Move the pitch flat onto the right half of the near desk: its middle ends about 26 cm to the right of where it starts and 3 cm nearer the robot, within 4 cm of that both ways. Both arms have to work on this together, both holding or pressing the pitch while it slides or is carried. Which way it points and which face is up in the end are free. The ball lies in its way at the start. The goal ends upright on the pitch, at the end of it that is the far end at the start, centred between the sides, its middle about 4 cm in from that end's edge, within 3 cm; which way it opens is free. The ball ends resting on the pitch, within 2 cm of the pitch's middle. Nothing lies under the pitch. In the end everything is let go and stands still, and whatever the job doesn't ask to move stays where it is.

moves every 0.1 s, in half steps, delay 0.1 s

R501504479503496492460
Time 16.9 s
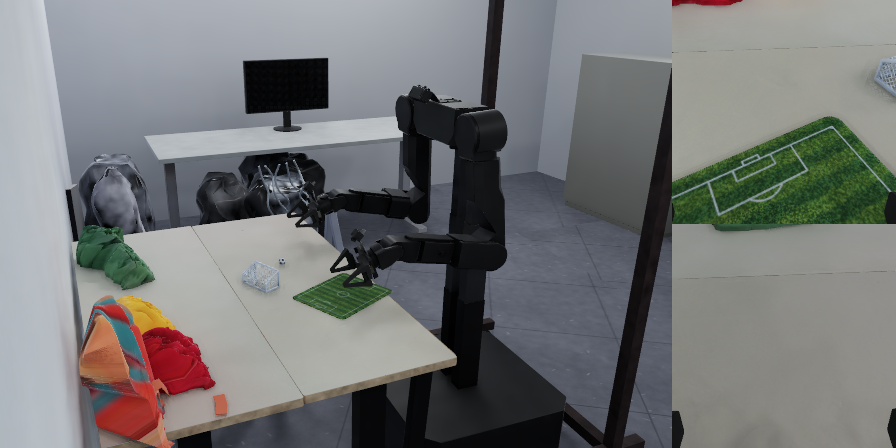C520 R459677746412534467465500594099e568678796 L498681639413536467465500593099e615677670

R501506462507494486460 L503502497
R498500431509490482460 L503502497
R497498416511488481480
R498498431507490486500
R498504435508490484500
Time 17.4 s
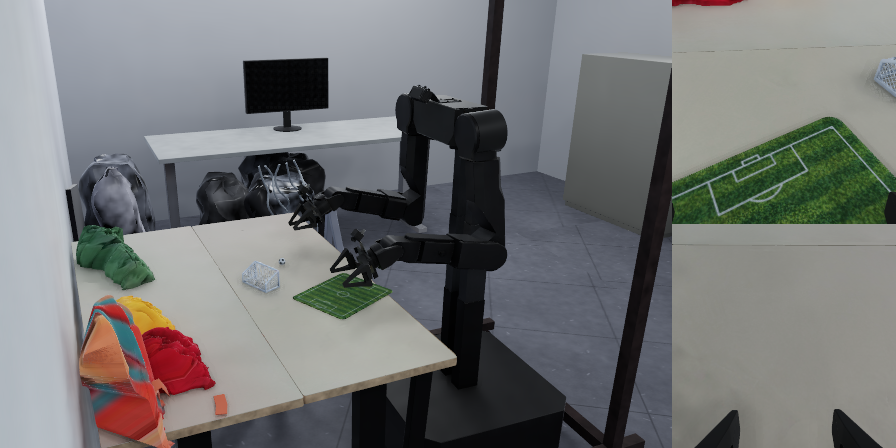C520 R460679733421549464458499591045e561678791 L498681639413536467465500593099e615677670

R501514432513490477500
R496506435508490484500
R496504430506490483500e446494467
R496520435513490475500e439490469
R494514440511488483500
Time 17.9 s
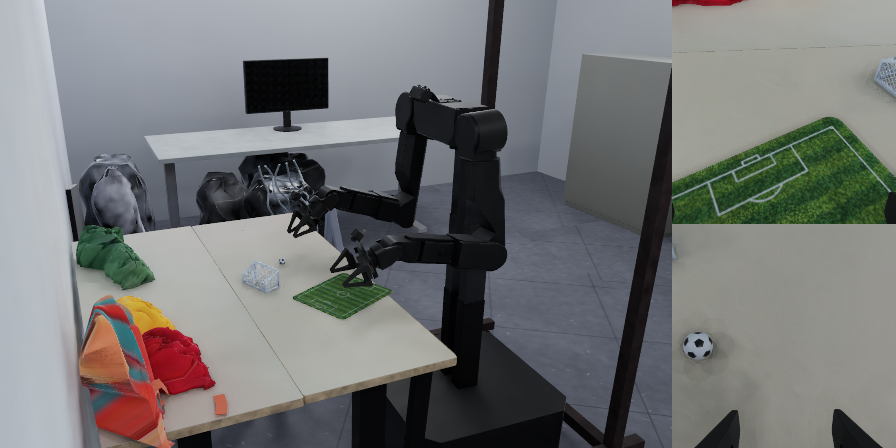C520 R460683719435568465451498587045e551677782 L498681639413536467465500593099e615677670

R489512449507490488500
R498522452506492483500
R499524451506492483500
R496512454505492487500e456486482
R499508468505494491500e461488496
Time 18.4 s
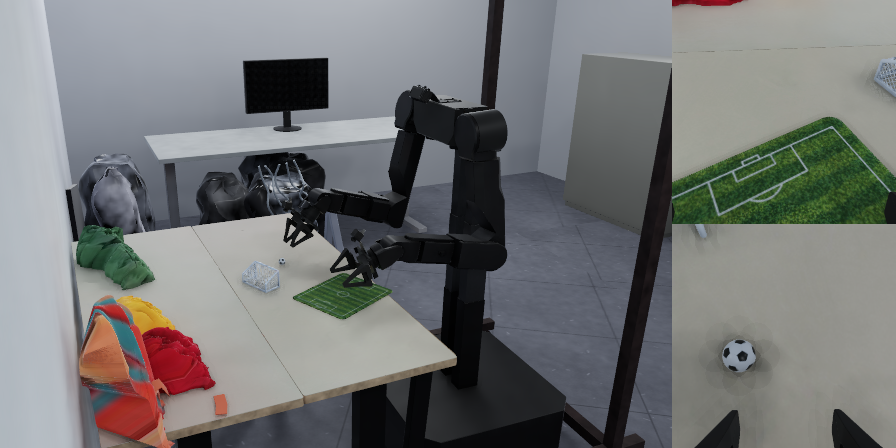C520 R459686709446576464446501584045e541675776 L498681639413536467465500593099e615677670

R495508479506494496500
R492512493507498494500
R491514495507498494500
R491508488506498496500
R495506485504498495500e470488500
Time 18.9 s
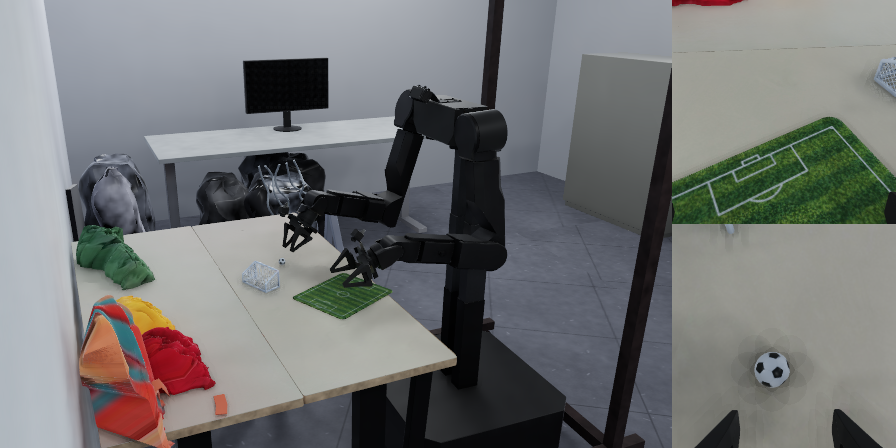C520 R458687705450579465444501583045e536673774 L498681639413536467465500593099e615677670

R495508483505496493500e469488503
R495506490507494498500
R492504504
R496506505
R496504505
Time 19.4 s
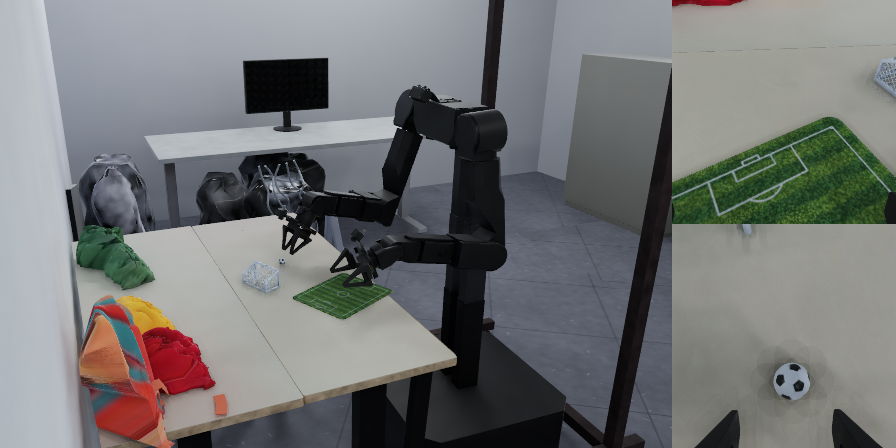C520 R459688702453581465442501581045e533672774 L498681639413536467465500593099e615677670

R495504507
R495502507
R496502505
R496502505
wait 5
R494510498
R489520496
R487528495
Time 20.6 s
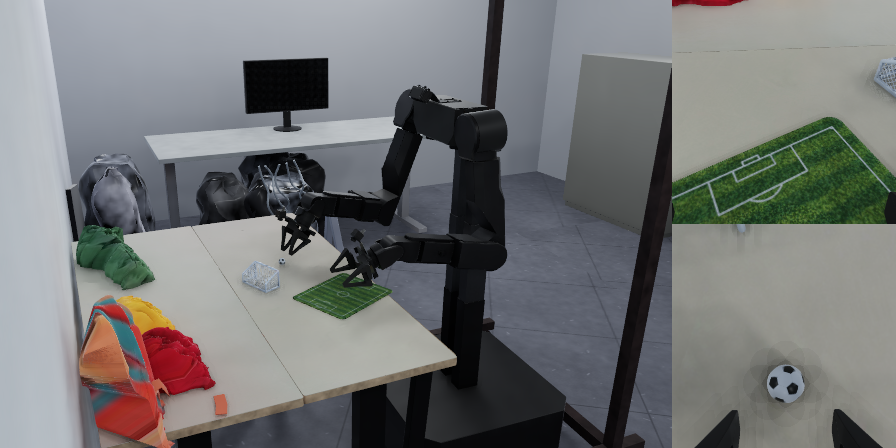C520 R457689702453581466442500581045e532672774 L498681639413536467465500593099e615677670

R489528494
R492524493
R495516492e484492503
R497510490e483492505
R493508495
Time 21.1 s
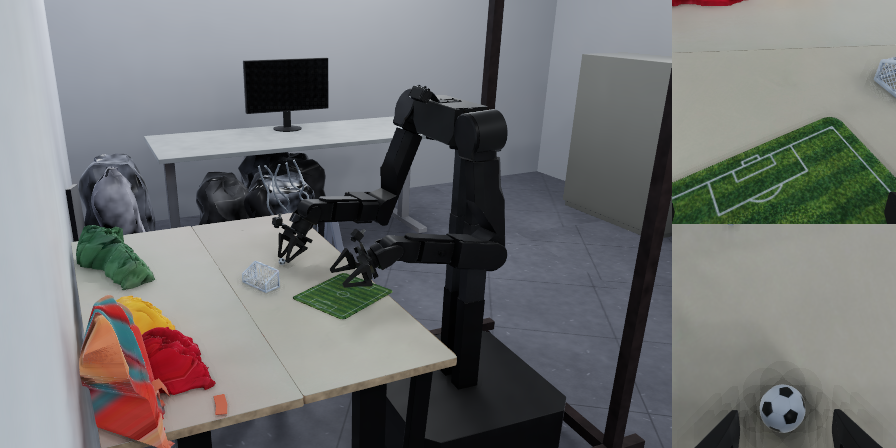C520 R455695701453582466441500581045e530671774 L498681639413536467465500593099e615677670

R492512497
R496514494
R496514492
R499508491
R503502492
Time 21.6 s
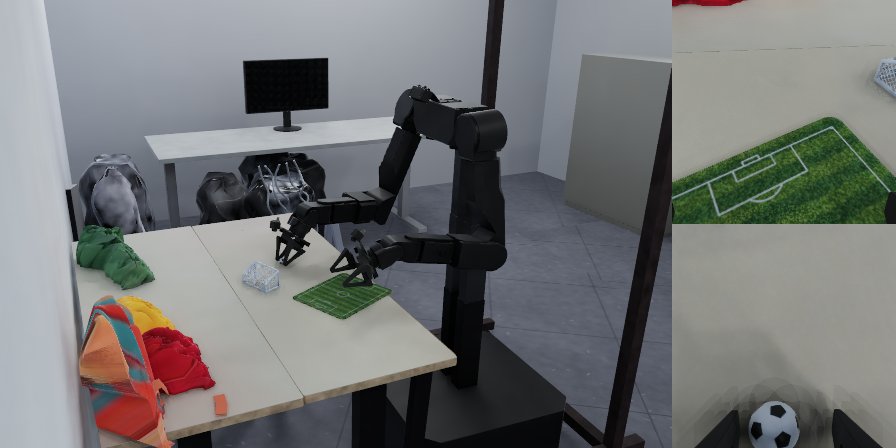C520 R453697701453582467442499582045e528670774 L498681639413536467465500593099e615677670

R503498491
R503498491
R505498491
R505498491
R505498493
R501498496
hold
R501500498498502499460
R501500498499502497460
R503500499501500498469
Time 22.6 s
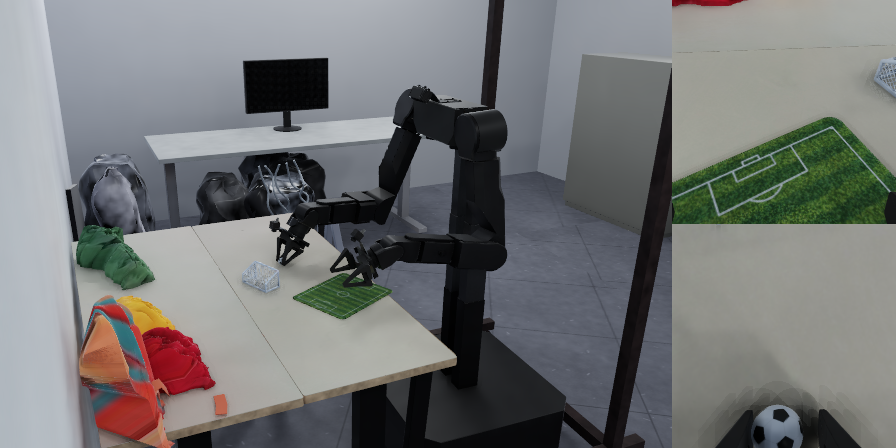C520 R453697701453582467442500582021e528670774 L498681639413536467465500593099e615677670

R501500498500500500479
R501500498500500500479
R501500498500500500479
hold
hold
R493480506
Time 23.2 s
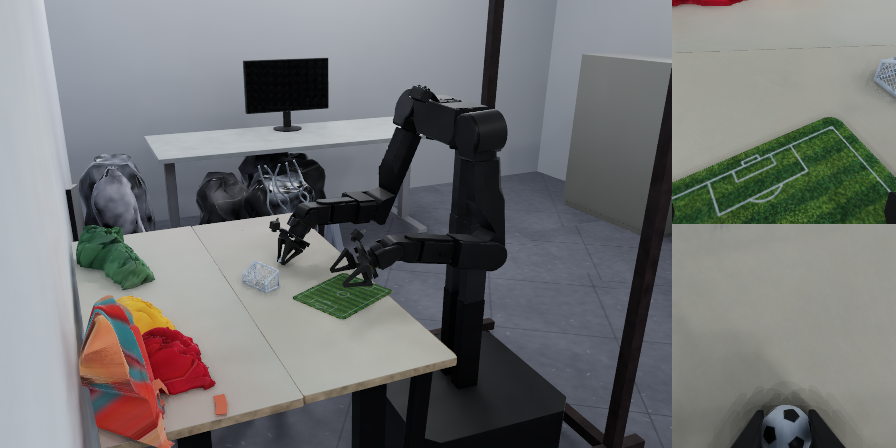C520 R453697700453582467442500582021e527669774 L498681639413536467465500593099e615677670

R486460514
R464460534
R442466549496502505490
R435482568500506504490
R438494569503506503490
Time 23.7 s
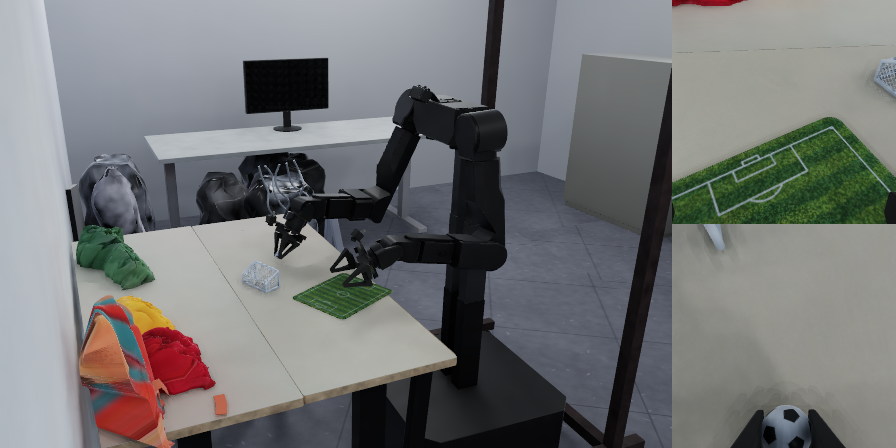C520 R447691705454582466441501581021e524668776 L498681639413536467465500593099e615677670

R454504556
R458506551
R459504549
R466502541
R478508530
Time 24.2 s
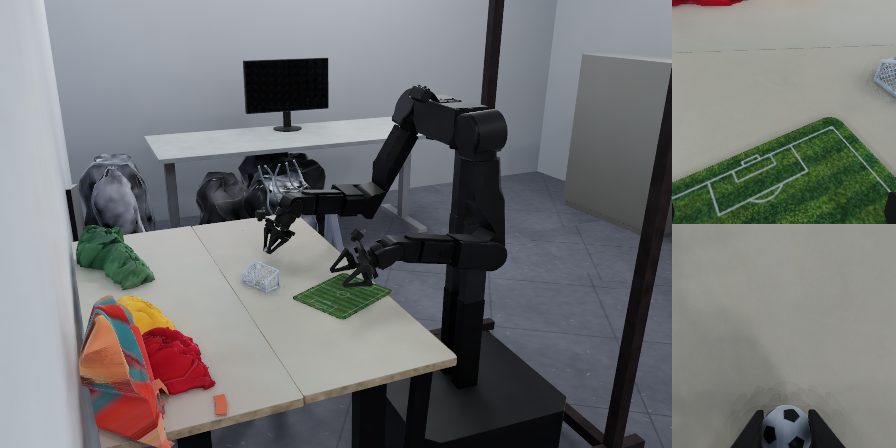C520 R440692711454582466441501581021e520665781 L498681639413536467465500593099e615677670

R485514524
R487518523
R487518525
R487518525
R486518527
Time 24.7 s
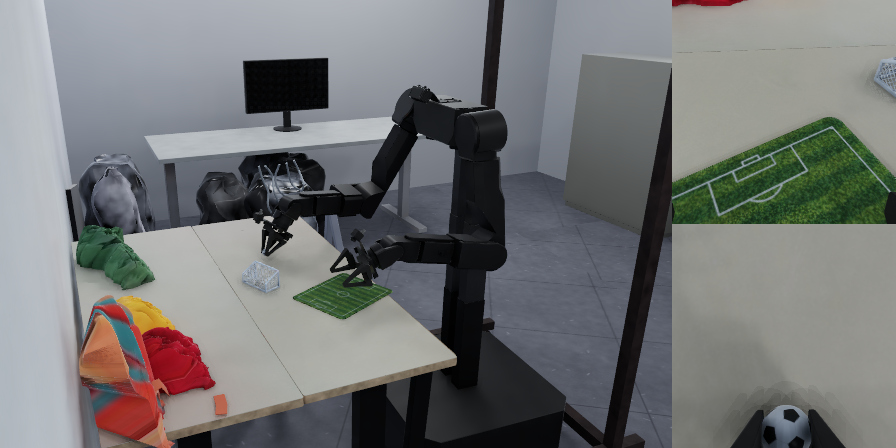C520 R439696713454582466441501581021e519665781 L498681639413536467465500593099e615677670

R487514525
R489510524
R490504522
R491500520
R491500520
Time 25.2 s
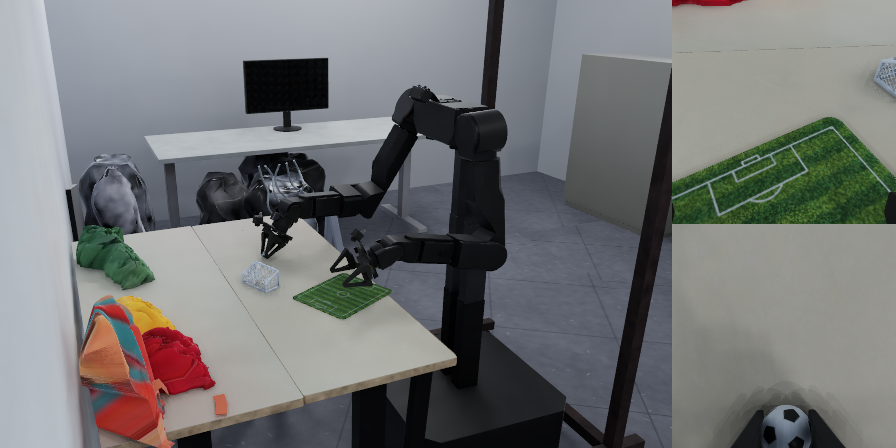C520 R438697713454582466441501581021e519665782 L498681639413536467465500593099e615677670

R490500522
R491500518
R495500509
hold
hold
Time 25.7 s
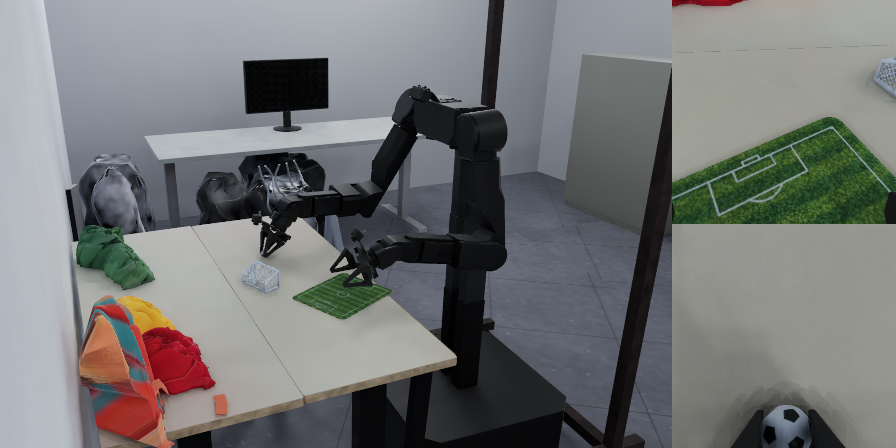C520 R437697716453582467442500582021e519665783 L498681639413536467465500593099e615677670

hold
R501500498500500500514 L503502499500498500460
R501500498500500500514 L507504498503498499460
R501500498500500500513 L511506498505496498460
L517508495505494498470
R511480504 L525512496507494498486
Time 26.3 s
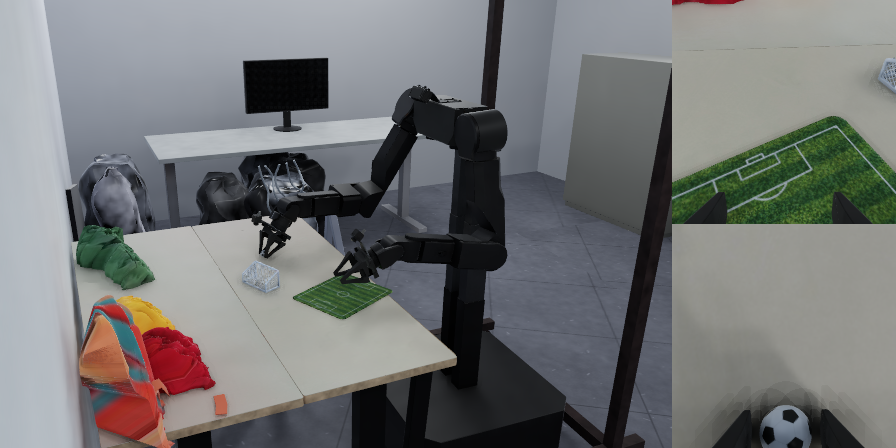C520 R437698716454582467442500582033e519665783 L499680637414537466463500593044e615677671

R524462511 L530520500510494497500
R540454489492494505500 L532520499508492495500
R553464471489488507500 L528518500508492495500
R562478463490488505500 L525512501510492497500
R560486446490486505500 L525514503510494497500
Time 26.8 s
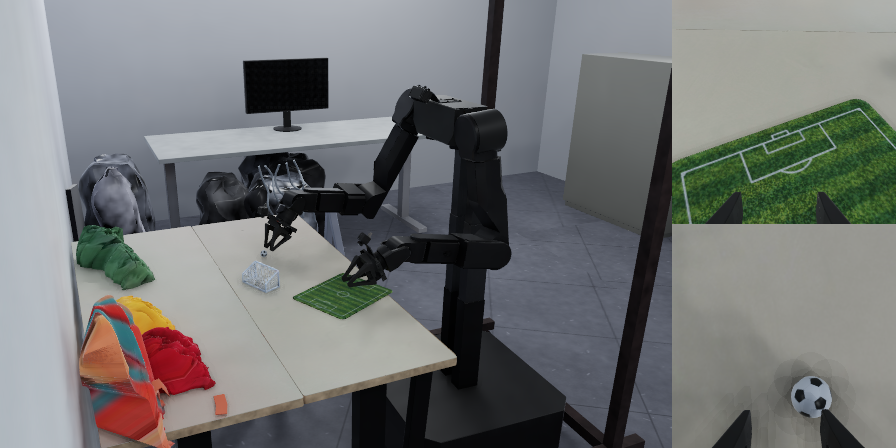C520 R443691715454580463440502580033e522667784 L505683635417541463458498591034e619677672

R562490431487484506500 L524516505510494497500
R567496416485482505500 L523518506510492497500
R554500439491486501500 L516514508509494499500
R552502447493488502500 L517516513509496499500
R552498440490486505500 L521516508509494499500
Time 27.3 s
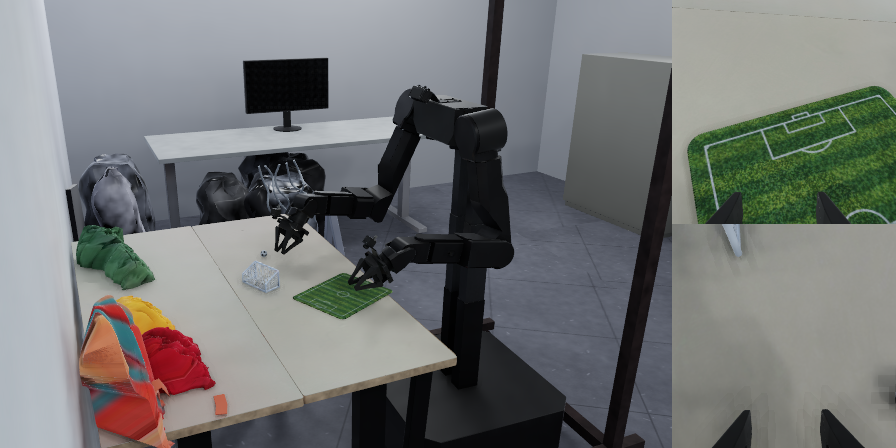C520 R452689703454575452433506574033e528670781 L509684633419544461454495589034e621677674

R569500423488482504500 L525518507510492497500
R557504442491486501500 L517516511510496497500
R554500445491488501500 L515514512509496499500
R554496441490488505500 L519516505509494499500
R569498423488484504500 L525520507510492497500
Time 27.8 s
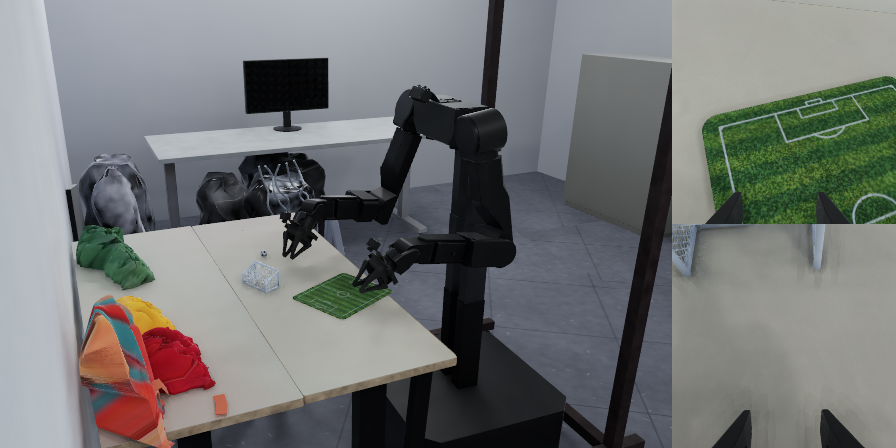C520 R460689692456570443427509567033e531671778 L512686632421546459451493587034e623676675

R558498440491486501500 L518518509510494497500
R553502449492488504500 L515516512509496499500
R552504445492486505500 L516516508509494499500
R568512431490482503500e510504484 L521520508510494497500
R556512446494488500500e504500489 L515518512508496496500
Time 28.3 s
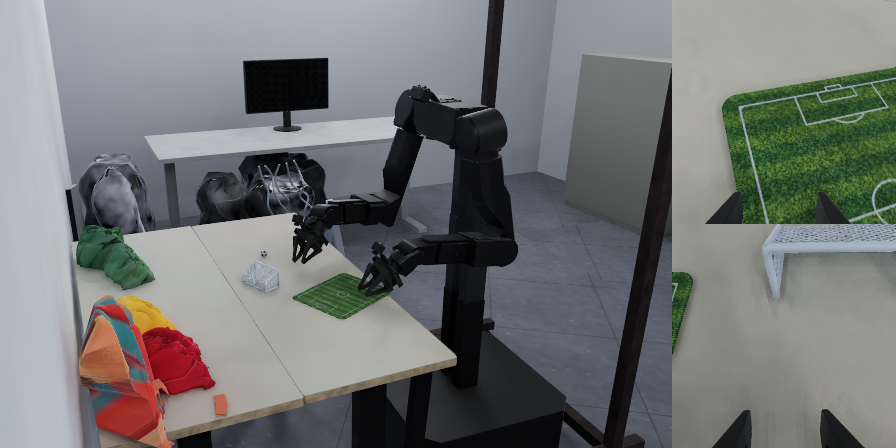C520 R471688677460561431419511557033e534672774 L516688630424549458447490584034e625676676

R551518455496488499500 L511514510507496498500
R547516453493488502500 L511514510506496500500
R553518447494488500500 L513514511507496498500
R552518451496490499500 L512516513507496498500
R546516462496490499500e499498491 L509512512506496500500
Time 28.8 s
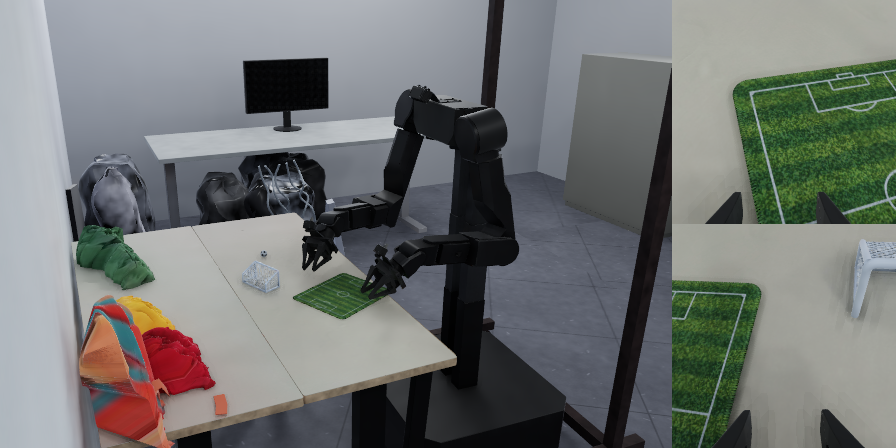C520 R478689668464556425415513551033e534672771 L518690630425551457445490583034e626676677

R538518471498492499500e494498498 L509512512506498500500e507498505
R532516478500492500500 L509512512507498498500e508498503
R517512487 L509512512
R518506485499496502500 L505508510
R521504482499494502500 L505508508
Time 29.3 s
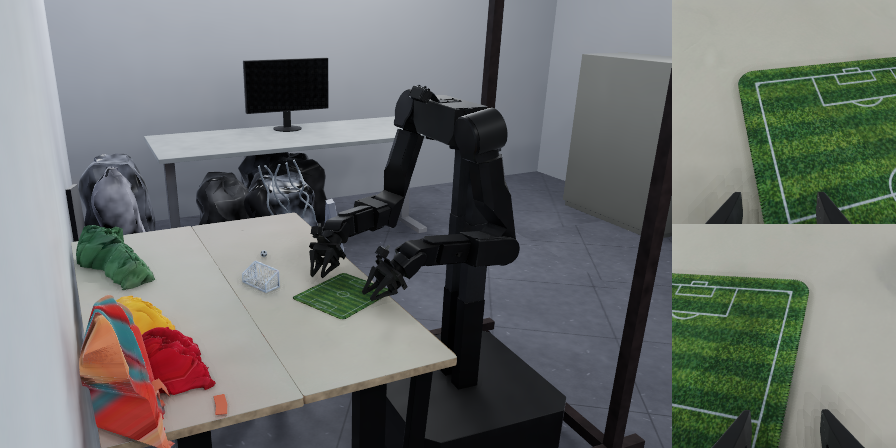C520 R483692663467555423413514548033e534672770 L519691630426552457444488582034e626676678

R521508482499494502500e487494501 L505510508
R520506482e483494500 L507510509503498499500
R518502485501494503500 L507510509
R504504500 L507510511
R504506501 L504510512
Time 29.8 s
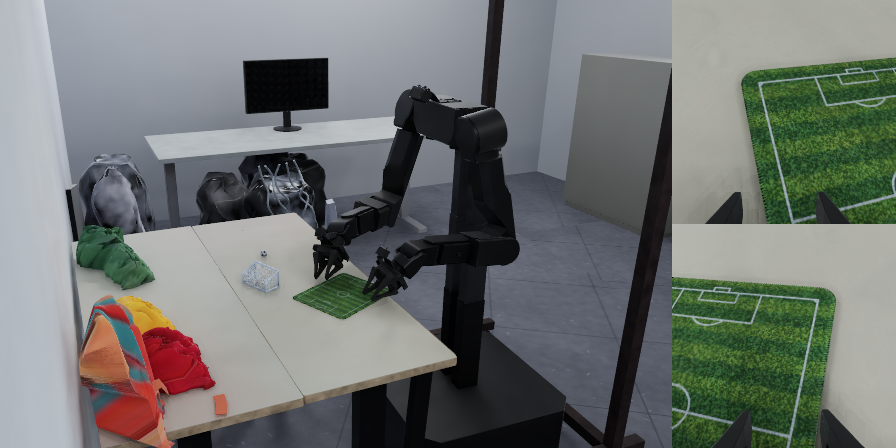C520 R486692660468553421412514545033e533671769 L520691630427552456443488581034e627676678

R504506501 L503506510
R506504500 L500502506
R506502500 L500502504
R504502500 L500502504
L498502506
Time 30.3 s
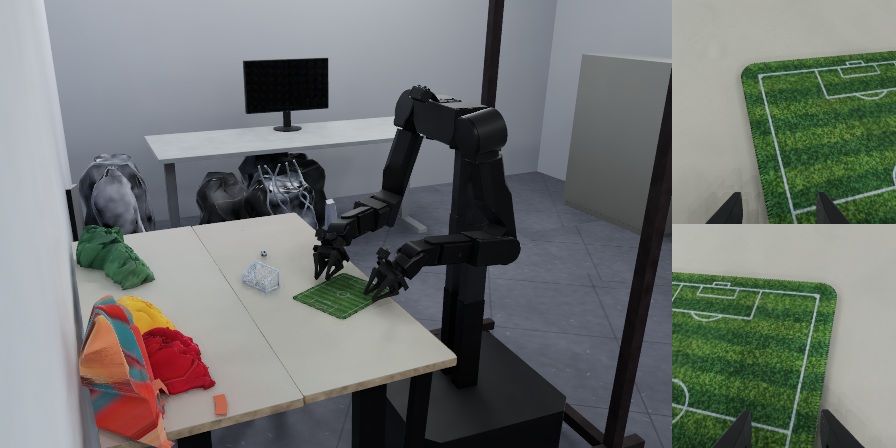C520 R487693660469554422412514545033e532671769 L520692630427553457443488581034e627676678

L499500504
hold
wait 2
R497500503 L500502500
R495504509 L501506503
R494512511 L500514504
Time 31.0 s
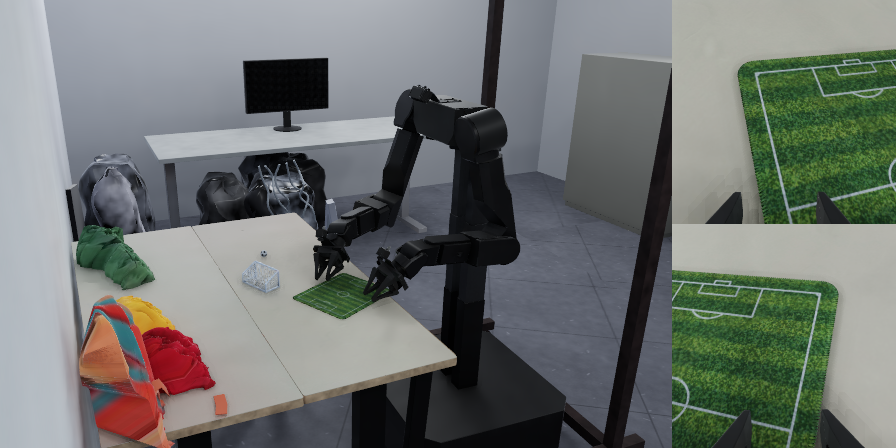C520 R487693660469554422412514545033e532671770 L520692631427552457443487581034e627676679

R495518509 L502524507
R499524504 L502532507
R501530503 L502538505
R501528503e490496505 L503532503
R504524501e490496505 L501526503
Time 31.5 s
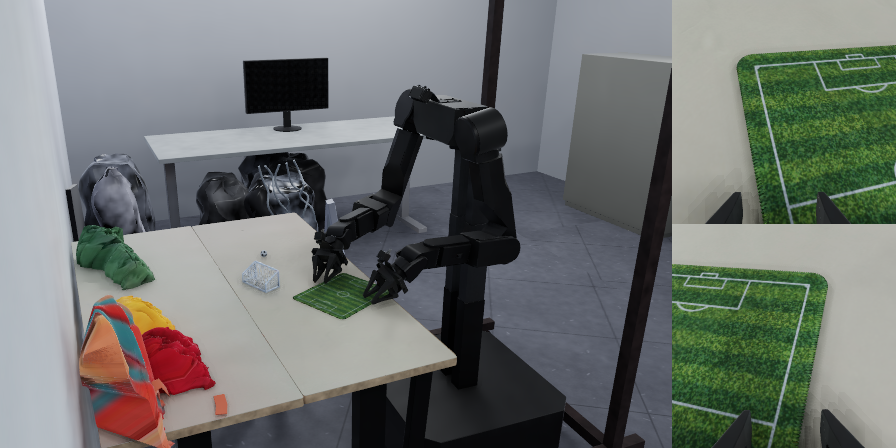C520 R486696661468553421412515545033e532671771 L520695631426552456442487581034e627676680

R501516503 L500522504
R501516503 L500524504
R503518503 L500520504
R502516505 L502520505e502498490
R502518505 L502520505
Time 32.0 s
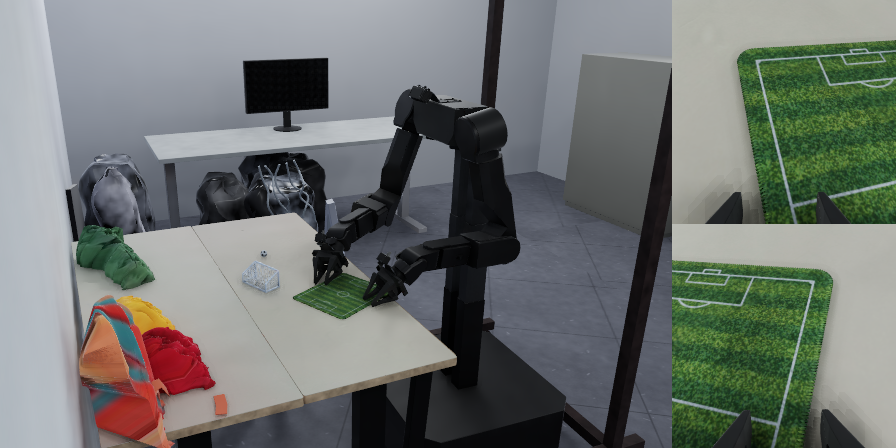C520 R486696661468552421411514544033e530671771 L520696631426551455442487580034e627676680

R502516505 L502522505502502494500
R500500500500500500500 L500500500500500500500
hold
hold
hold
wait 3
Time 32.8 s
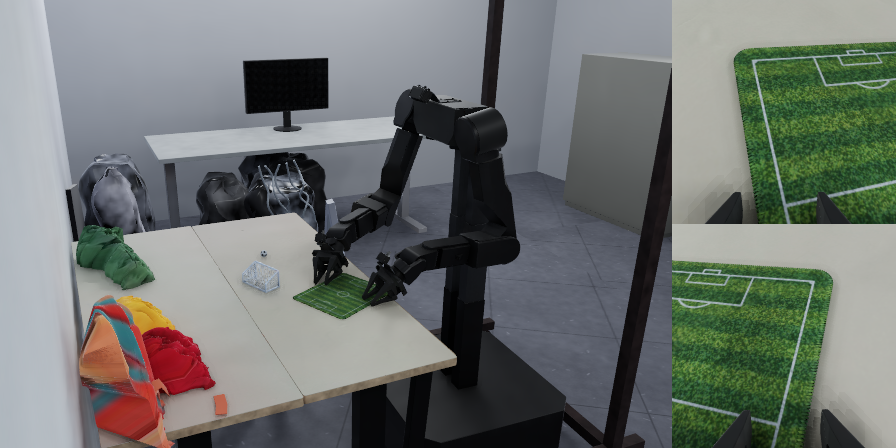C520 R486696661468552421411514544033e530671771 L519696632426550455442486580034e627676679

hold
R503500497503502499500 L497500501501502496500
R509500493 L494500504502504494500
R515498488 L489500507
R516498485 L485500507
R516500487 L484500509
R518500485 L483502511
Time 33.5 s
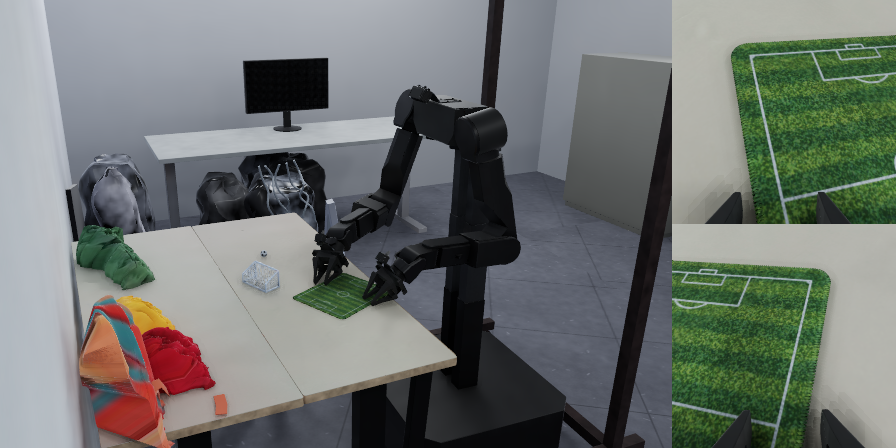C520 R485696660467553422412513546033e530671770 L519696632427552456442487581034e627676679

R523500483e495496492 L483502513
R523498483e492496493 L483502513
R522500487 L483502511
R511492493 L483496511
R511490493 L483492511
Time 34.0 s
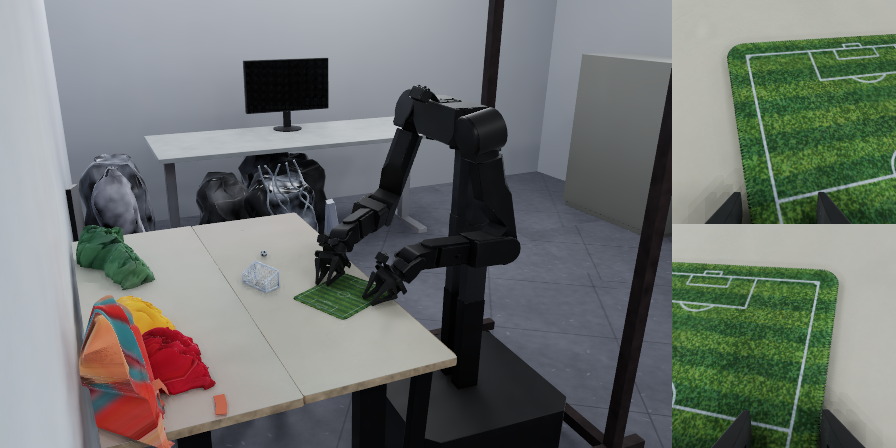C520 R487696659466553422413513547034e530670770 L519696632428553456442488581035e627676679

R511490493 L483492511e488502493
R509488493 L484492509e488502493
R511488493 L483492506
R511490493 L483494505
R509490493 L485494505
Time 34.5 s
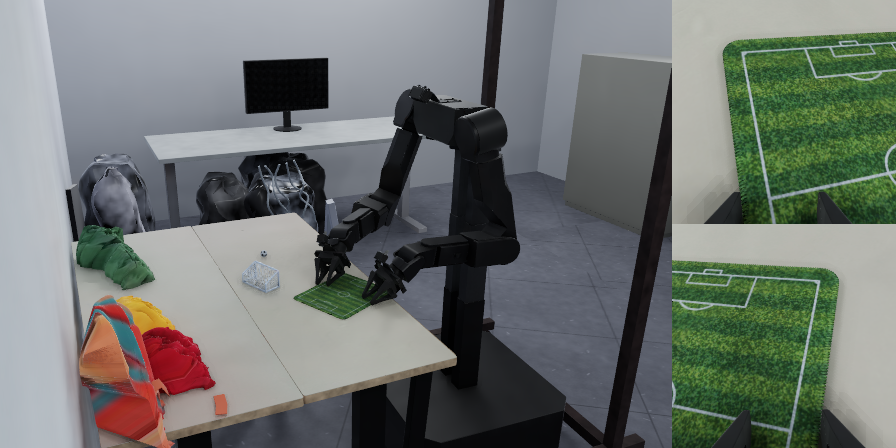C520 R487696659467554423413513547034e529670770 L519696633428554456442487580035e627676679

R509490493 L485494505
R509490493 L485494505
R507492494 L485494505
R505496498 L485494505
R505498498 L485494505
R505500498 L483494505
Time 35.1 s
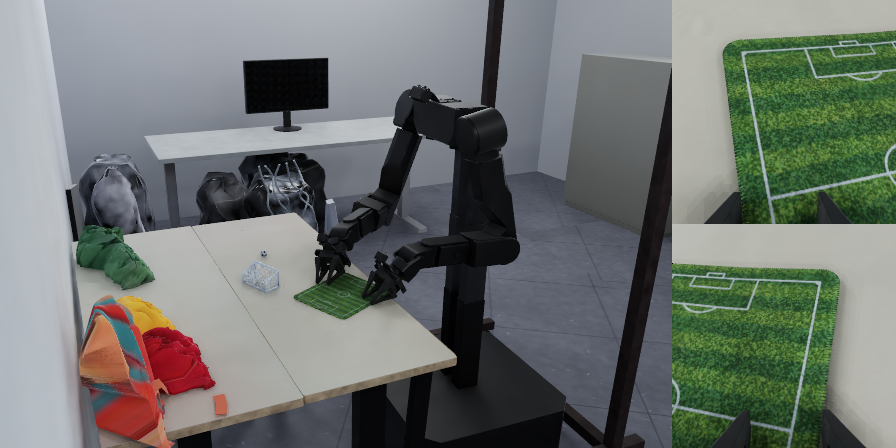C520 R487695659467553422412513546034e530670770 L519696633428554456442487580035e627676678

R503502497 L485494505
R505502498 L485494505
R505502498 L485494505
R503502497 L485494505
R503502499 L485494505
L485494505
R505502510503506499500 L479490510499508502500
R504502523503512499500 L475486516499514502500
R505498538500518500500 L467484526499522502500
R502496552497522501500 L461484537500526504500
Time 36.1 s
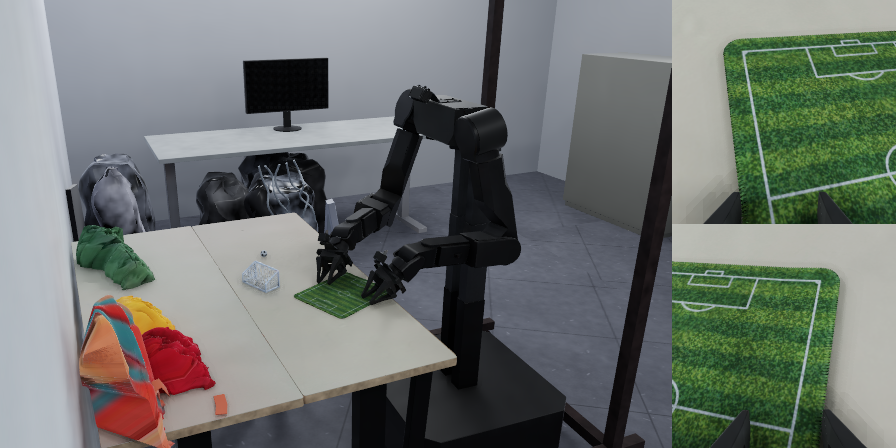C520 R488696661463555425415513551035e532671771 L519696634427555459445488583036e627676677

R499496566497526501500 L452482549500530504500
R497494571498528499500 L448482553500532504500
R495492577498526499500 L444482560500532506500
R495494577499524502500e538510546 L444482565498530506500
R495494547499516502500 L457484546500518506500
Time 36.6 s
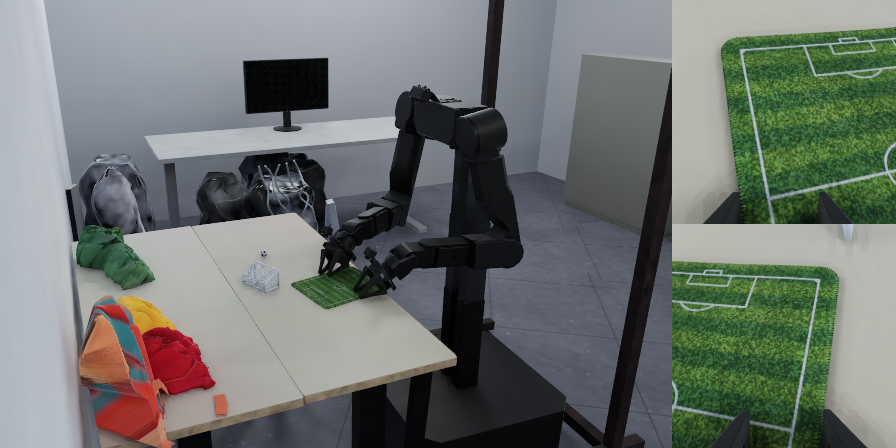C520 R488696680446555436431514571035e543676781 L511696646419555479467488594036e626675670

R494494547499512502500 L459482547500516506500
R489494560499516502500 L456484561500520504500
R484494577499518502500 L448484579500522504500
R483494577500516500500 L448484579500520506500
R476494576499512502500 L448484583502516507500
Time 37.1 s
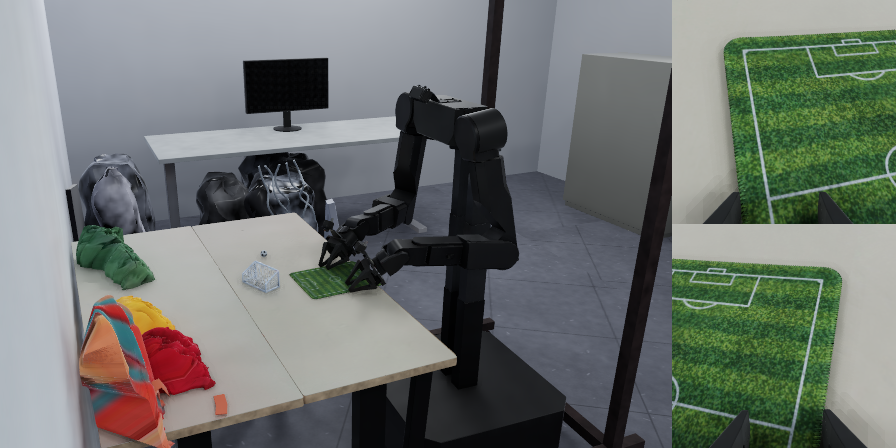C520 R487696693439555443439514578035e549676790 L505695657418555489479490597036e622676670

R472494577501512503500 L451486588504512506500
R469494578501510503500 L450484590504510506500
R471494574499508502500 L453484587504510506500
R470494576 L452484589504508506500
R470494570 L456484584504506506500
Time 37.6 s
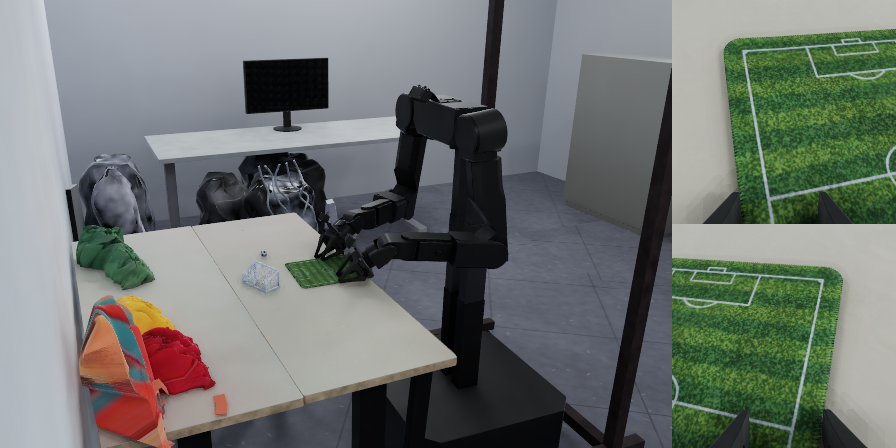C520 R483696710436554446443514581035e551675801 L498696672417555493485490598036e616678675

R474494552 L464482568507506505500
R478494543 L469484557502504505500e469504510
R482494536 L469484548502502505500e469504503
R479494539499504502500e507494522 L469484555500508504500
R486494527e509498512 L475484540500506504500
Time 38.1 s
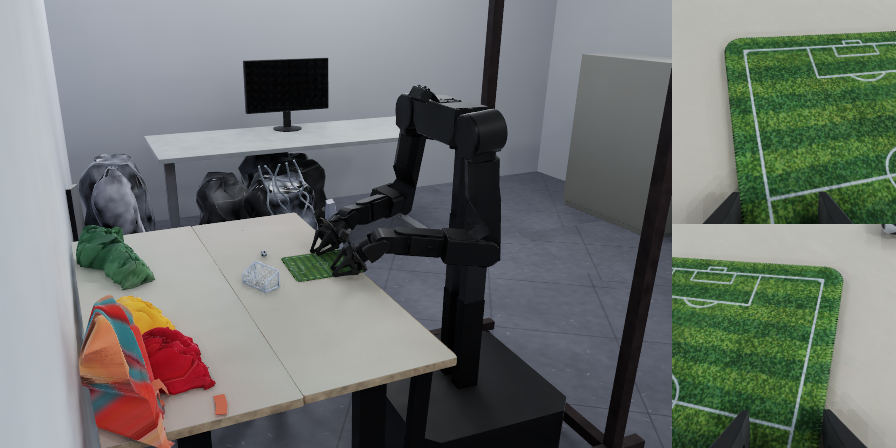C520 R479696719435554447444513582035e551672809 L494696681417555495486488598036e611679679

R488494521 L476484536502504505500
R486492520 L474484535502502505500
R484494526 L475484540502502505500e472502500
R484494526 L474482542504504506500e472502494
R486494520 L477484534502508505500
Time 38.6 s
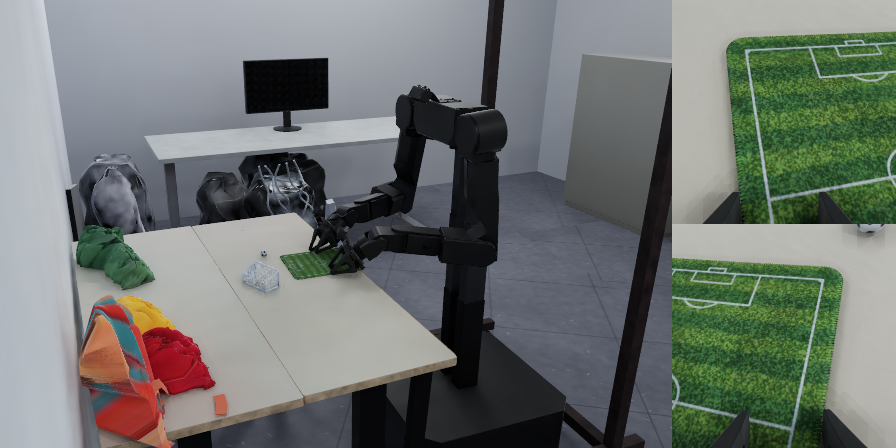C520 R477696724434554448445513583035e552671812 L492695686417555495486488598036e609679680

R491494512 L480486527500506504500
R491494514 L481488527
R491494514 L481486527500504504500
R491494512 L482484525500504504500e480500491
R493494508 L481482523502504505500e480500491
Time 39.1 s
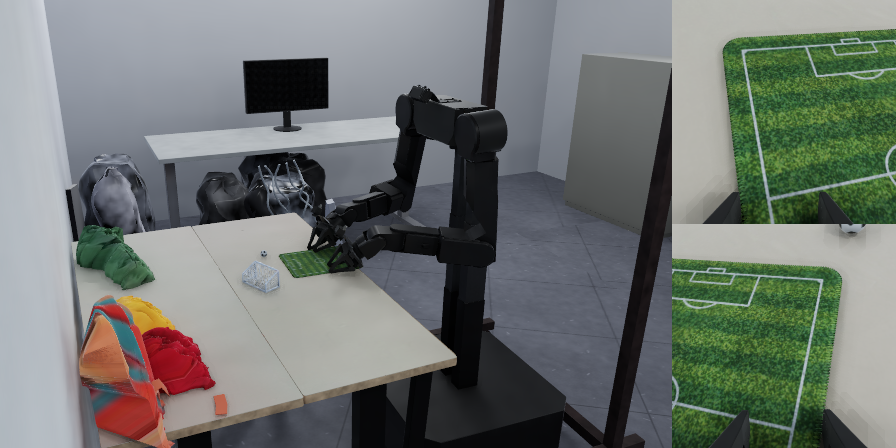C520 R477696726435554447445514582035e552671814 L492696688417555495486488598036e608679679

R493494508 L482482521500506504500
R495494502 L486484516500504504500
R495494502 L486484516500504504500
R495494502 L486484516500504504500
R495494502 L484484515500504506500
R495494502 L486484516500504504500
R495498507500500500511 L495494502500504504540
R496502511500500500511 L505502487500504504540
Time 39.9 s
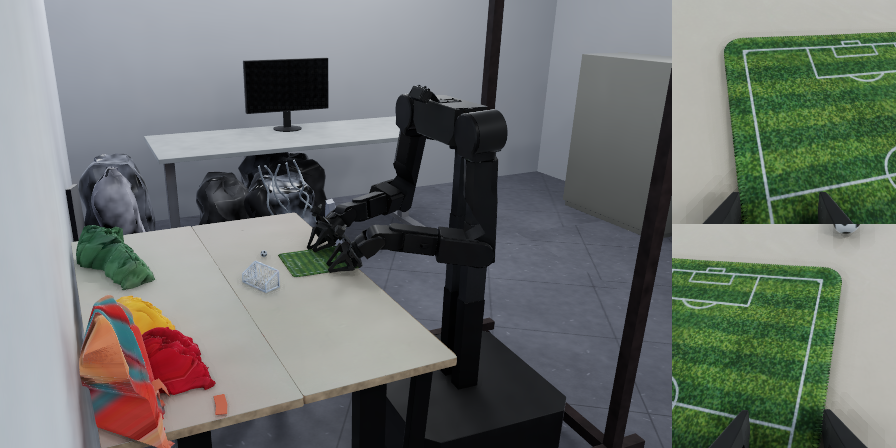C520 R477696726435554447444514582039e552670815 L491695690416554497487487598048e607679677

R491496518501502503506 L506486472499502504535
R487490523 L506466455496498500515
R480476525 L487454444493508495506
R470462529 L465448438491518495500
R447458528509504499500 L441444417484522496500
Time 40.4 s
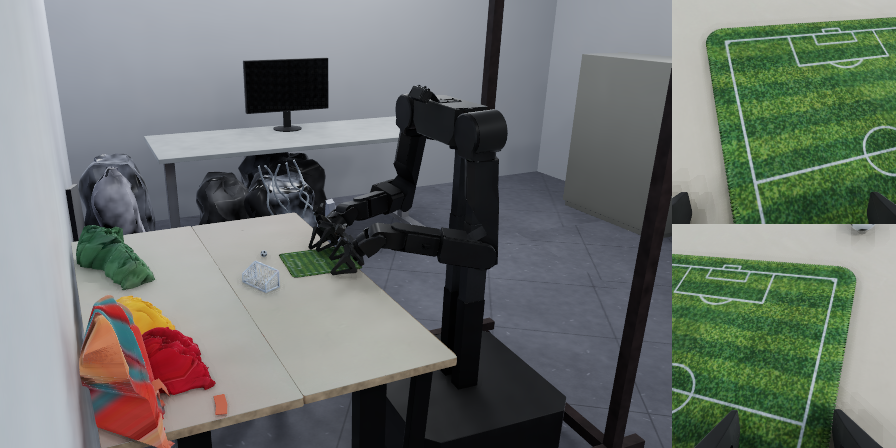C520 R479695725438555445443516580045e550670814 L492693687421560507498487599083e605677669

R429460521514504497500 L435446416484524496500
R403450509515506501500 L439462422484526492500
R404462507515506499500 L442474421485524488500
R409480509517506495500 L440472418485522488500
R416488508518504492500 L440468420485524488500
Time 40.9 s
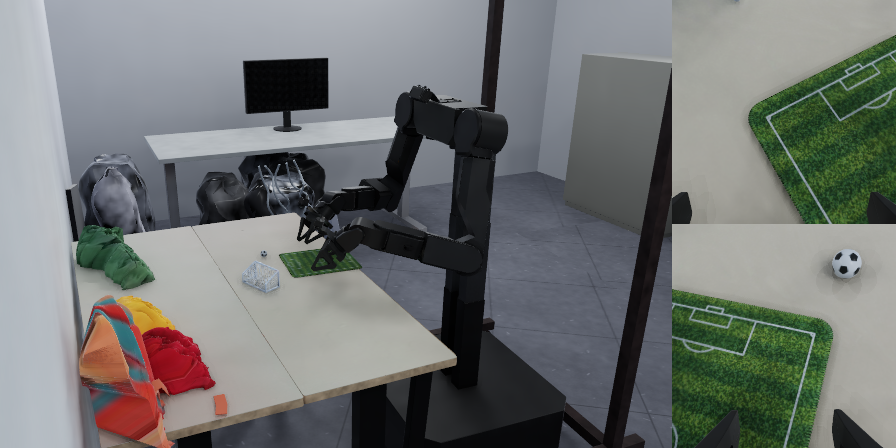C520 R468688724442565450442511581045e539668811 L481686676429568521523494597083e589670649

R416490503518504492500 L439472422485524488500
R415490501517504494500 L439476422485522488500
R417496499516504491500 L439486429486524486500
R423502495516504491500 L440492431486522486500
R442500500510506495500 L457494444491510490500
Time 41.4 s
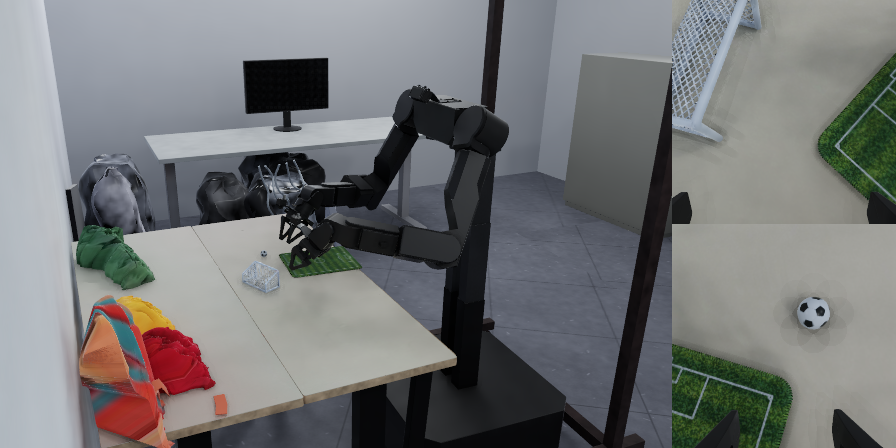C520 R453687722450576459441504581045e523663805 L468681664445578530548500588083e571656634

R454500504508506496500 L464498453495508492500
R461502507508506496500 L470502461495512492500
R458502504505506498500 L463498455493508491500
R459492502504506500500 L461484462495508496500
R466494507503506499500 L467488475497506497500
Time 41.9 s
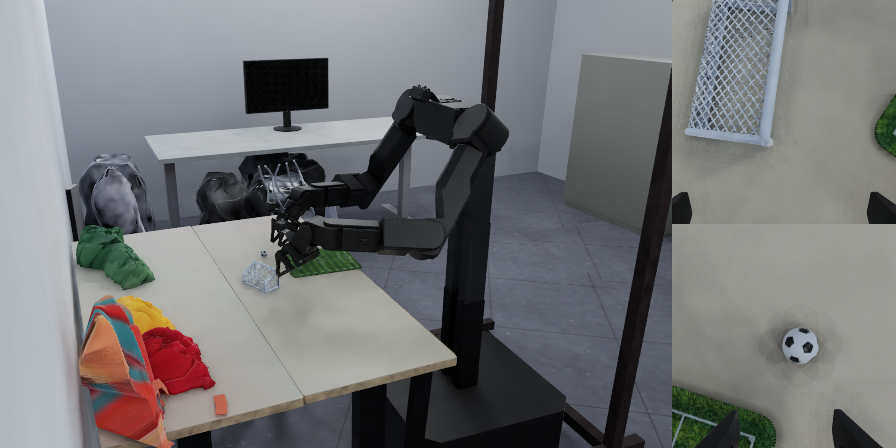C520 R447689720453580464441501581045e516660800 L462683656456584532559500581083e559646629

R469494508 L473494480497504497500
R471494509503506499500 L476492489498504499500
R471492509 L474488495498506499500
R471490504 L472486496498506499500
R474492507 L470486495498504499500
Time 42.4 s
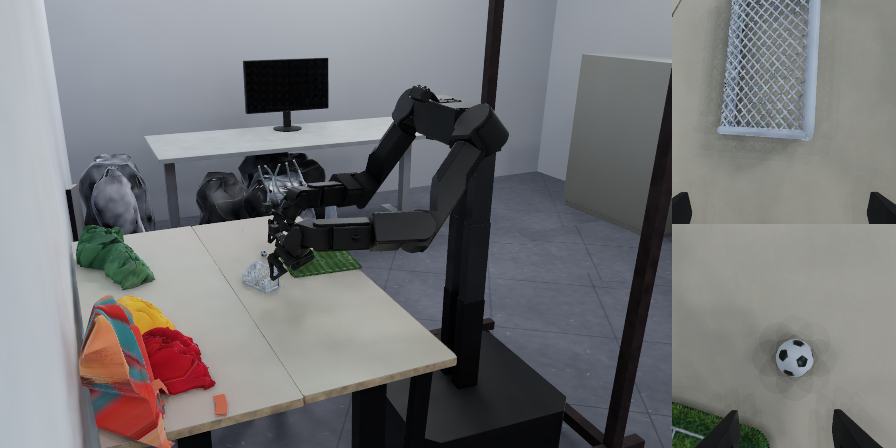C520 R445689720454582466441501581045e514659798 L458684651461586533564499577083e553639628

R476492508 L475486497
R476490508 L482488502
R476490508 L485488505
R478490509 L485486507
R478490507 L485484507
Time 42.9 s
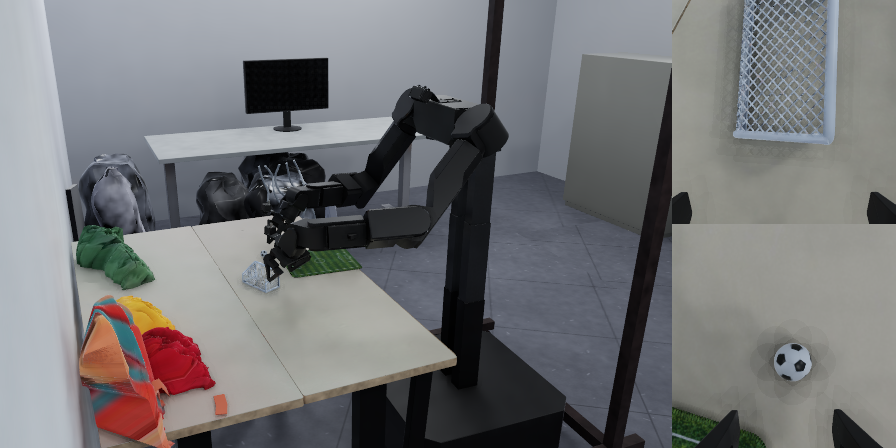C520 R444690720454582466441501581045e514659798 L457684650463587532564499577083e550636628

R483490506 L485484507
R489494507 L486484508
R494498504 L493492502
R496498505 L498496499
R496498505
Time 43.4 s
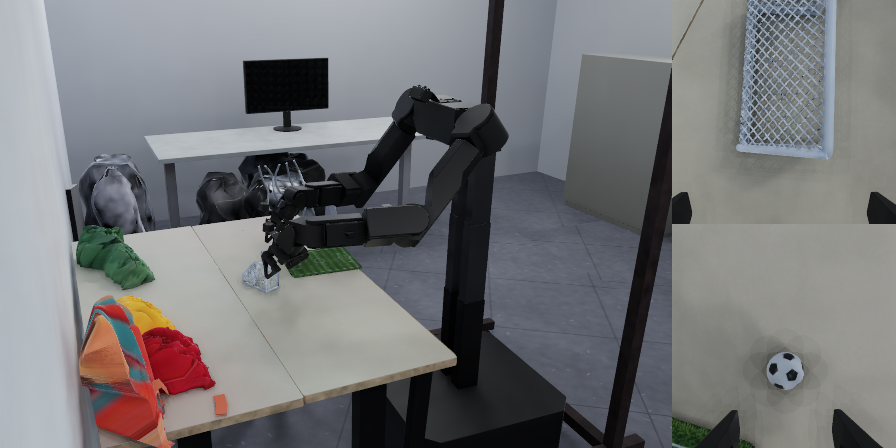C520 R443689720453582466442500581045e513658797 L455682651462587532565500576083e549635629

R497496503
R497498503
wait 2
R495506496502500501500 L497510503500506500500
R492512493 L492522504500510500500
R488522487 L488536504
R489530483 L488544509
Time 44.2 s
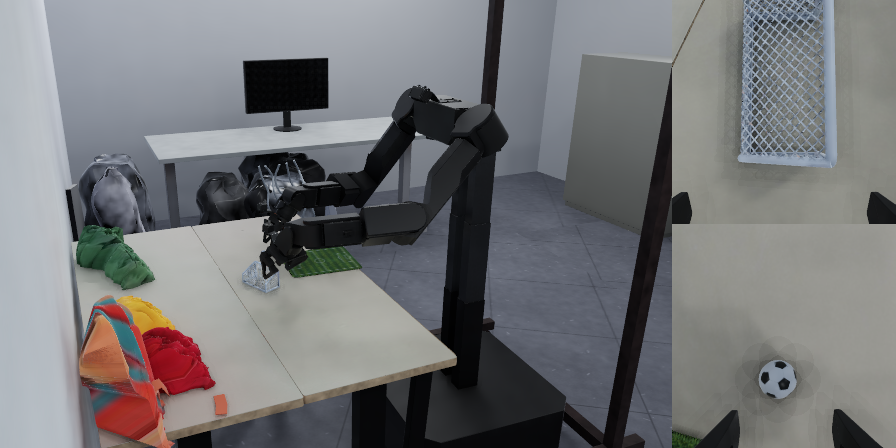C520 R440690719452581466443501582045e512658796 L453684651461586534568502573083e546633630

R493524489 L497536509
R496522492 L499530508
R495520492 L494524504
R495520490 L493524506
R500518489 L495522509
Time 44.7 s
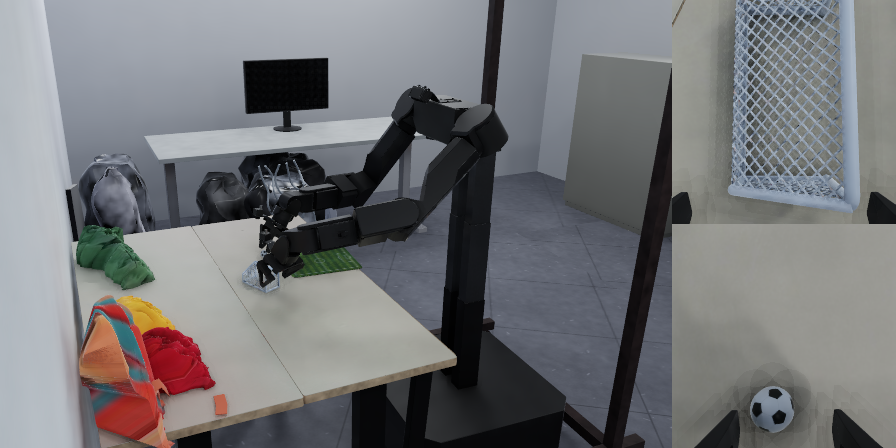C520 R437694718452581467444501583045e511658794 L451691654462586534568501573083e542632633

R503514491 L499514504
R503514491 L499514502
R502514490 L497514501
R502514488 L496518505
R502514488 L496516505
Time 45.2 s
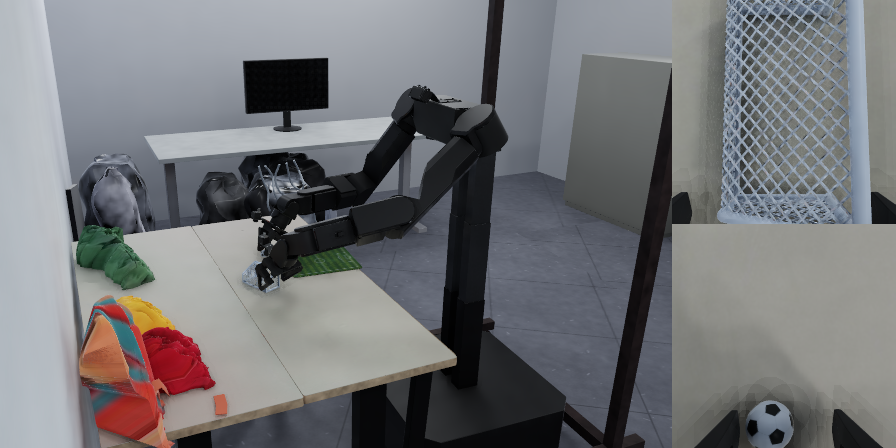C520 R436696717452581467444501583045e511657792 L450694655462586534568501573083e540631635

R503512491 L499512502
R505508493 L501508498
R507506494 L501504496
R507506494
R507506494
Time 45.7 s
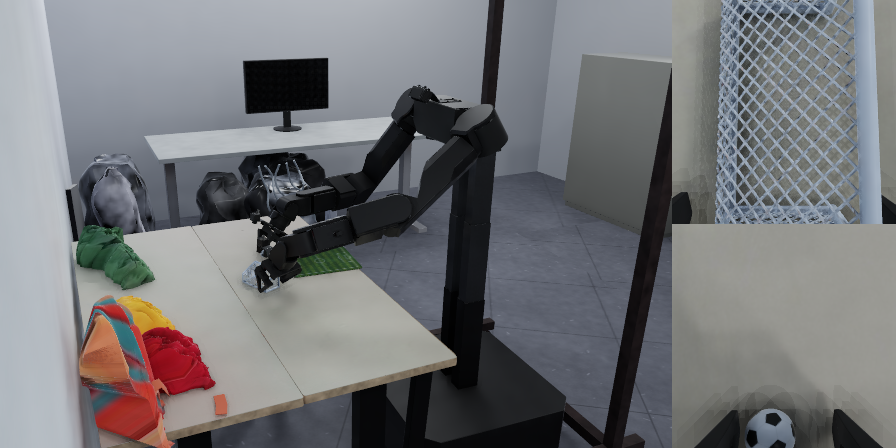C520 R436697717453582467444501583045e510657791 L450695655463586534568500573083e539630636

R506504496
R503502497
hold
hold
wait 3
R500500500501498498460 L500500500500500500460
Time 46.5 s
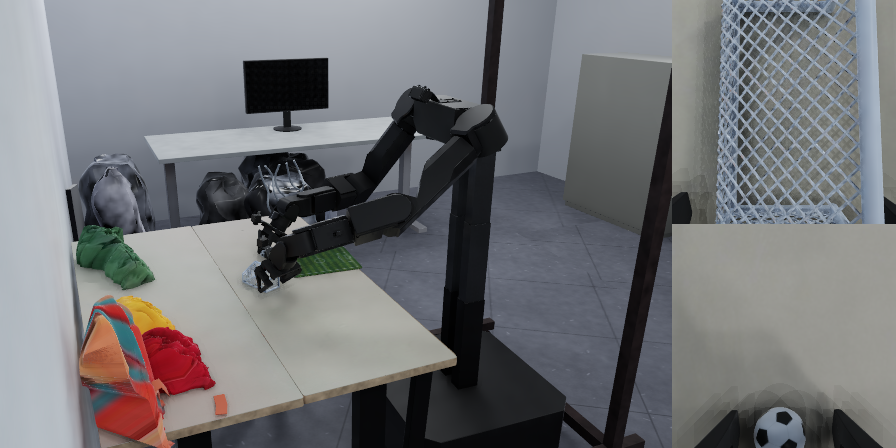C520 R437697716453582467443500582045e510657791 L450695655463586534568500573083e538630636

R500500500501498498460 L500500500500500500460
R497500501500500500469 L499500502500500500460
R501502503500500500479 L500500500500500500460
R501502503501500498479 L500500500500500500460
R501502503500500500479 L500500500500500500460
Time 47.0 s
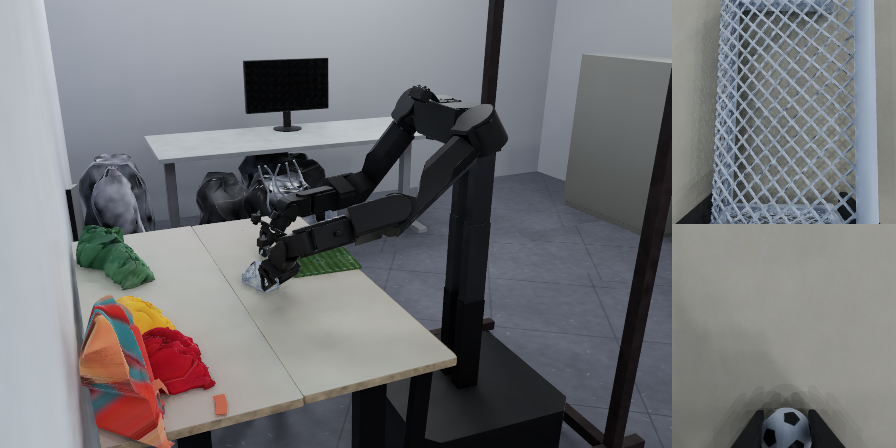C520 R436697716453582467442500582021e510657791 L450695655463586534568500573054e538630636

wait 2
R511484500500498500490 L500498500
R520464497500496500490 L500496500
R546458485497492501490 L500492500
R566470484497490503490 L500490500
R578490490499490502490 L502490501
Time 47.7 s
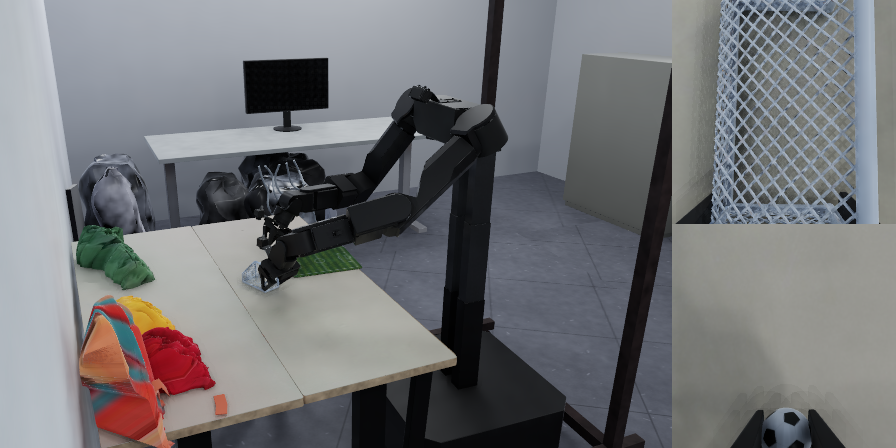C520 R442692713455582465440502580021e511658792 L450695655464587533568501573054e538630636

R579496493501492503490 L500488500
R574490489499492504490 L500486500
R578490486499490504490 L503488497
R550494493499492502490 L503490497
R553494490499492502490 L506494496
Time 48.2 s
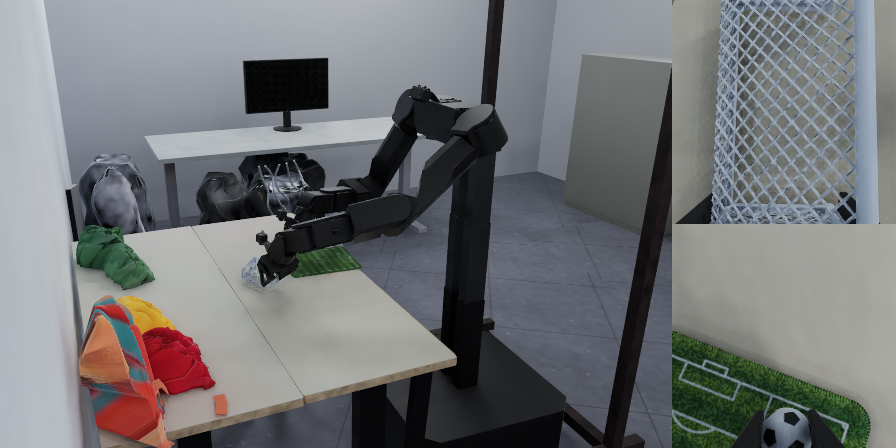C520 R459692710457582463435501576021e519663795 L449692657464587534569501573054e538630636

R559492490499494502490 L507494492
R583494484497492501490 L507490492
R585500484498490499490 L510494491501500503490
R572496484497490501490 L512502490
R556490482497494503490 L516510487501500498490
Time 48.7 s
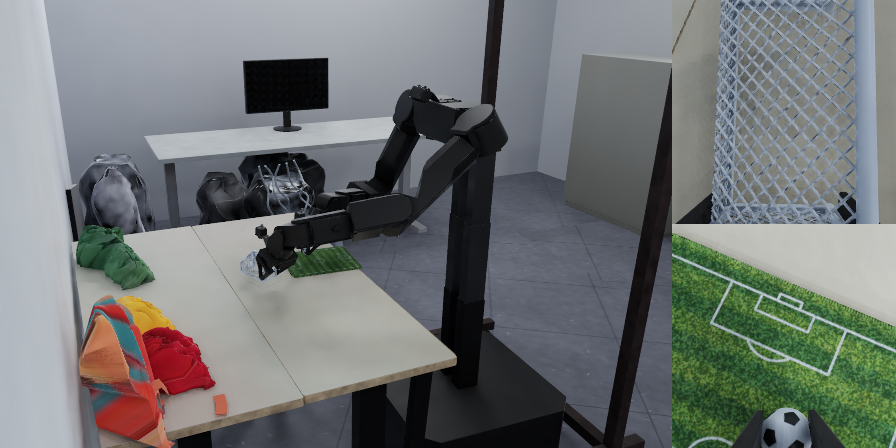C520 R475692708459583462431499572021e526667797 L448688658462586534570502571054e539630635

R549492484496494500490 L519516488
R545494482496494499490 L517514489
R529494489 L515514488
R518500492 L514514490
R513506494 L516514491
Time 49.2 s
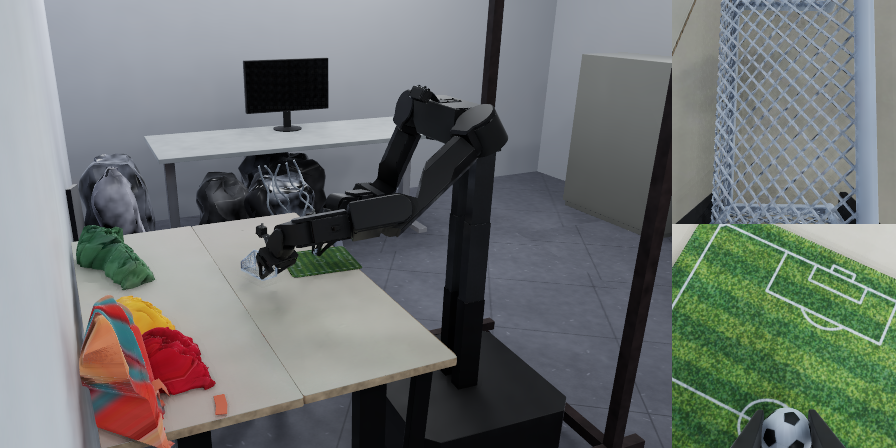C520 R481692707460583460429500570021e529668797 L448688658463587534570502571054e539630635

R515514495 L516514491503500499490
R516516497 L514514490
R514518497 L508508490
R511522498 L505504498
R511520498 L504504501
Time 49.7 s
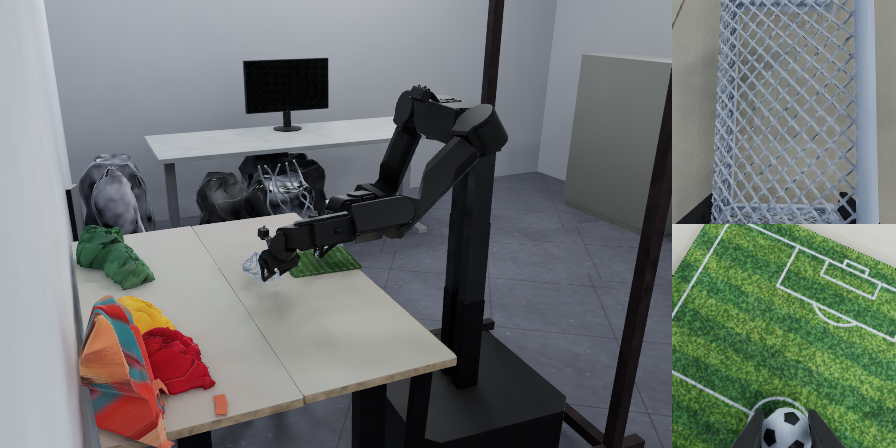C520 R483695706460582459429500570021e530669797 L450689657464586535570501571054e540631634

R509514499 L503502503
R507508498
R507504498
R507504498
R507504498
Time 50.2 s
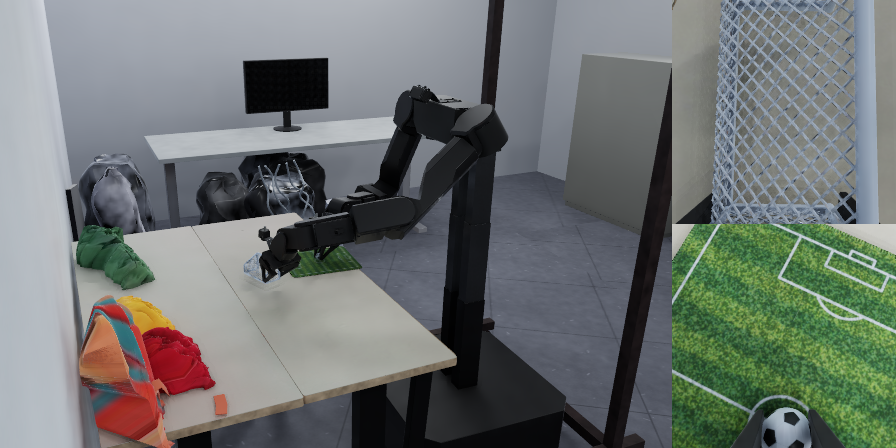C520 R483696706460582459429500570021e531669797 L450690657464586535570501571054e541632634

R504504500
hold
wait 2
R500500500500500500525
R500500500500500500525
R500500500500500500523
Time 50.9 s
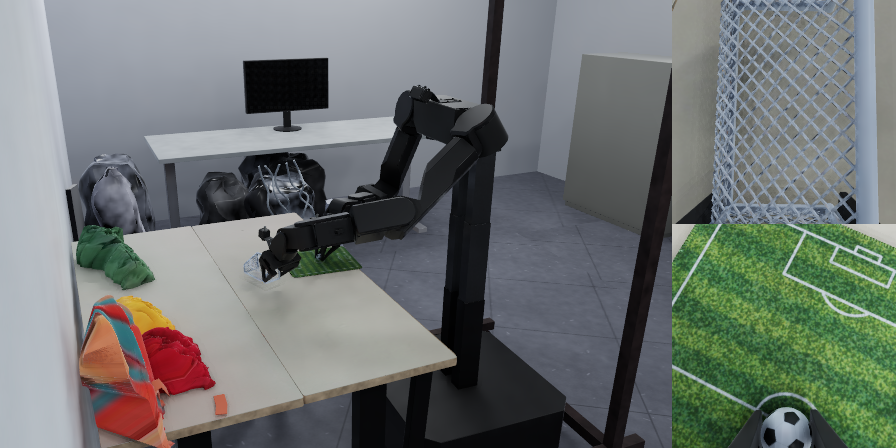C520 R484696706460582459429501570032e532670797 L450690657464586535570501571054e541632634

R500500500500500500505
hold
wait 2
L508500514500506500490
L515500529500512500490
R507484509 L526500552500520500490
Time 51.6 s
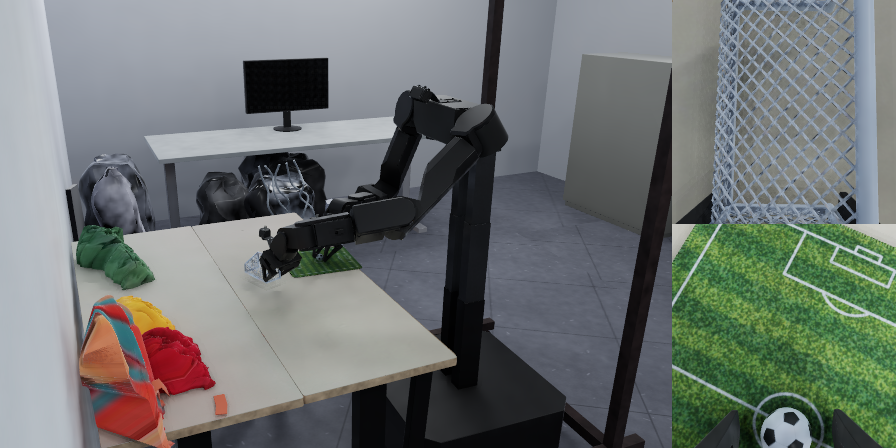C520 R484696706460582459429501570045e532670797 L452690660465586536573501569054e542633634

R517468519 L533500566500526500490
R515462516 L525498554499520502490
R507454534493496506500 L520496546499518502490
R500454564495494507500 L522496551499520502490
R501454584495492507500 L525498558497522501490
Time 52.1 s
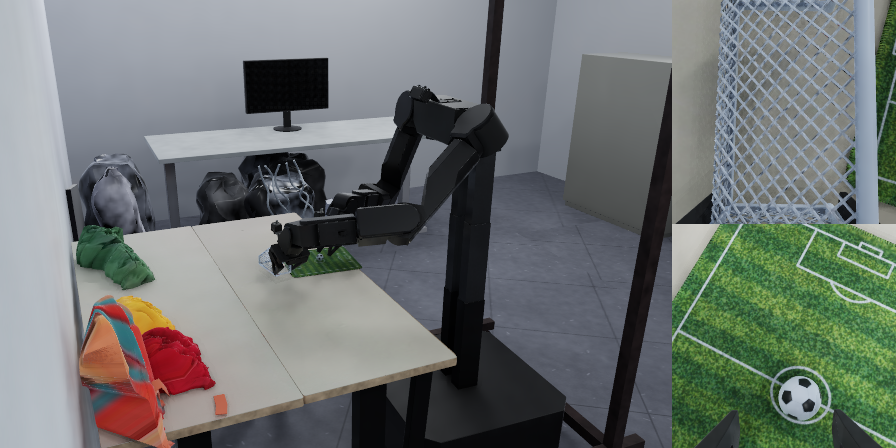C520 R488691711462582457427502568045e533669802 L458689671471586542583501556054e544637635

R495462556495498507500 L518502543500514500490
R492464550493496508500 L518502545500514500490
R494468557491490507500 L521500553500520500490
R488470590495492509500 L526498567500524500490
R484476573500498506500 L517500553500516500490
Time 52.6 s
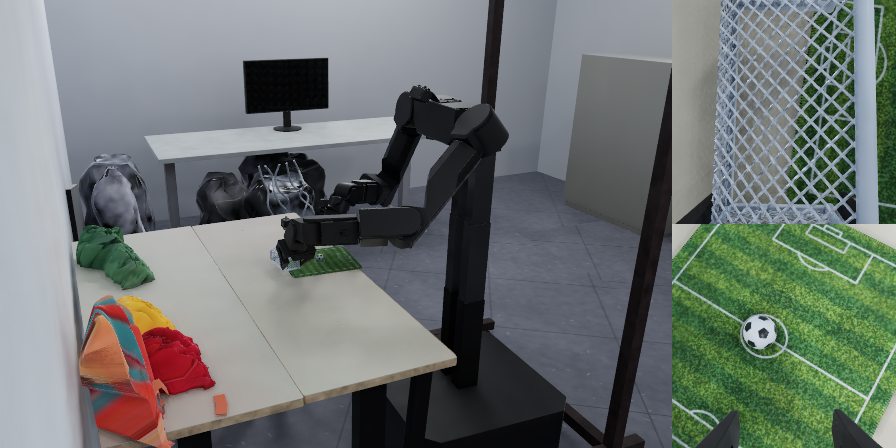C520 R489686722462578450422503563045e535664817 L464689678476587544589501546054e545639636

R492472557495496507500 L515500559502516501490
R496466545491490507500 L515502559502518501490
R494474568497494508500 L516504561502520501490
R485476563500496506500 L514504554500516500490
R494474538496496505500 L509502544499514502490
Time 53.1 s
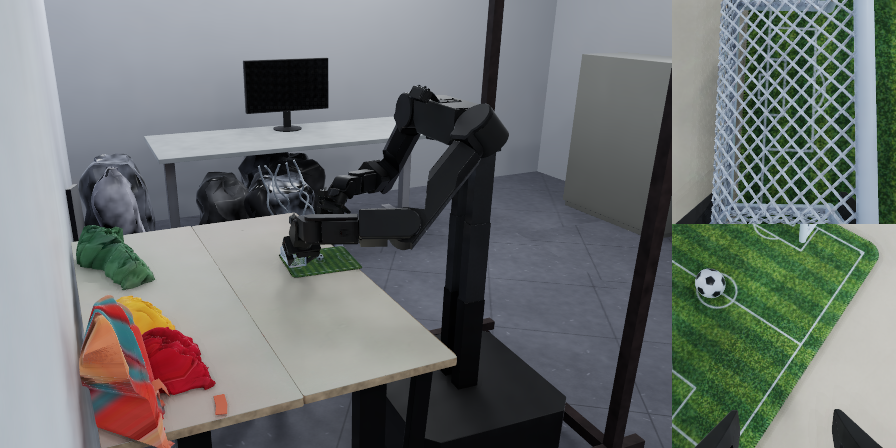C520 R487683737463575446419502559045e538654834 L468690686482587547594501535054e545641638

R493476530496496505500 L506508536499510502490
R496480528 L502512529
R494480528500498504500 L503514527
R496480522498498506500 L501514526
R498480518496496505500 L500512523
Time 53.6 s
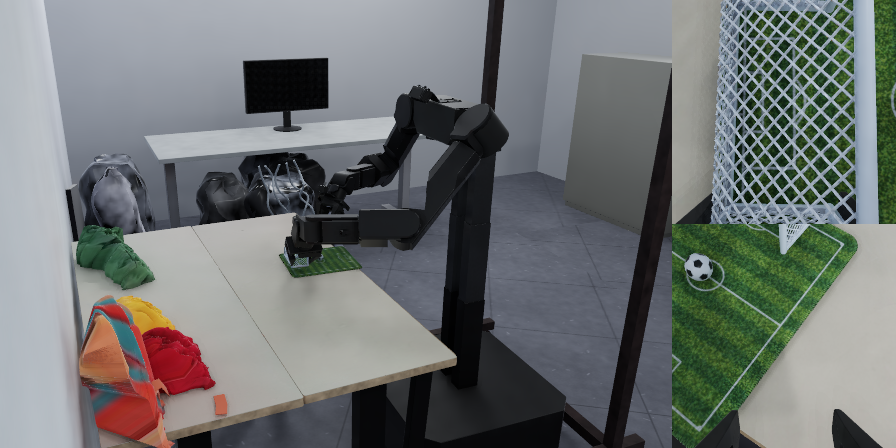C520 R487682742462574444418502557045e539649840 L470692688483587547595502532054e545642639

R497482520 L500514523
R494482523 L501516522
R494482517 L503514520
R498484510 L501510520
R497482503 L501508520
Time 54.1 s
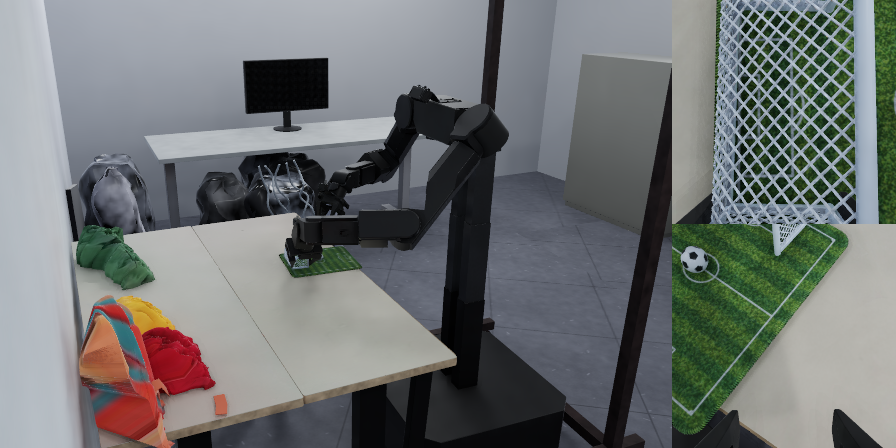C520 R487681745463573443417502556045e540646843 L470693689482586547595502532054e545642639

R497484503 L499506519
R497484503 L499506519
R497484503 L499506519
R497486503 L499504515
R499492502 L500502506
R500496500
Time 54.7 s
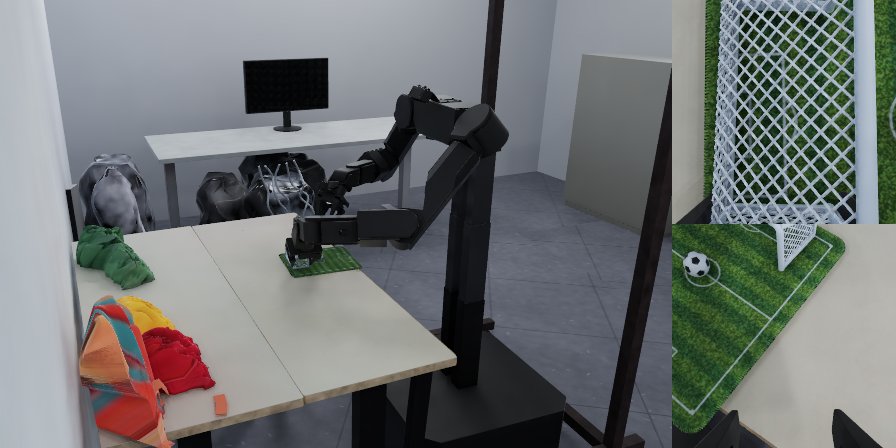C520 R486679746462572442417501556045e540645844 L470694692484586548595501531054e545642641

hold
hold
hold
L500500500500500500530
L500500500500500500530
L500500500500500500528
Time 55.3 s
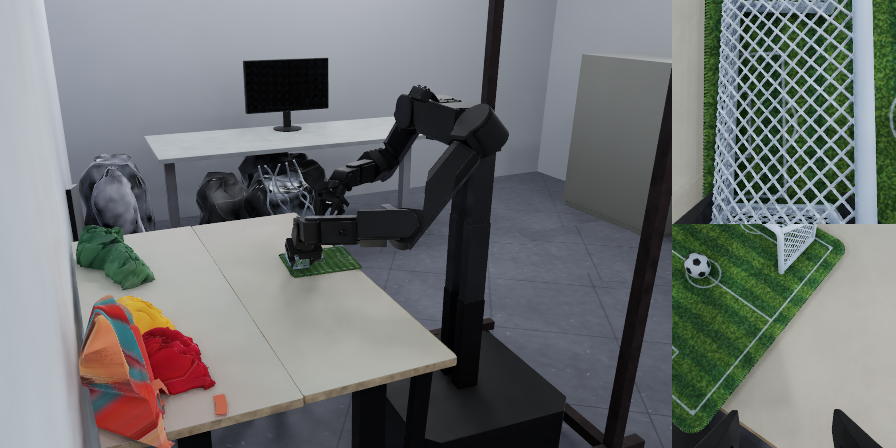C520 R487679746462572442417501556045e540645844 L470694692484586547595501531075e544642641

L500500500500500500508
hold
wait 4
L502480490
L506462479
L512428462
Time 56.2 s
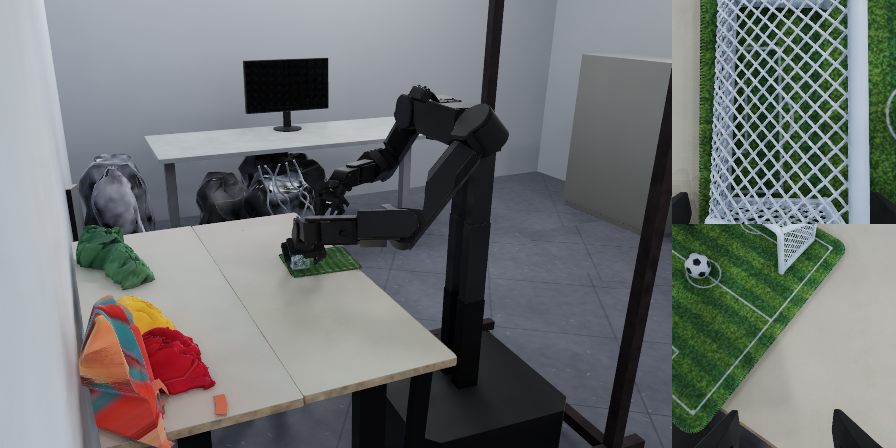C520 R487679746462572442417501556045e539645844 L471692692486587547595499530083e546643639

L519406441500496504500
L527418438501482509500
L535438457503470510500
L557454485509468510500
L565458492509470510500
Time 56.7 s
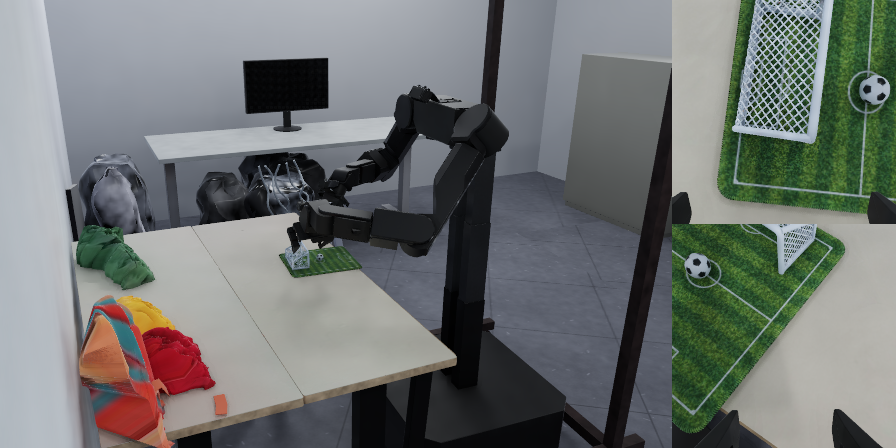C520 R487679746462572442417501556045e539645844 L478677684475585547588499548083e557644630

L557452489507472509500e582512458
L546450485505476510500e565496456
L533468485497490508500
L520488499
L506494496
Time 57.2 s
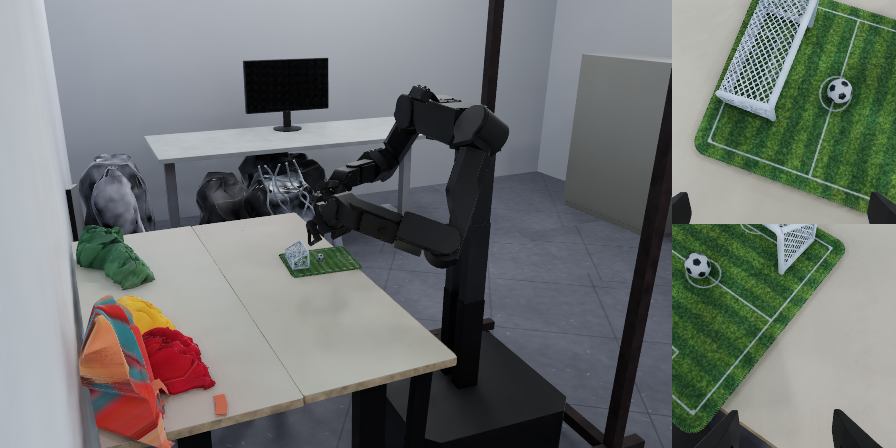C520 R487679746462572442417501556045e539645844 L487671683464582546579500562083e570649625

L502492494
L502494494
L502494494
L503494492
L501496492
L501500492
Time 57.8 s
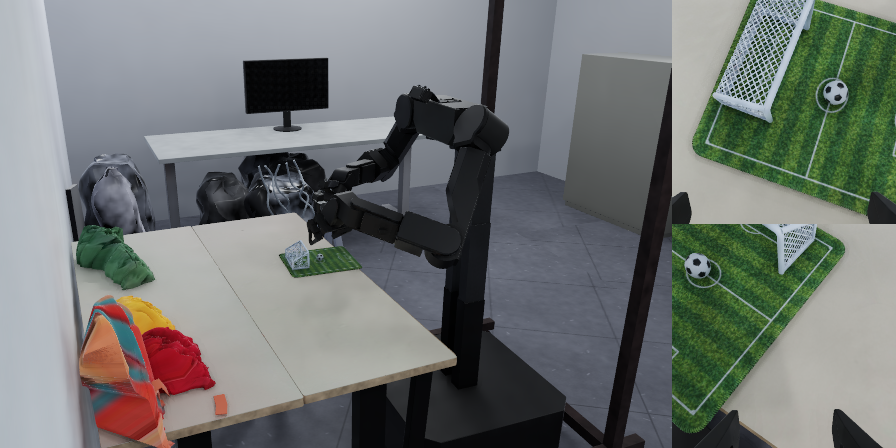C520 R487679746462572442417501556045e539645844 L487670683464581545579501562083e571649625

L502500494
hold
hold
hold
hold
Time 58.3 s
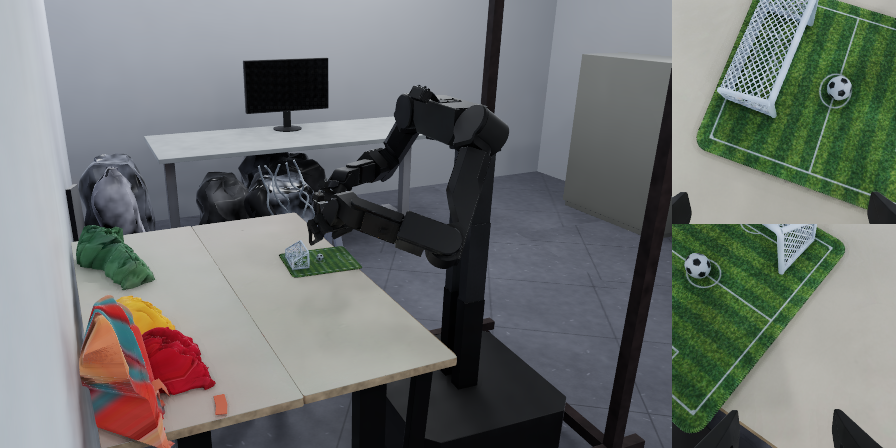C520 R487679746462572442417501556045e539645844 L487670682464582545579501562083e571649625

hold
hold
hold
hold
hold
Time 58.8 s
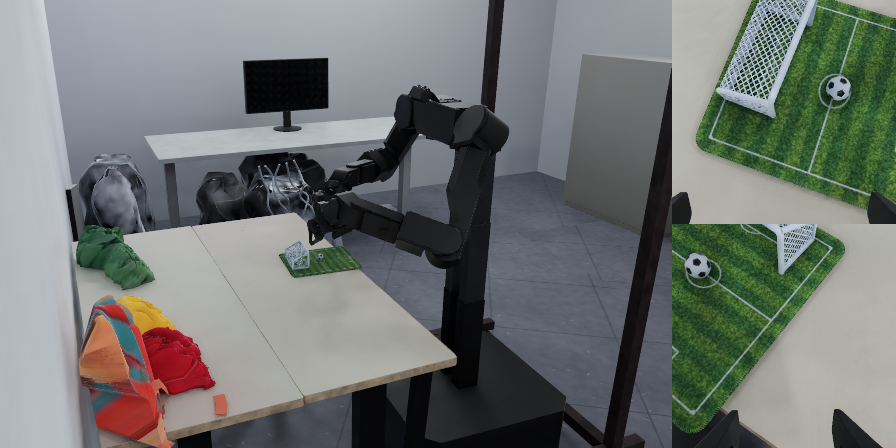C520 R487679746462572442417501556045e539645844 L487670682464582545579501562083e571649625

hold
hold
hold
hold
hold
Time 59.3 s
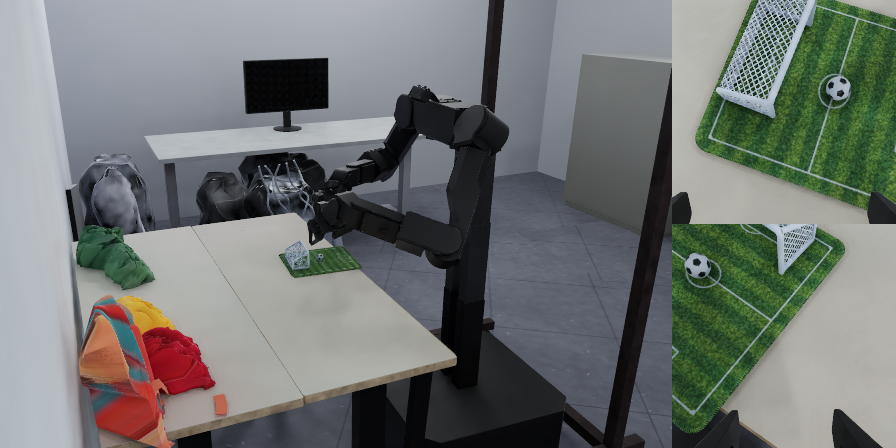C520 R487679746462572442417501556045e539645844 L487670682464582545579501562083e571649625

done
